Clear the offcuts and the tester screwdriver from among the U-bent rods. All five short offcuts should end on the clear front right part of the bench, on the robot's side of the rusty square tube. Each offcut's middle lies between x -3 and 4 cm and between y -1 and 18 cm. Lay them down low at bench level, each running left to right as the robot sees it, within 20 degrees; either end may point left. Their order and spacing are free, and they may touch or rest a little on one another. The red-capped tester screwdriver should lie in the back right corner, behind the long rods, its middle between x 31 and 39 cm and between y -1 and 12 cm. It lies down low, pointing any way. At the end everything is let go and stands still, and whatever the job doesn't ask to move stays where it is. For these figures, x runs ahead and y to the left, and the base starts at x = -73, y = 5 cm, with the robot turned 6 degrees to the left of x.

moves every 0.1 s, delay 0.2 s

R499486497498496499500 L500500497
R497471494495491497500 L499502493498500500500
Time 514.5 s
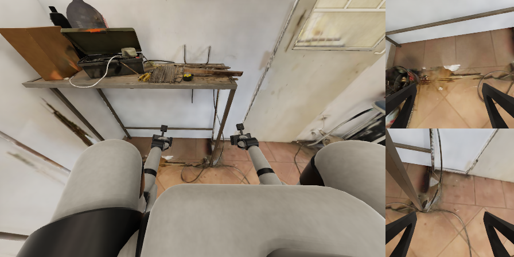C545 R588659380514568572598480500089e576604265 L447662381488569571598522495089e456604266

R498474495496492497500 L499502494
R499475495496492497500 L498505489
R495473492494490497500 L498505484497500499500
R496465492494489496500 L497506481495500499500
R499476497496493498500 L498506486497500499500
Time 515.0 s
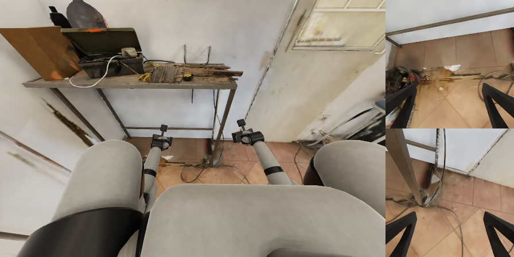C545 R587648378509572569596476513089e583601263 L447661380488569571597522495089e455605265

R498476496496493498500 L497505485497500500500e502505489
R496473492494491497500 L497505480496500499500e501505485
R496465491494489496500 L495505476495499499500
R499472499497493497500 L499506483496500499500
R499475496496493497500 L496506481496500500500
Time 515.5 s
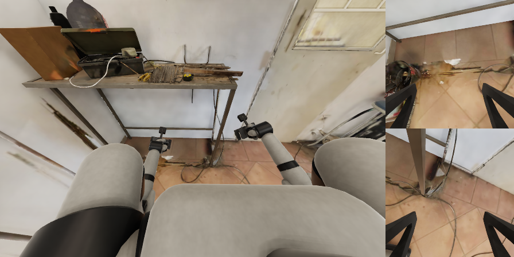C545 R585634374502578563592473529089e594594263 L445662374488573568597522494089e454606260

R495474491494490497500 L496505476495500499500
R496466490493489496500 L496505471494500499500
R500472498497494497500 L497506479495499499500
R498474496497493497500 L498506479495500499500
R494474490494491497500 L496504476495500499500
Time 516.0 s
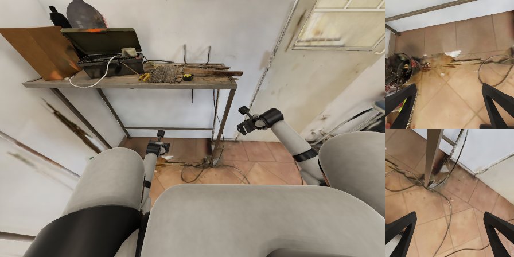C545 R584619372498582558585471544089e604582267 L443662365487577563597522493089e452607254

R495463491493489496500 L494504470494500499500
R499471499497493497500 L497506477495500499500
R498474496497494497500 L498506478496500499500
R493475490494491497500 L498504475495500499500
R491464490493489496500e513443508 L496504470494500499500
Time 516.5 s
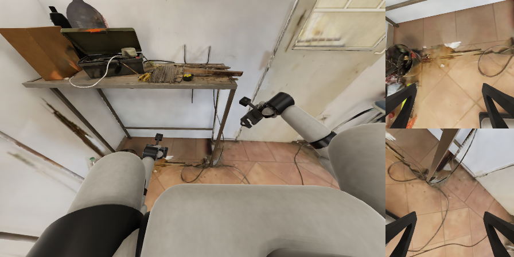C545 R582606370494586551577471557089e611567271 L442662356487580558597522492089e450607248

R499470498498494496500e509456506 L498505478495500499500
R499471498498494496500 L498505479495500499500
R497472494495492496500 L498504477495500499500
R492462493495489496500 L496504472495500499500
R494456498497490495500 L497506472494500499500
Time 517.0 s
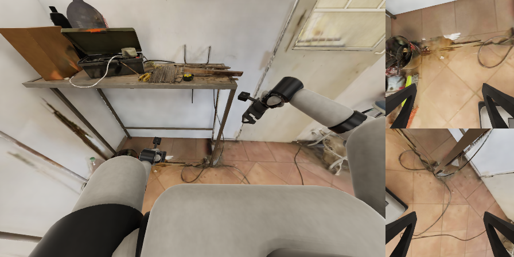C545 R576595364491591540565476572089e615549273 L440663347487584553597522491089e448607242

R494460495496491495500 L498505473494500499500
R491461494496491496500 L498503476495500499500
R496472498499495497500 L499503483497500499500
R495473498499495497500 L500504485496500499500
R491474493496493497500e492470498 L500503485496500499500
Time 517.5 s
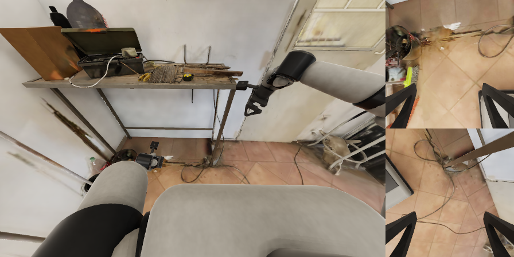C545 R571578361490595530550479584089e614529274 L438663337486587548597521490089e446606236

R487464493496491497500e489465498 L499502483497500499500
R492469500500494498500 L499503486
R488473498499494498500 L501504488497500499500
R486476492495492497500 L501503491
R482465492495490496500 L500502492
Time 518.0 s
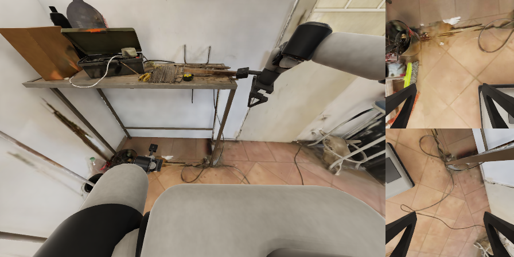C545 R567565358492597524540482590089e610516273 L437664333486588545597521489089e445605233

R488472498499494498500 L500502492e494497497
R487475498499494498500 L500502494e493496498
R484477492495493497500 L498501496
R479467491496491496500 L499501497
R486474497499493498500e485476495 L499501497
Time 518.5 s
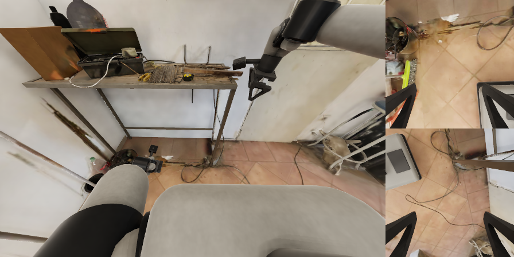C545 R561554354493599514529489595089e606509273 L437664331487589543597520488089e444605232

R487477497499494498500e484476494 L499501497
R484475493496493497500 L499501497
R478468492496491497500 L500501498
R484477495499493498500
R489483497499496498500e485483494
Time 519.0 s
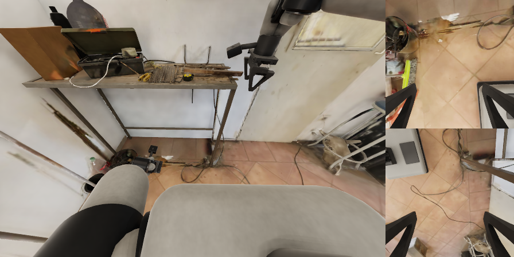C545 R553542350496600506516495599089e599499272 L437664330487589543597520488089e444604232

R490485496497496498500e482481493
R487481496499495498500 Le495498502
R487484496500495499500 Le495498502
R491490496498497499500
R494492497e487488494
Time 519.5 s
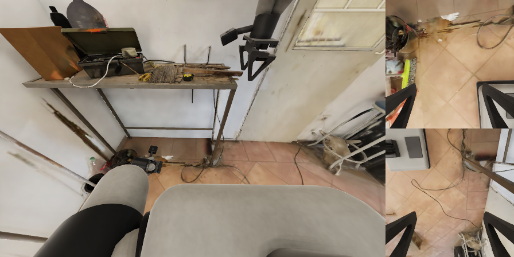C545 R548534349499600504508496600089e592492271 L437664330487589543597519488089e443604231

R494492497499498499500
R494492498499497499500
R494492499
R494493498499498500500
R496496498
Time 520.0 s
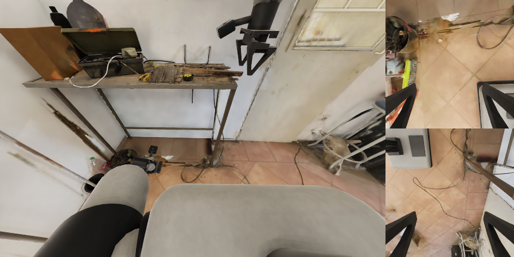C545 R545530348500600502504498600089e588488270 L437664330487589543597520488089e443604231

R498498499e493495496
Re494496497
hold
R498498500
R498499501
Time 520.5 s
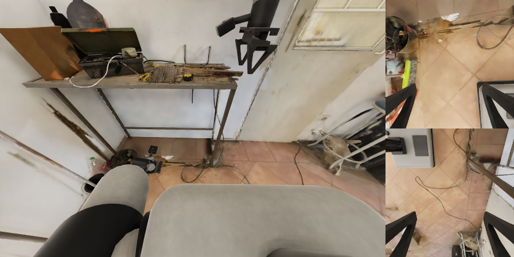C545 R545529347500600499503501600089e585486268 L437664330487589543597520488089e442604231

hold
hold
Le486493504
Le474485507
L497500500e468480510
L499499502e469478512
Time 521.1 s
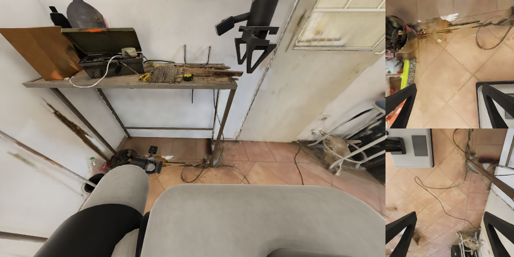C545 R544529347500600500502500600089e585486268 L437664329487589543598519489089e440602232

L498499500e471478512
L492499499e479479510
L495499499e486479509
L497499498e489477508
R501501498 L497496499e490476509
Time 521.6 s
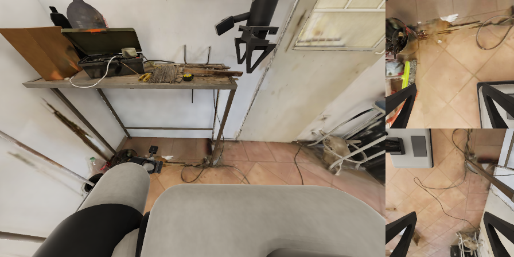C545 R544529347500600501502499600089e585485269 L438665330488589543597519487089e430595235

R502501499 L497497500e492477509
R502500500 Le495478508
R502500500 L500501498e496479508
Le497479509
Le497479510
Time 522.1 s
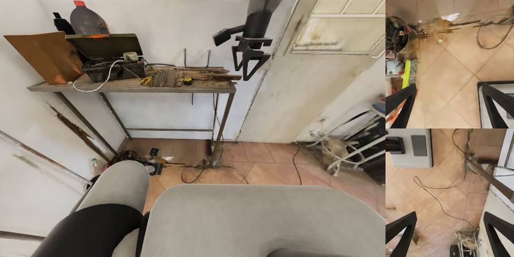C545 R541535343500600500502500600089e583487265 L435671326487589543597520488089e425594234

Le498479510
Le498479511
Le498478512
Le498477514
Le499476515
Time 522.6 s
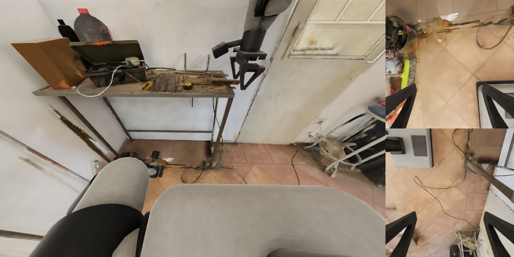C546 R542541346500600500500500600089e587488270 L436677328487589543598519490089e427592239

Le499476516
Le500475518
R500502500 Le500474520
R500502499 Le501473522
R500502499 Le501472524
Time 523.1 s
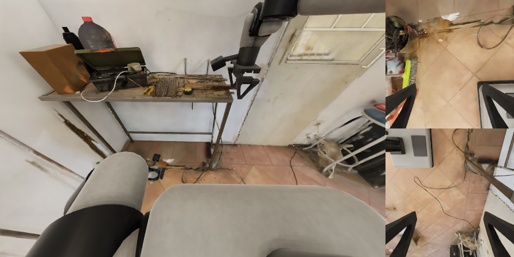C545 R543549349500600500500500600089e590489275 L437685330486589543597520490089e429590247

R500502499 Le502472526
R500502500 Le503471529
R500503500 L499502500e504470533
R499504499 L498501500e505470536
R499503499 L496499502
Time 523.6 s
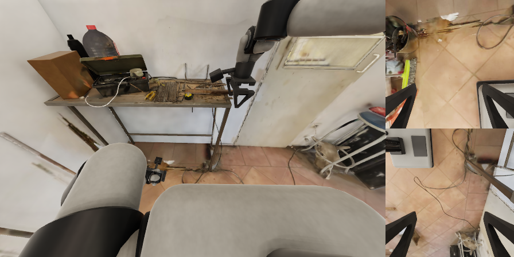C545 R541557345500600500500500600089e589491273 L436693325487590542598519490089e429588251

R499503499 L494499502
R499504500 L495504498
R499505500 L497506495
R500504500 L500505495
L500502499
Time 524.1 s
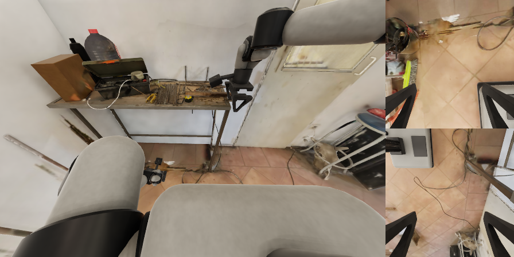C546 R537561345500600500501500600089e584493273 L430697327487589543597520489089e424586259

L498500500
hold
hold
hold
hold
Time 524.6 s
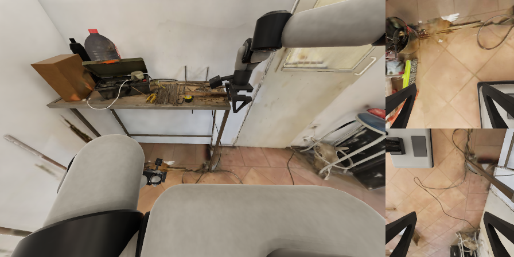C546 R537562345500600500501500600089e585493274 L430698327487589543597520488089e424586261

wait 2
B505502500
B509504500
B514505500
B517507500
B518507500
B518507500
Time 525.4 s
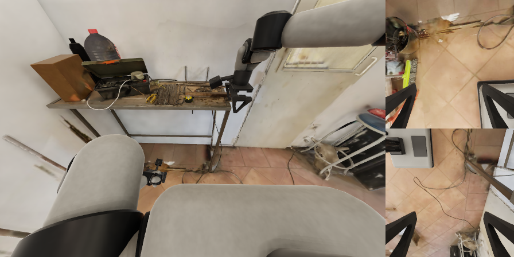C546 R537562345500600500502500600089e584493274 L430698327487589543597520488089e424586261

B518507500
B518507500
B518507499
B518507499
B518507500
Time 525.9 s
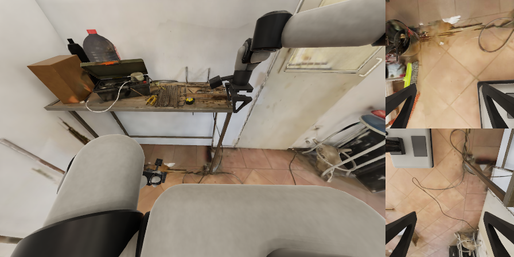C545 R541564350500600500500500600089e589494280 L434700331486589543597520490089e430587265

B518507500
B518507499
B518507499
B518507500
B518508500
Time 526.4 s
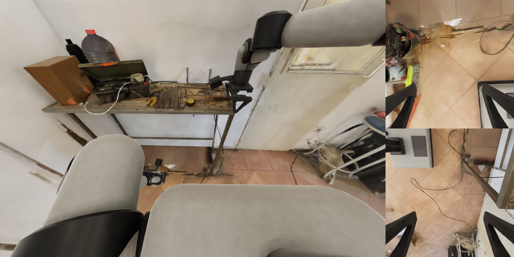C545 R543565350500600500501500600089e591496279 L436701331486589543597520489089e431589264

B518508500
B518508499
B518507499
B518507499
B518507500
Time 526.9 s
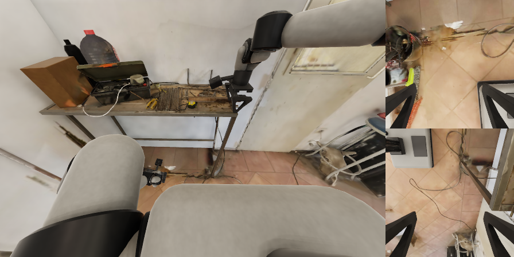C546 R541567348500600500500500600089e589497277 L434702329486589543597520489089e429590262

B518507500
B518507499
B518507499
B518507500
B518507500
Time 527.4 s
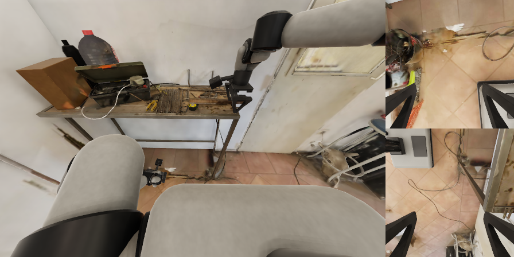C545 R542565348500600500500500600089e591495278 L435700328486589543597520490089e431588262

B518507499
B518507499
B518507499
B518507500
B518507500
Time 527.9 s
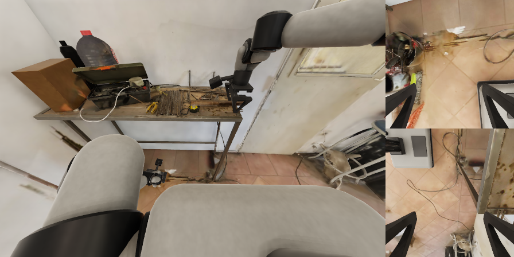C546 R541568345500600500501500600089e589498275 L434703327487589543597520488089e429591261

B518507499
B518508499
B518508500
B518508500
B518507500
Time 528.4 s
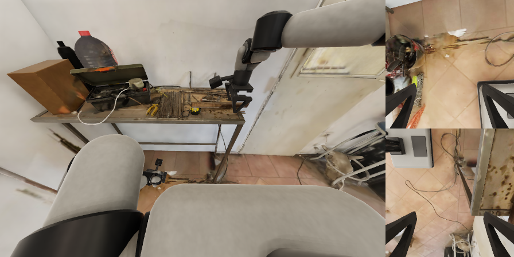C545 R542566349500600500501500600089e590496278 L436702331487589543597520489089e430589265

B518507499
B518507499
B518507499
B518507499
B518507500
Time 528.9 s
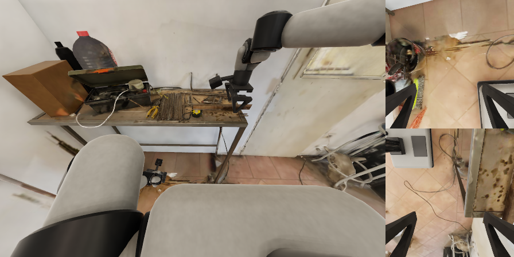C545 R542566349500600500501500600089e590497279 L435702330487589543597520489089e430590264

B518507500
B518507500
B518507499
B519507499
B519507500
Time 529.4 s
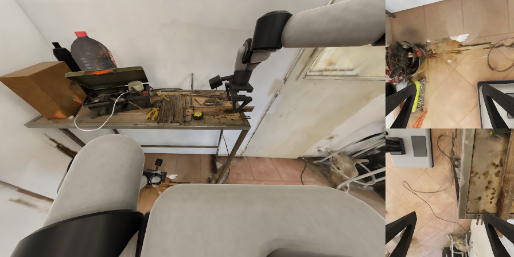C546 R545561348500600500500500600089e594492278 L439697329486589543597520489089e434585263

B518507500
B518508499
B518508499
B518507500
B518507500
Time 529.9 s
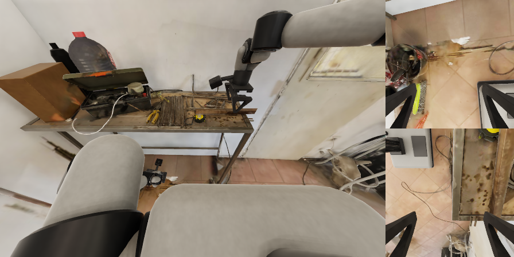C545 R542563349500600500501500600089e590494279 L436699331487589543597520489089e430587264

B518507499
B518507499
B518507499
B518507500
B518507500
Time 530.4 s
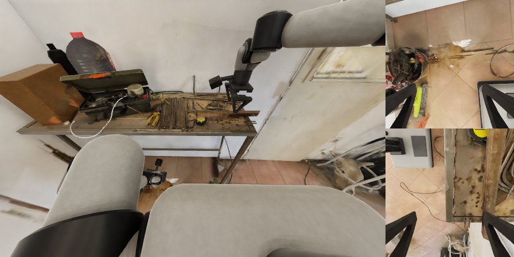C546 R545567349500600500501500600089e594497278 L439702330486589543597520489089e434590263

B518507499
B518507499
B518508500
B518508500
B518508500
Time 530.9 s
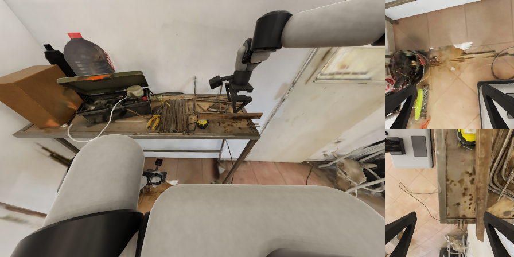C545 R544567348500600500501500600089e592498278 L437703330487589543597520489089e432591264

B518507499
B518507499
B518507499
B518507500
B518507500
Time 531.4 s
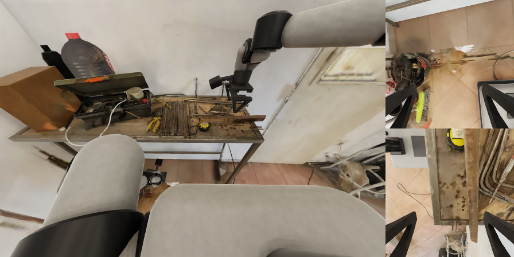C545 R540566346500600500501500600089e588497275 L433702327486589543597520489089e428589261

B518507499
B518507499
B518507500
B518507500
B518507499
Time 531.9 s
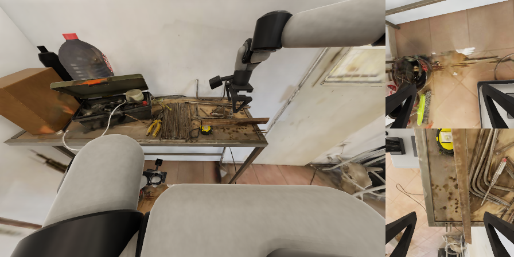C545 R540562350500600500500500600089e588493279 L433698330486589543597520490089e428586264

B518507499
B518507500
B518507500
B518508499
B518508499
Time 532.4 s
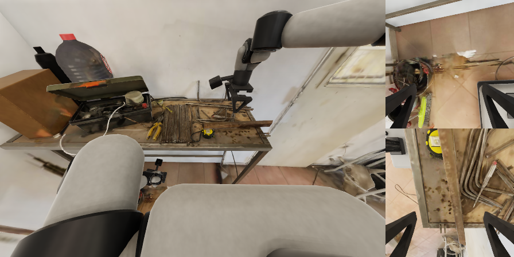C545 R540562350500600500501500600089e588493280 L434698331486589543597520489089e429586265

B518508499
B518507500
B518507500
B518507500
B518507499
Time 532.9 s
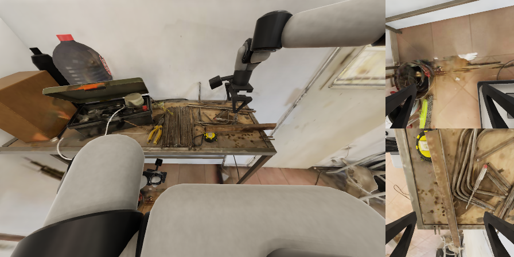C546 R545566353500600500500500600089e593497283 L438702334486589543597520490089e434589268

B518507499
B518507500
B518507500
B518507499
B518507499
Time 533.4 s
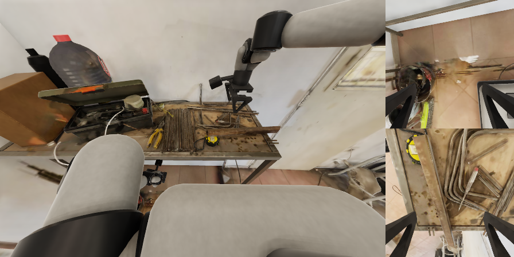C545 R543565349500600500499500600089e592496279 L436701329486589543598520491089e432589263

B518507499
B514506500
B509504500
B505502500
hold
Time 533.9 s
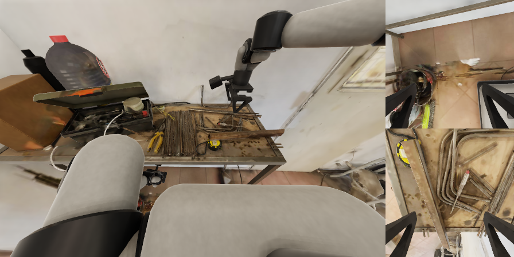C545 R545565349500600500500500600089e593496279 L438701330486589543597520490089e434588263

hold
hold
hold
R502513505500506500460
R503527510500511500460
R502537510499513500460
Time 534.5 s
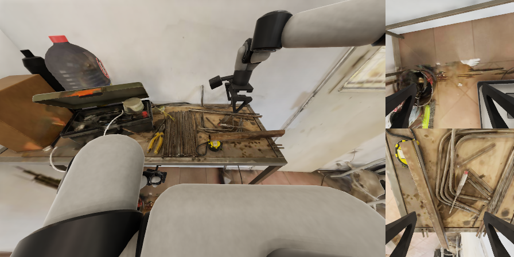C545 R545565349500600501501499600083e593496279 L438701329486589543597520490089e434588263

R501537510499513500467
R500529509499511500483
R500526508499510500495
R499520509500508501500
R499517507500507501500
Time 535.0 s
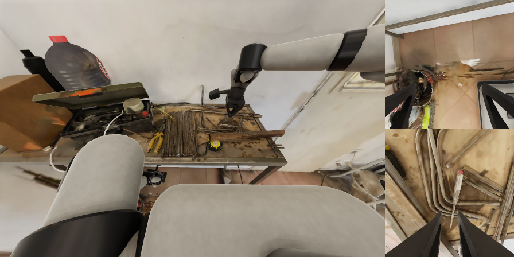C545 R547582353501600500522500597022e592505288 L438701329486589543597520490089e434588263

R500515505499506500500
R499511505500505500500
R498508504500504501500
R499507502
R500506501
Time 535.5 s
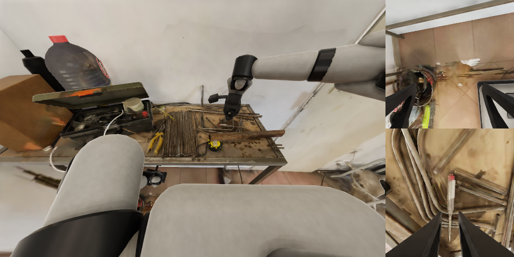C545 R548590356501600500532500595022e591511292 L438701329486589543597520490089e434588263

R499506501
R498506501
R498505501
R498502501
R499499502
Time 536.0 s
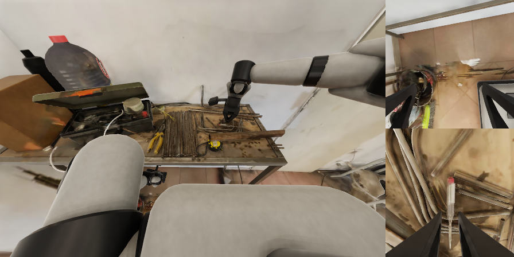C545 R548593356500600499533500594022e591514294 L438701329486589543597520490089e434588263

R498498502
R498498501
R498498501
R499498501
hold
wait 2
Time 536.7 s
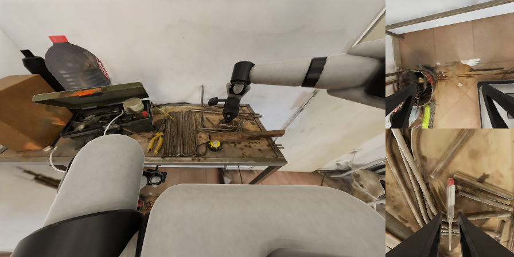C545 R548594357500600500534500594022e591514294 L438701329486589543597520490089e434588263

R500507501
R501513501501501499500
R501514499
R500512498
R499509499
R499508499
R499507500
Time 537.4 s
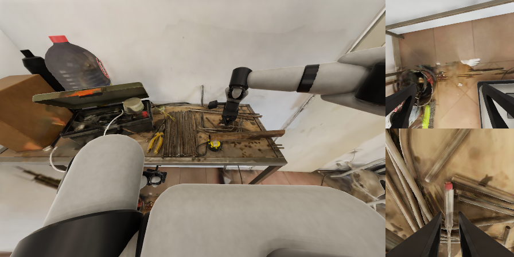C545 R548599357501600501535499594022e591517295 L438701329486589543597520490089e434588263

R499504501
R500504501
R500505501
R500505501
R500504500
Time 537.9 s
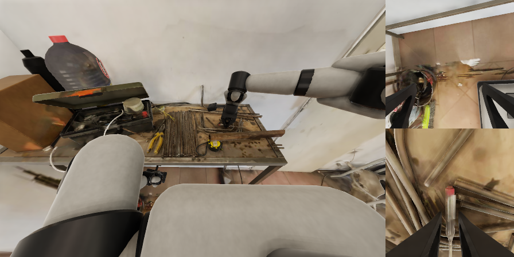C545 R548602357501600500535500594022e591519296 L438701329486589543597520490089e434588263

R500501501500500500478
R499500501500499500478
R499499501500499501489
R500499500500499501490
R500499501500499500490
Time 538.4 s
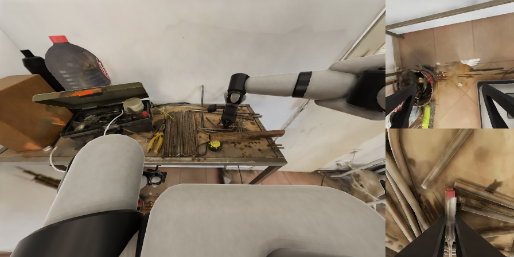C545 R548604357501600500535500594011e591521296 L438701329486589543597520490089e434588263

hold
hold
hold
hold
R500484500
R500470500501499500490
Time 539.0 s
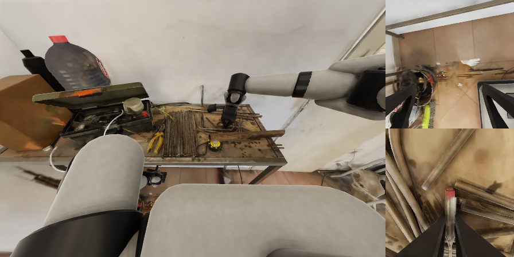C545 R548604357500600500535500594010e592520296 L438701329486589543597520490089e434588263

R509462513506495501490
R518464523508492502490
R527478530508493501490
R529491530506494500490
R525499527505495501490
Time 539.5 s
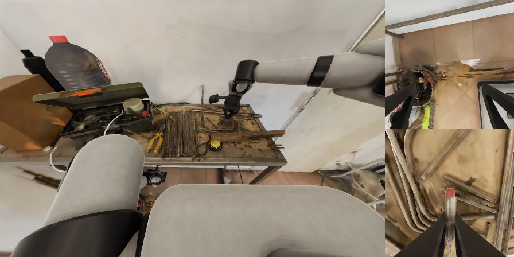C545 R549591363497600507526494596010e593513292 L438701329486589543597520490089e434588263

R524502526504495501490
R525502527504495501490
R525500528505495501490
R524499528505495501490
R525501528504495501490
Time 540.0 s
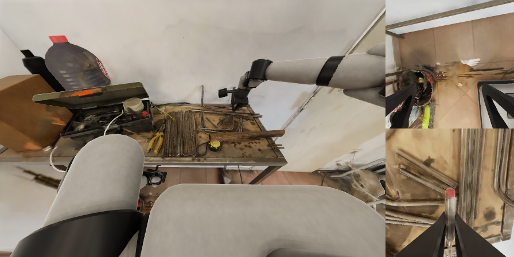C545 R561590377494599516515485598010e595514291 L438701329486589543597520490089e434588263

R523502528504495501490
R520507528505494502490
R514512527505493502490
R513515524504494502490
R505518515502496501490
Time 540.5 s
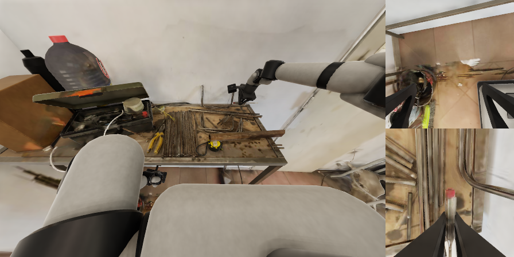C545 R573590392490596524506476597010e595519294 L438701329486589543597520490089e434588263

R497519508
R493518505501498501490
R492513506502498501490e499512504
R498510505
R498509503
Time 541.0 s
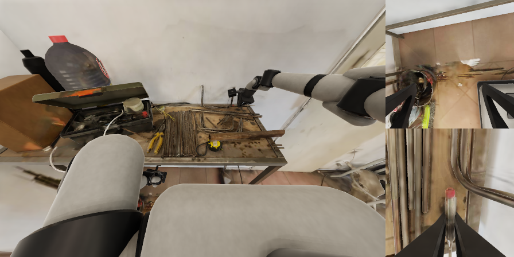C545 R575598398488596526500474597010e593526298 L438701329486589543597520490089e434588263

R496509502
R498506504
R499505505
R498503503
R497502503
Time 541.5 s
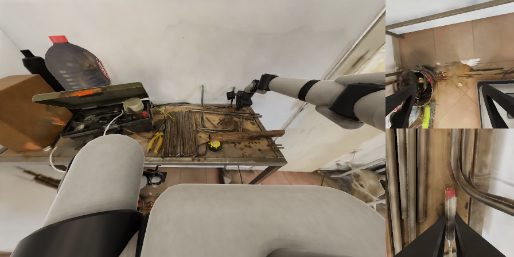C545 R575602399488596526500474597010e593530299 L438701329486589543597520490089e434588263

R497502503
R497502502501499500514
R498501502501499500508
R499500502501500500507
hold
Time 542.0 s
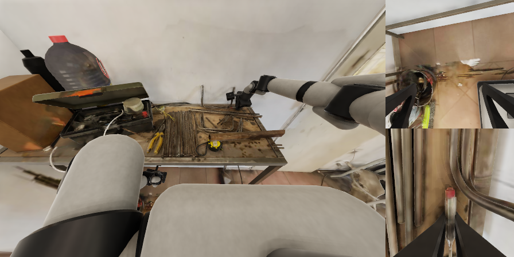C545 R575603400488596526500473596015e592531300 L438701329486589543597520490089e434588263

hold
hold
hold
hold
hold
hold
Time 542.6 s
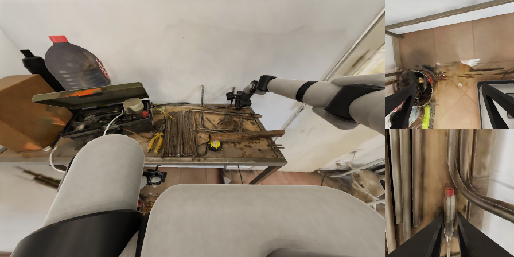C545 R575603400488595527500473596018e592530299 L438701329486589543597520490089e434588263

R502484494499501500500
R504467489497503500500
R509463479494506498500
R518468473492510496500
R515482477492508497500
R514491474492507498500
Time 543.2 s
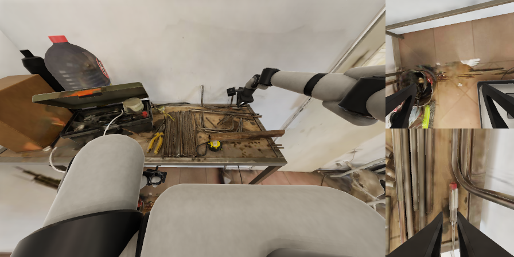C545 R575595395490597523504477597018e594525297 L438701329486589543597520490089e434588263

R514495468491508498500
R515494466491509498500
R514494474492508498500
R511496478493507498500
R507499481494506499500
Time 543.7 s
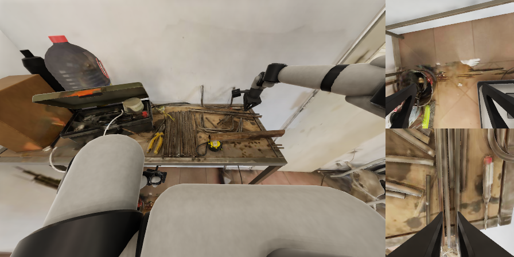C545 R581594381497599509516491598018e598519292 L438701329486589543597520490089e434588263

R506498484496504499500
R506497487497503499500
R505496491497503500500
R503499494
R502501497
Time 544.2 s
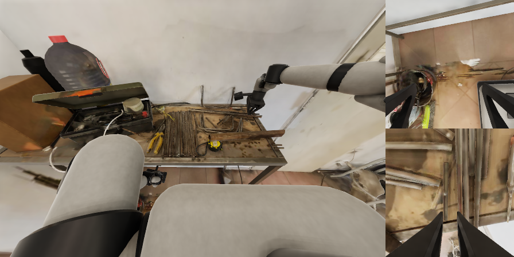C545 R583595374500600502523498597018e599517290 L438701329486589543597520490089e434588263

R502504498
R502506497
R502506497
R502502498
R503499499
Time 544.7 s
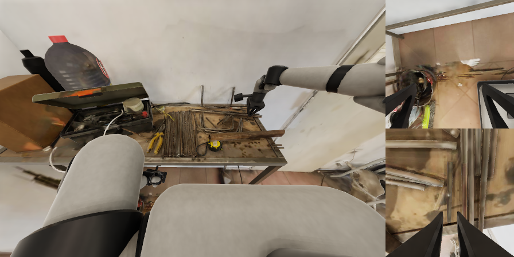C545 R583597373499600500523500597018e599517290 L438701329486589543597520490089e434588263

R503498499
R503498499
R502498499
R503498499
R502498499
R501498499
R501498499
hold
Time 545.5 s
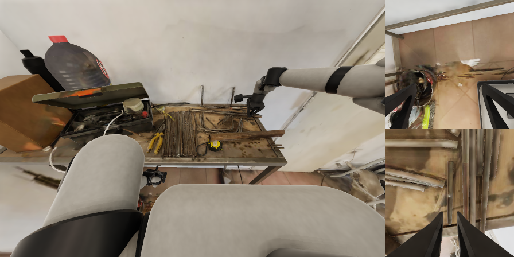C545 R583598373499600500524500597018e599518290 L438701329486589543597520490089e434588263

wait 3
R502501500
R504504499500501499500
R505506499
R505504500
R503506500
R503508500
R502509500
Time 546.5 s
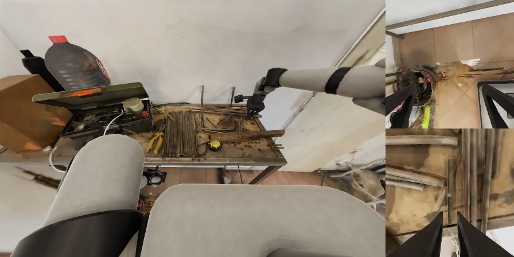C545 R584599373500600500525500597018e599518290 L438701329486589543597520490089e434588263

R502508500
R501508500
R501507500
R501508500
R501508501
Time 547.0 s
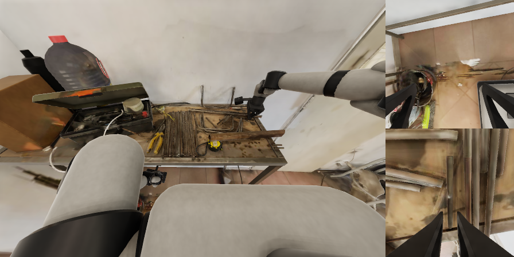C545 R585601373500600500526500597018e599519290 L438701329486589543597520490089e434588263

R501508501
R500507501
R498506501
R498506501
R500500500500500500500
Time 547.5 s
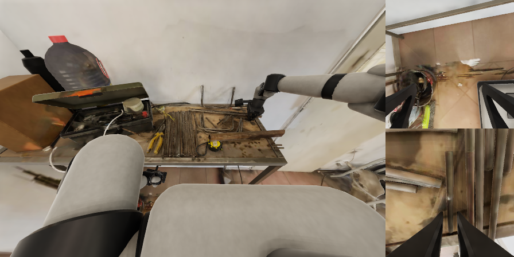C545 R586604372500600500527500596018e600521290 L438701329486589543597520490089e434588263

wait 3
R500500500500499500482
R500500500500500500482
R500500500500500500493
R500500500500500500494
R500500500500500500493
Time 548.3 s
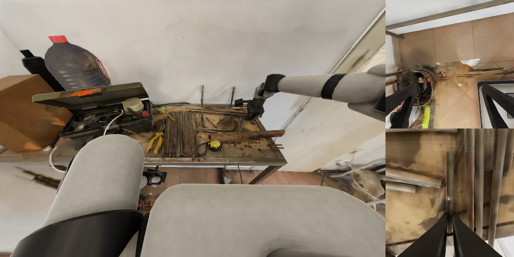C545 R586604372500600500527500596007e600520290 L438701329486589543597520490089e434588263

hold
R499486500
R500471500500499500493
R500454497501497500494
R501444493501495500494
R502459480501494500493
R501478469501495500493
R501491464500496500493
R503493466500497500493
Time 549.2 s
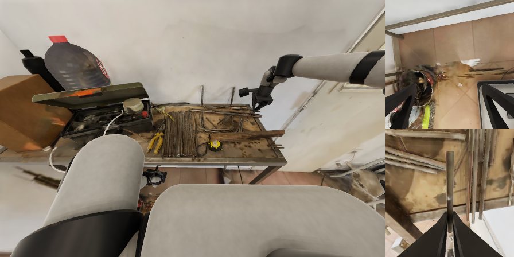C545 R585587367500600500520500598007e602511283 L438701329486589543597520490089e434588263

R503490467501497500493
R502493467502497500493
R502495465501497500493
R501495464501497500493
R500494467501497500493
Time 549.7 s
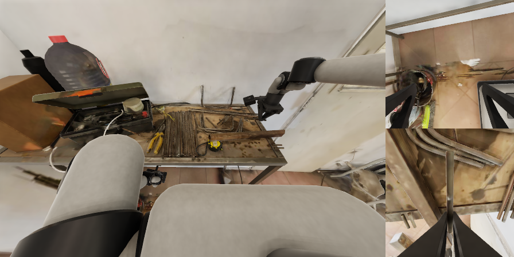C545 R585586349500600499513501599007e608505268 L438701329486589543597520490089e434588263

R500495467502497500493
R500496466502496501493e509497465
R501497466501496501493e508498464
R503510471500496500493
R503520476500496499493
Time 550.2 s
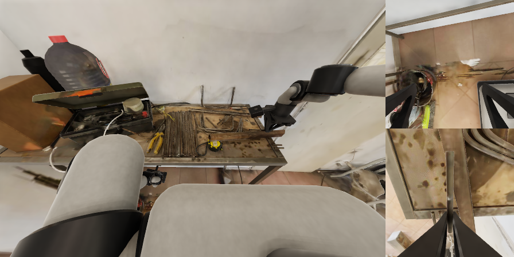C545 R584586331499600499506501600007e611502254 L438701329486589543597520490089e434588263

R500520481501496500493
R500519491
R501518498
R500517500500498500493
R500514500
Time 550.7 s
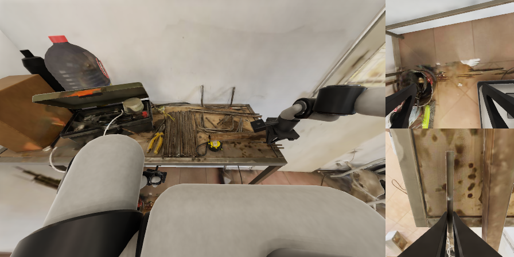C545 R584594321499600500502500600007e613503247 L438701329486589543597520490089e434588263

R500510502
R500508501
R500507501
R500507501
R501508502
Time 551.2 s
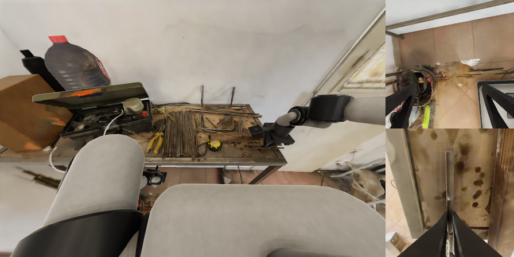C545 R584600321499600499501501600007e614505250 L438701329486589543597520490089e434588263

R501506501
R501505501
R501502502501500499514
R501501502501500499508
R501500501501500499507
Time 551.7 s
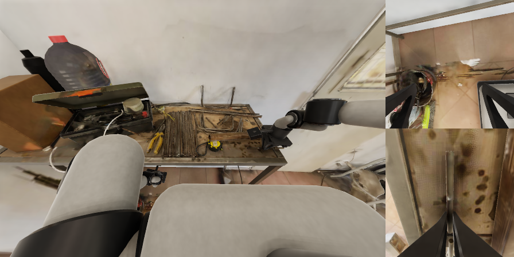C545 R584603321498600499500501600007e614506251 L438701329486589543597520490089e434588263

hold
hold
R501499502
hold
hold
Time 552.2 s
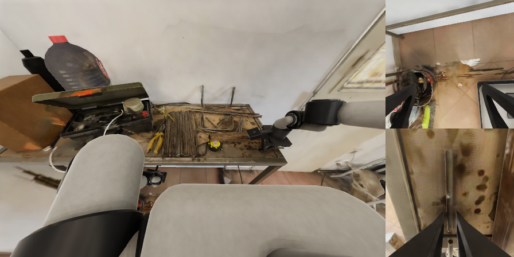C545 R584604321499600500500500600016e614506251 L438701329486589543597520490089e434588263

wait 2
R500480500500497500505
R500460500500495500505
R494449508500488500500
R489449517501483500500
R482469523501483500500
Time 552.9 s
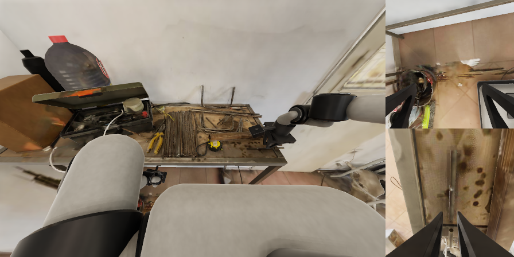C545 R584596321500600499495501600019e613504249 L438701329486589543597520490089e434588263

R479487527500486500500
R474497527499486500500
R483500515499491500500
R483499516499492500500
R480499522498490501500
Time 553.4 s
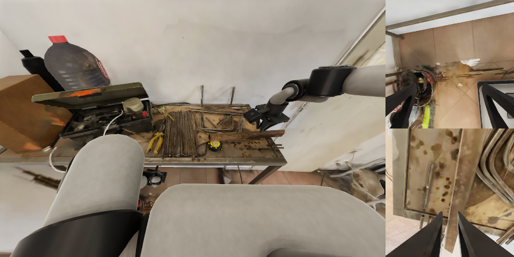C545 R575585333500600501471499596019e611502256 L438701329486589543597520490089e434588263

R474499529499487501500
R480501517499490500500
R481501516499491500500
R479499522499490500500
R475498529499488500500
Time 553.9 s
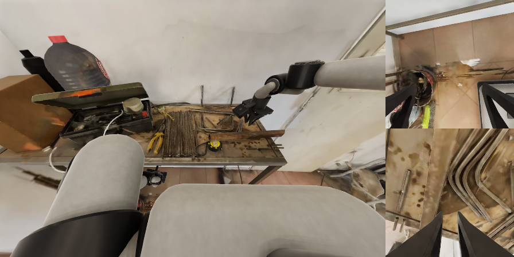C545 R566585343499600501456499590019e608505268 L438701329486589543597520490089e434588263

R480500517498491500500e494512523
R481502517499490500500e494514522
R479504521499488500500
R475504525499487500500
R481502515498491500500
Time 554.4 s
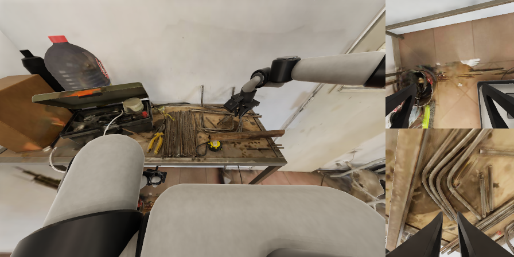C545 R557585355500600501442499582019e604509279 L438701329486589543597520490089e434588263

R488508510499492500500
R492514509499491500500
R492516509499491500500
R491513506499492501500
R492508505500494501500
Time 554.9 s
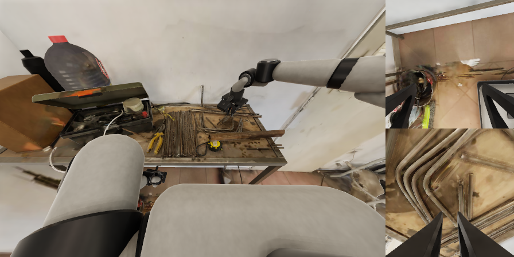C545 R551589363500600500430500571019e599515289 L438701329486589543597520490089e434588263

R495506505500496500500
R497506504
R497505502
R499506501
R500506500
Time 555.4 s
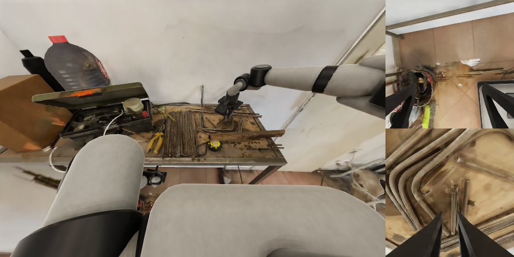C545 R548594364501600499425501566019e597519292 L438701329486589543597520490089e434588263

R500506500
R500503500
hold
hold
hold
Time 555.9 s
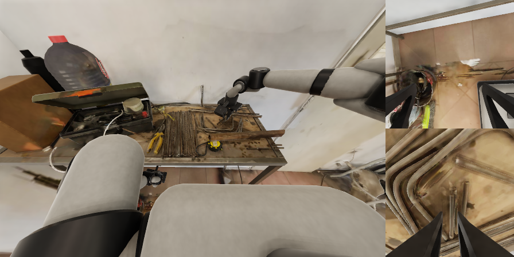C545 R548596365500600500425500566019e597520293 L438701329486589543597520490089e434588263

R499501501500500501500
R497504502499501501500
R497507501
R498508500
R500507500
R501505501
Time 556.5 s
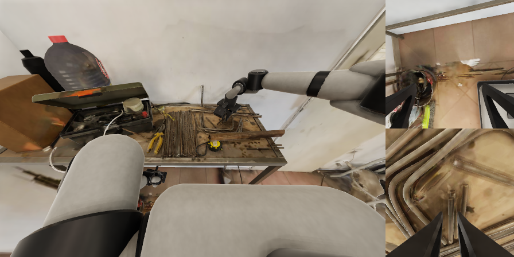C545 R547598365499600499425500566019e597522293 L438701329486589543597520490089e434588263

R500505500
R499506500
R500506500
R501505499
R501503499500500500480
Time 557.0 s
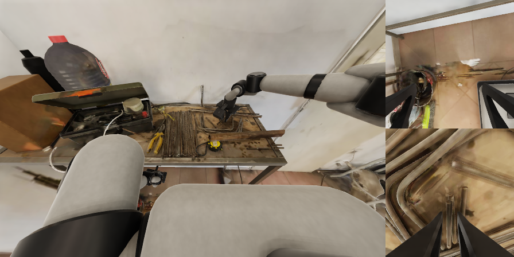C545 R547601365499600499425500566019e596523294 L438701329486589543597520490089e434588263

R500501500500500500480
R501500500500500500492
R501500499500500500494
R501500499500500500494
R501500499500500500494
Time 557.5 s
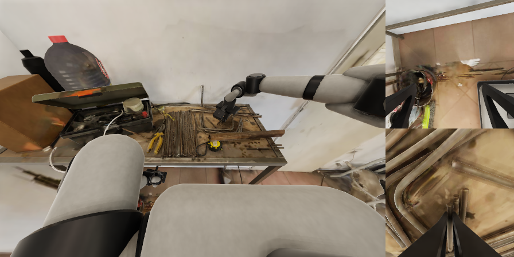C545 R547602365499600499425499566007e596523294 L438701329486589543597520490089e434588263

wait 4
R500484500500502500494
R500469500500503500494
R499455493501510499494
R499449486501516498494
R498463474501516498494
R499483466501515498494
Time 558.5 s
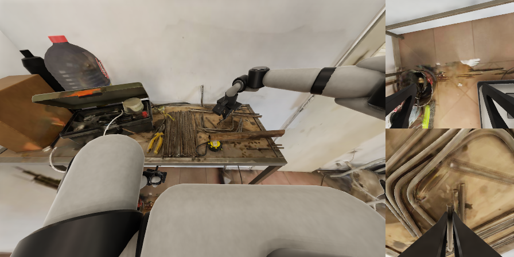C545 R546592363499600500431500573007e598518291 L438701329486589543597520490089e434588263

R500494468500512499494
R499493470501511500494
R498492469502512499494
R497492465501512499494
R498495478500507500494
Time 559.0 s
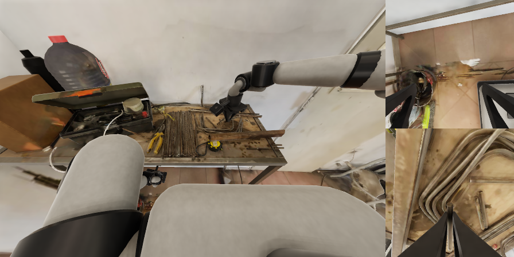C545 R545586348503600500450501587007e601509282 L438701329486589543597520490089e434588263

R499494480501508500494
R498495473502511499494
R495496461500511499494
R496495478501506500494
R499496480501508500494
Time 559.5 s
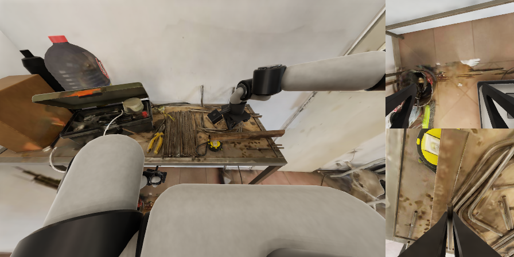C545 R544586333505600500466502594007e603505277 L438701329486589543597520490089e434588263

R499498471501512499494
R496499462500512499494
R497509470501513499494
R501518477501515499494
R499520480499511500494
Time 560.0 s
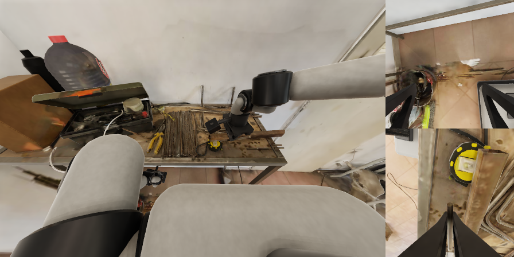C545 R543586319506600501483500599007e603504275 L438701329486589543597520490089e434588263

R496519489498505500494e495508512
R497517498500503500494e492501510
R500515502
R497511500500501501494
R498511499
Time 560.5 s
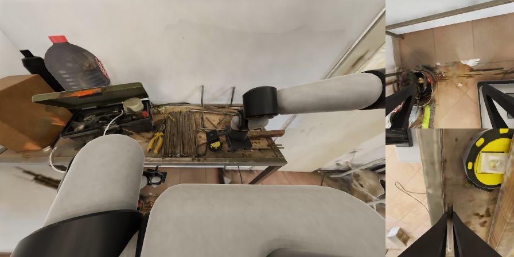C545 R544596313508600500499500600007e603509280 L438701329486589543597520490089e434588263

R499509499e495498504
R499504500e493492501
R498502501
R497502503
R497505502
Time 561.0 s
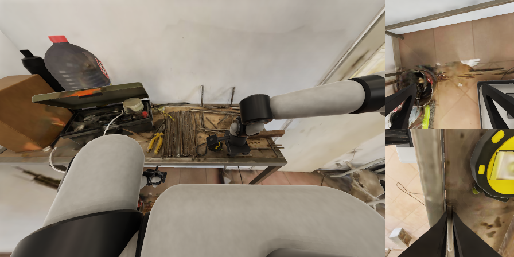C545 R545602312508600499500501600007e601510281 L438701329486589543597520490089e434588263

R497503501e494495502
R497503500e493492502
R498500500
R498500501500501500514
R498500500500501500508
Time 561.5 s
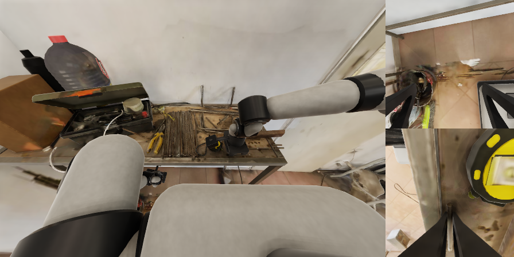C545 R544603313508600500500500600007e600509282 L438701329486589543597520490089e434588263

R498500500499500501507
R499499499
R499498500
R498499499
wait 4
R499482500500499500519
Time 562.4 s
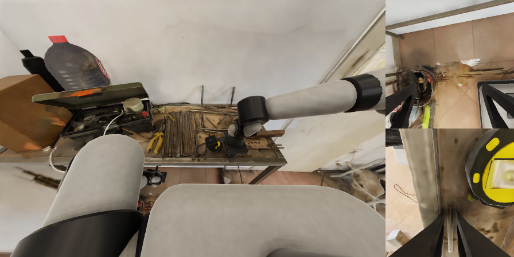C545 R544604313507600500500500600015e600508282 L438701329486589543597520490089e434588263

R497465500500497500519
R497453507501490501512
R497450515502484501500
R503465527502484500500
R506484534501486500500
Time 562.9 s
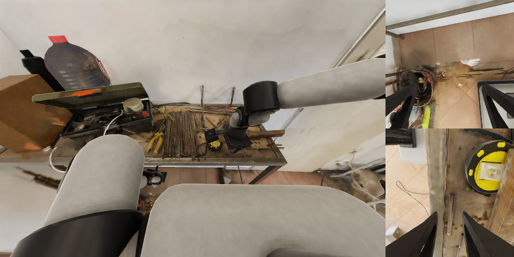C545 R542592314506600498490502599033e599501276 L438701329486589543597520490089e434588263

R508496530501491500500
R505499528500491501500
R503501531499489501500
R506501536500490500500
R501499534500488501500
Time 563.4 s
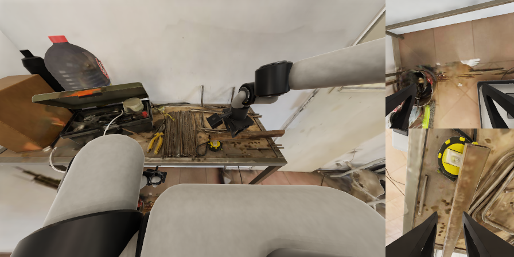C545 R544585328504600500469501595033e598496272 L438701329486589543597520490089e434588263

R500500535500488501500
R503501535500489501500
R502502534499489501500
R501502534499488501500
R501502534500489500500
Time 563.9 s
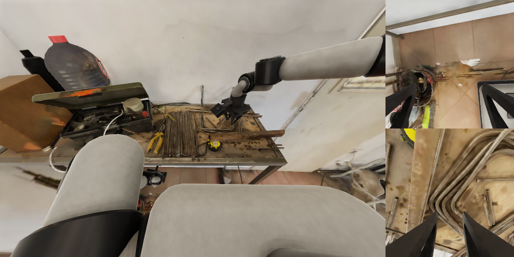C545 R547584346502600501451500587033e597501279 L438701329486589543597520490089e434588263

R501504533500488500500
R500505534499487501500
R500505529499488501500
R500513520499490501500
R498518512499490501500
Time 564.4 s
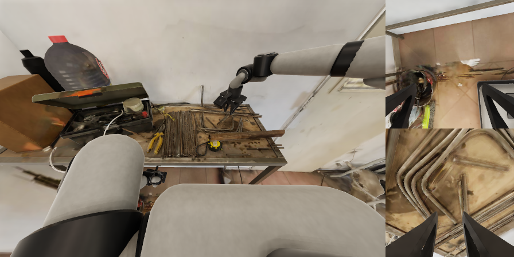C545 R549585364501600501434500575033e594508288 L438701329486589543597520490089e434588263

R498519509499492501500
R497515508500494501500
R497510508501495501500
R496506506501495501500
R496506504
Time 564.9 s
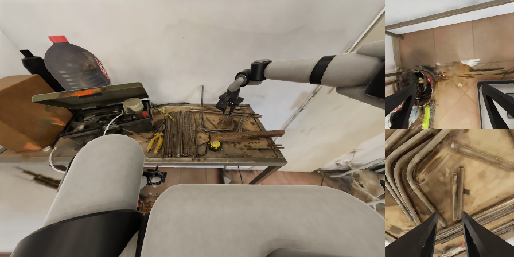C545 R550592369501600499425501566033e591515294 L438701329486589543597520490089e434588263

R496507503
R497508502
R498508501
R498507501
R497504501
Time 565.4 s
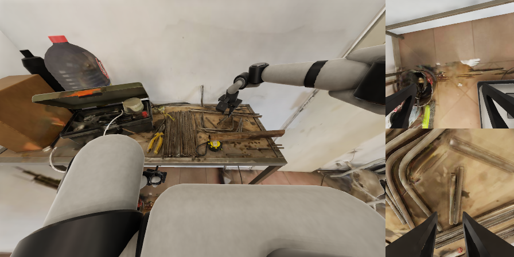C545 R549595370500600499423500564033e591517296 L438701329486589543597520490089e434588263

R497502502
R498500502e502504501
R498500502
hold
hold
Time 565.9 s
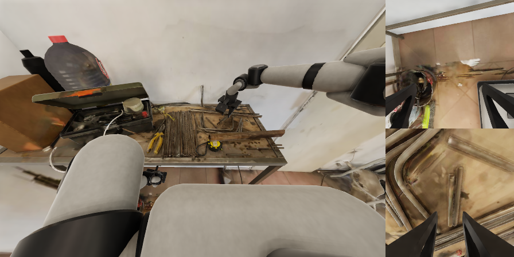C545 R549596371499600500422500563033e591518296 L438701329486589543597520490089e434588263

hold
R499504502500503499500
R499509504499505499500
R500512503499504500500
R498512501
R500509501
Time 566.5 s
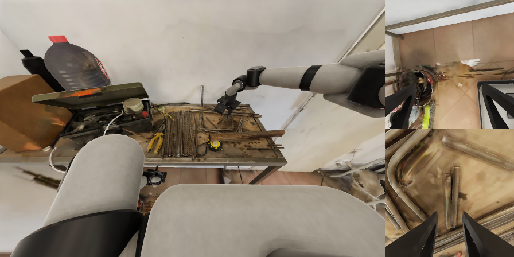C545 R548598372500600500425500566033e590519297 L438701329486589543597520490089e434588263

R501508501
R500505502
R500505502
R499506501
R499506501
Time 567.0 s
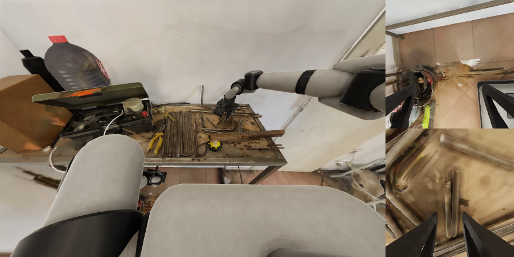C545 R548602372500600499425501566033e590521298 L438701329486589543597520490089e434588263

R500505501
R500503501500500500467
R500502501500500500467
R500501501500500500480
R500501501500500500486
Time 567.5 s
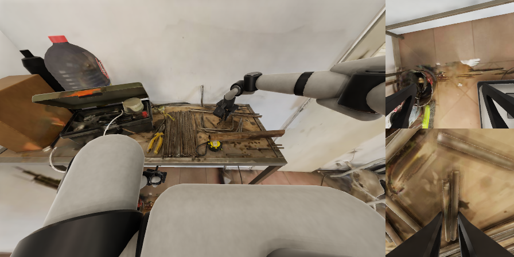C545 R548603372500600499425500566017e590522298 L438701329486589543597520490089e434588263

R500501501500500500486
R500501500500500500486
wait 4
R500485500500501500490
R500470500500503500490
R503454495501509500490
R507444490502514500490
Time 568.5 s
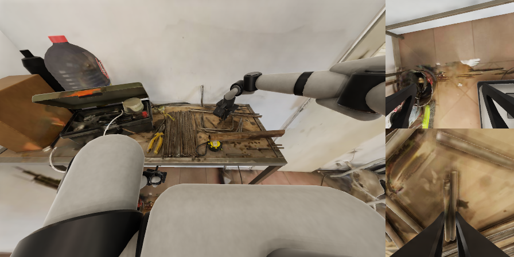C545 R548602372500600499425501567014e590521297 L438701329486589543597520490089e434588263

R516458480501515500490
R522479471500514499490
R522492470499513499490
R520493471500512500490
R519491472502511501490
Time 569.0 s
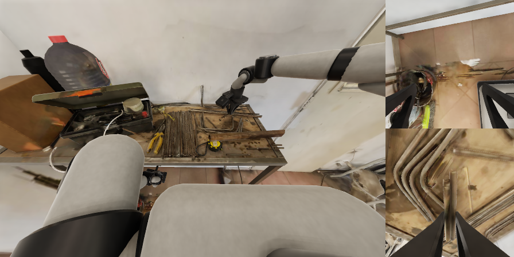C545 R553587362501600499441502580014e596509287 L438701329486589543597520490089e434588263

R519491470502510501490
R521494468501511501490
R520494468501512501490
R519493468501512500490
R519493468501511500490e514494465
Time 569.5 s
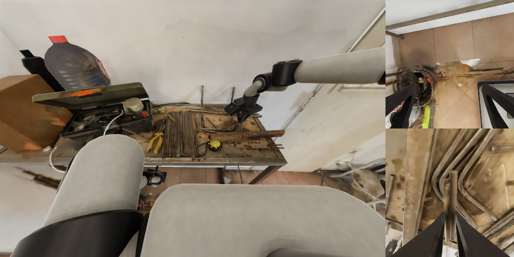C545 R561587347500600499456501590014e603503273 L438701329486589543597520490089e434588263

R519494468501511501490e514496464
R520496467500511501490
R521497468501512500490
R519496468501512500490
R517495468501512501490
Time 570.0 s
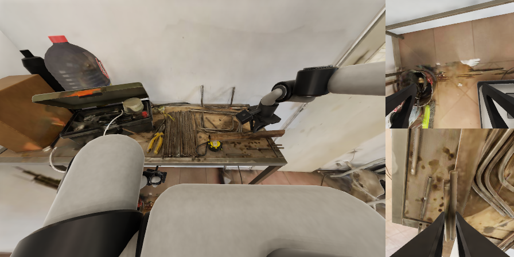C545 R570586331501600499472501596014e609501258 L438701329486589543597520490089e434588263

R516506473501513501490
R513516477501514501490
R509518482500512501490
R502518489500507501490
R500517496500504501490
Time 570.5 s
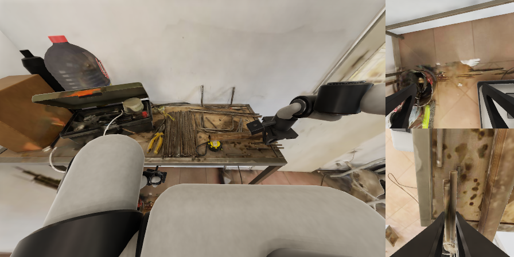C545 R579591318501600500493500600014e611501245 L438701329486589543597520490089e434588263

R498517497
R498515497499502501490
R498511499
R500509498499503500490
R499504499
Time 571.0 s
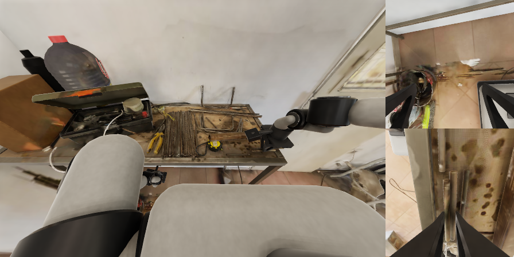C545 R579599316500600501498499600014e612502247 L438701329486589543597520490089e434588263

R499504499
R500505499
R500507499
R500506498
R500504499
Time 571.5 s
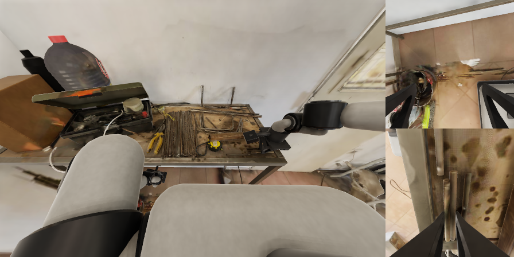C545 R579602316500600501499499600014e612503249 L438701329486589543597520490089e434588263

R500502499500501501514
R500500499500501501509
R500500499500501501507
hold
hold
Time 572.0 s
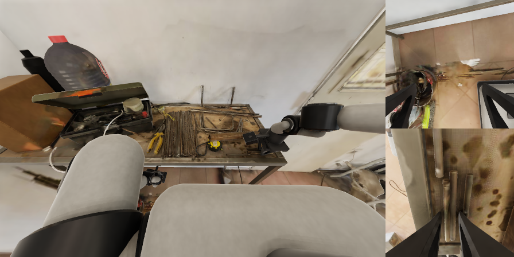C545 R579603316500600501499499600023e612504250 L438701329486589543597520490089e434588263

hold
hold
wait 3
R500481500500501500500
R500464500500503500500
R496452505501510501500
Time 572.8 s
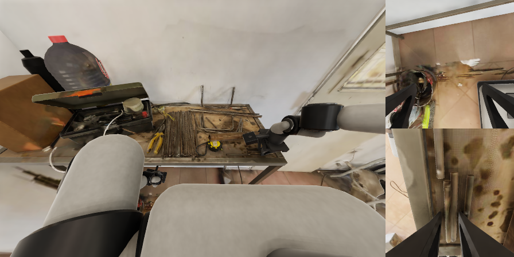C545 R578603316500600501500499600022e612504250 L438701329486589543597520490089e434588263

R490449511502516502500
R482467517502516502500
R475485522501513502500
R474497520500509501500
R476499521500509501500
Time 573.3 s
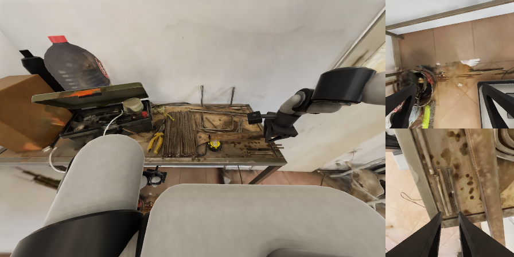C545 R575585320497600502523498597022e611500248 L438701329486589543597520490089e434588263

R474500524501510501500
R472501526501510501500
R470502524500510502500
R470501524500510502500
R471501524500510502500
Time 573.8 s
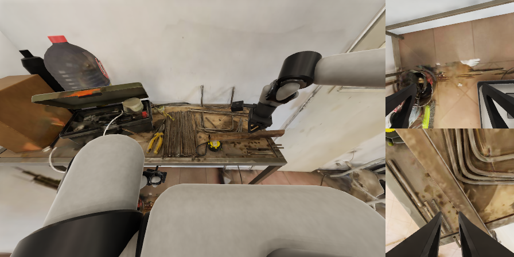C545 R563584332496600505541497591022e607503267 L438701329486589543597520490089e434588263

R471502524499510502500
R470501525500510502500
R470501524500510502500
R470500524500510502500e471502526
R470500525500510501500e466496523
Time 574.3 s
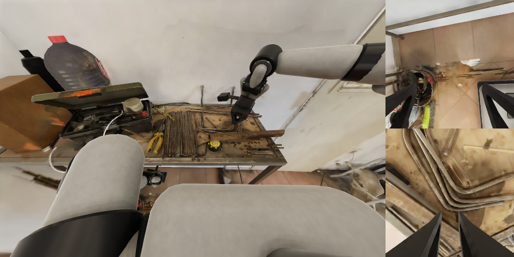C545 R551585345494600507559498581022e599510285 L438701329486589543597520490089e434588263

R469497526502509501500
R466497527503510502500
R468501526502511502500
R473502522501510502500e462493512
R477508515501509502500e468491507
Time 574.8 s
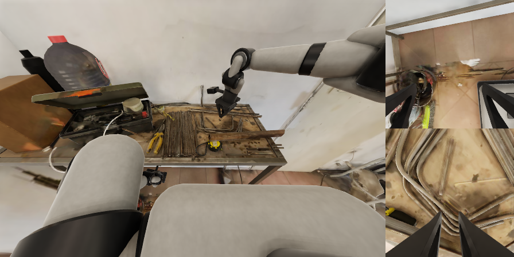C545 R538585358493599509575499566022e585511296 L438701329486589543597520490089e434588263

R483509511502508502500
R486510509502506501500
R491511507501505501500
R492511505500504501500e483496501
R493509502500503501500e482492499
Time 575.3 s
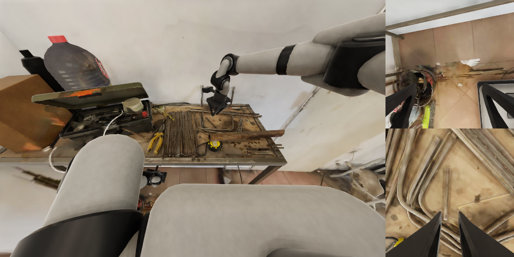C545 R531590365493599512584500554022e573511300 L438701329486589543597520490089e434588263

R492502502
R490499503
R495504501
R496506501e488493498
R495506500e486492497
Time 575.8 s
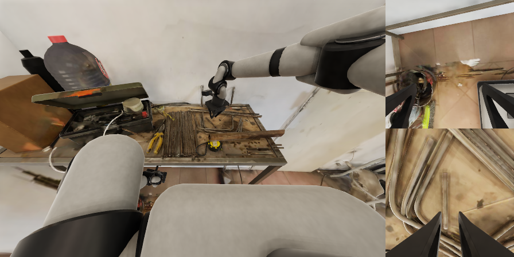C545 R531594366494599513586499550022e569510301 L438701329486589543597520490089e434588263

R494500501
R490494503
R494497501
R495497501
R495497500
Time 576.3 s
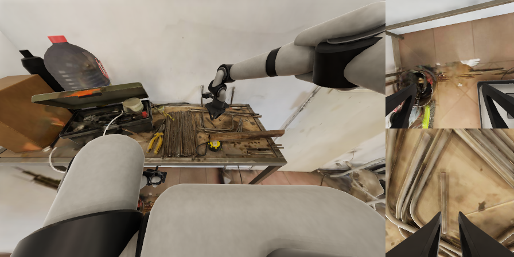C545 R531597366495599512586498550022e566509300 L438701329486589543597520490089e434588263

R496497501
R496498500
R498499500
hold
hold
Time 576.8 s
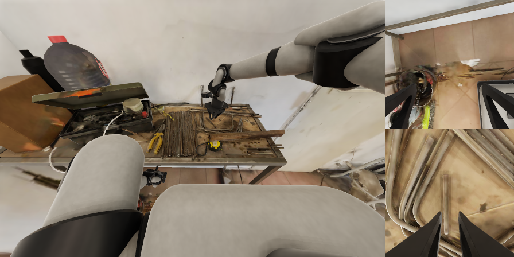C545 R530597366494599512586499551022e566509300 L438701329486589543597520490089e434588263

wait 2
R498503496
R497507492501501500500
R499506492
R505508496e495497498
R509509501e494498499
R506508502
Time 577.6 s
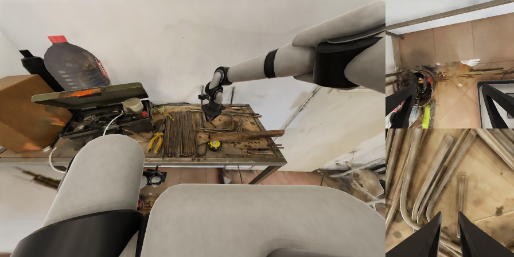C545 R526599363491599513586501551022e565509300 L438701329486589543597520490089e434588263

R498508499
R500506500
R502507500
R503508500
R502508499
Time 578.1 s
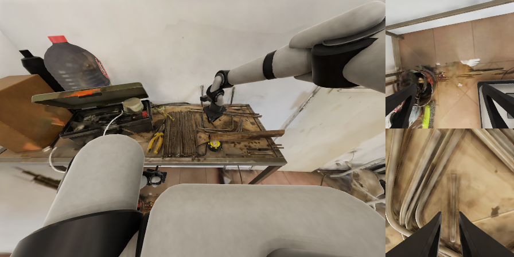C545 R528601364493599514586499550022e564509300 L438701329486589543597520490089e434588263

R502506499
R503504500499500499478
R504503500499500499478e496499500
R503503499499500499491
R505503498500500498494
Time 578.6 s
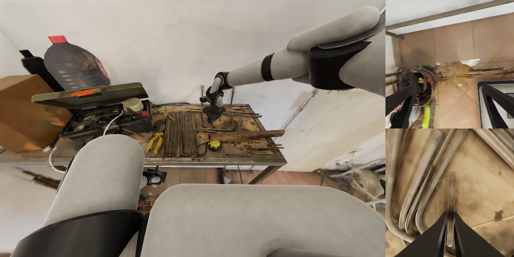C545 R527603364492599514587500550008e564510300 L438701329486589543597520490089e434588263

R504503498500501499494
R503503499499501500494
R502503499
R503503499
R503503499
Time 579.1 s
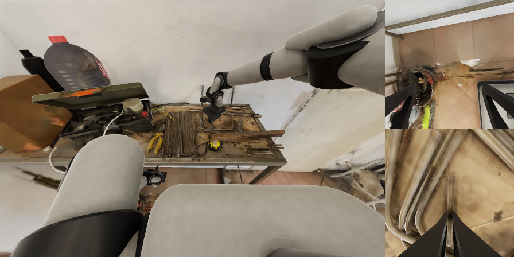C545 R528603365492599514586500550006e563508300 L438701329486589543597520490089e434588263

R503503498
R503503498
R503503498
R503502498
R503503498
R503487499500498499494
R503471499500497499494
R504456494502489498494
R508447493505483497494
R511459482505481498494
R514474475505482498494
R516486471505483499494
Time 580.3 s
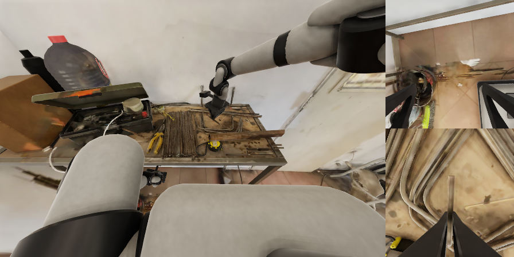C545 R530591360493599513576497564006e566500294 L438701329486589543597520490089e434588263

R520491471504486499494e531484473
R517490475504488499494e529487475
R516492475504488499494
R513491473505487500494
R516493472504488499494
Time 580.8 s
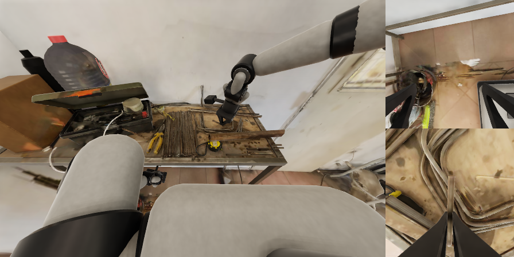C545 R538588344492599515556492582006e578491281 L438701329486589543597520490089e434588263

R516492473504488499494
R514491473504487499494
R514492473504487499494
R515493474505486499494e523498463
R514494472505485499494e525502459
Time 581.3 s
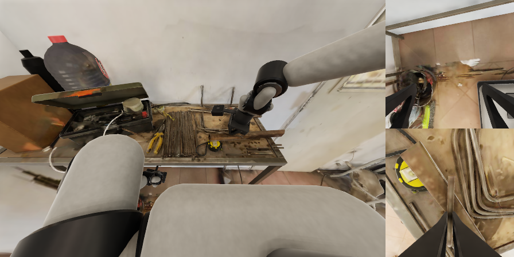C545 R545587328491598517536487592006e587486267 L438701329486589543597520490089e434588263

R511495477503489500494
R508506485504487500494
R504515491505483499494
R503514491503489499494e512509498
R497511500502494500494e511511510
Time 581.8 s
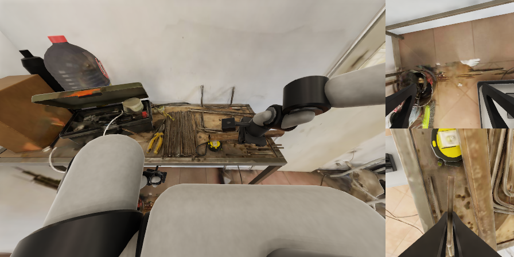C545 R551590317489597520512481598006e595487254 L438701329486589543597520490089e434588263

R496512506502497500494
R497515505501497499494
R497511507502497499494
R498508507502498500494e506509512
R497505507502498500494e508510509
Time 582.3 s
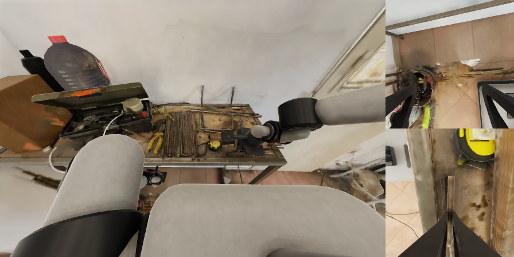C545 R551599314487598518503482598006e599491258 L438701329486589543597520490089e434588263

R498500506
R500500504
R499501506
R498503506
R498501504
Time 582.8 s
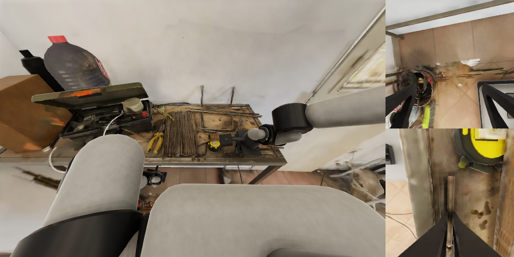C545 R550602315487597518501482598006e600495263 L438701329486589543597520490089e434588263

R500502503e505506503
R502502503e506506502
R503502500500500499514
R503501497499500499514
R503501497499501499514
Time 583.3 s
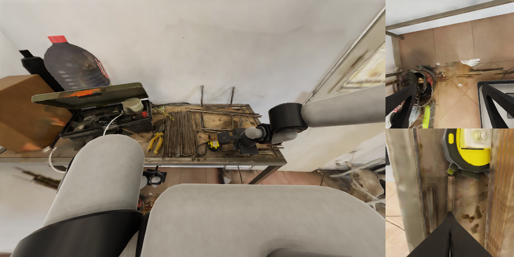C545 R549602319486597522500478598000e601496264 L438701329486589543597520490089e434588263

hold
hold
R500498501
R500498501
R500498501
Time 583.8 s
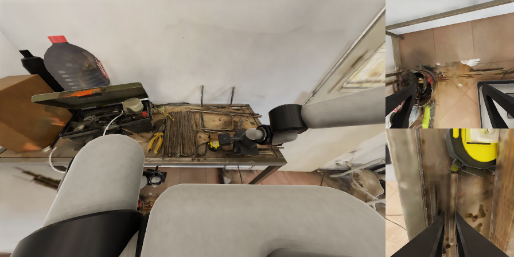C545 R550603318487597521500479598014e601496263 L438701329486589543597520490089e434588263

R500498501
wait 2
R502483497
R504467494499500499500
R507452496496500497500
R509448498494500496500
R510448513494500495540
R513453525493501494540
R516458535492502494540
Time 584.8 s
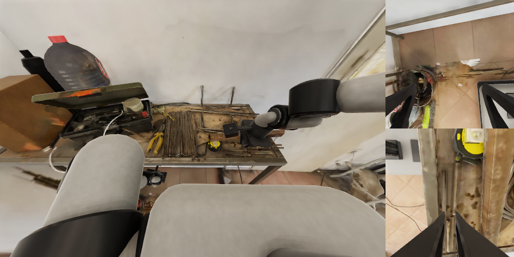C545 R552586314491599511499488599020e601490251 L438701329486589543597520490089e434588263

R512461535492500494540
R507477523496499496532
R499492508499498498516e500500507
R496501498e503502503
R498501499
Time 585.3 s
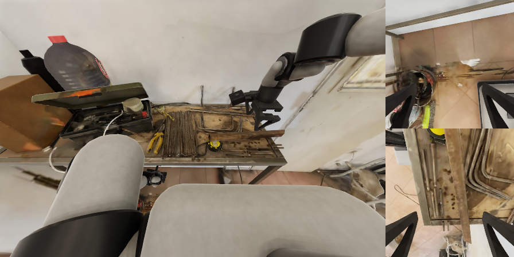C545 R559569328499600501502499600087e596486253 L438701329486589543597520490089e434588263

hold
hold
hold
hold
hold
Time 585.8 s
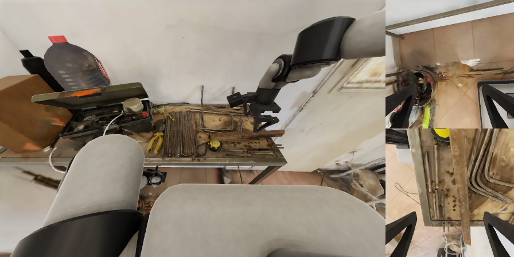C545 R558570327500600500500500600089e596487254 L438701329486589543597520490089e434588263

hold
hold
hold
hold
hold
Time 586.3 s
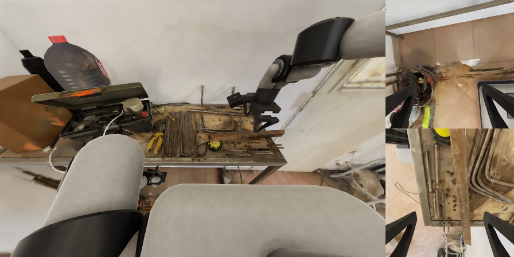C545 R558570327500600500499500600089e596487254 L438701329486589543597520490089e434588263

hold
hold
hold
hold
hold
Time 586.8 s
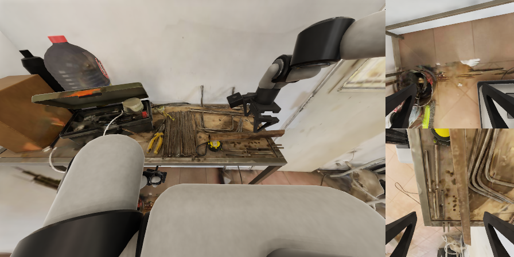C545 R558570327500600500499500600089e596487254 L438701329486589543597520490089e434588263

done
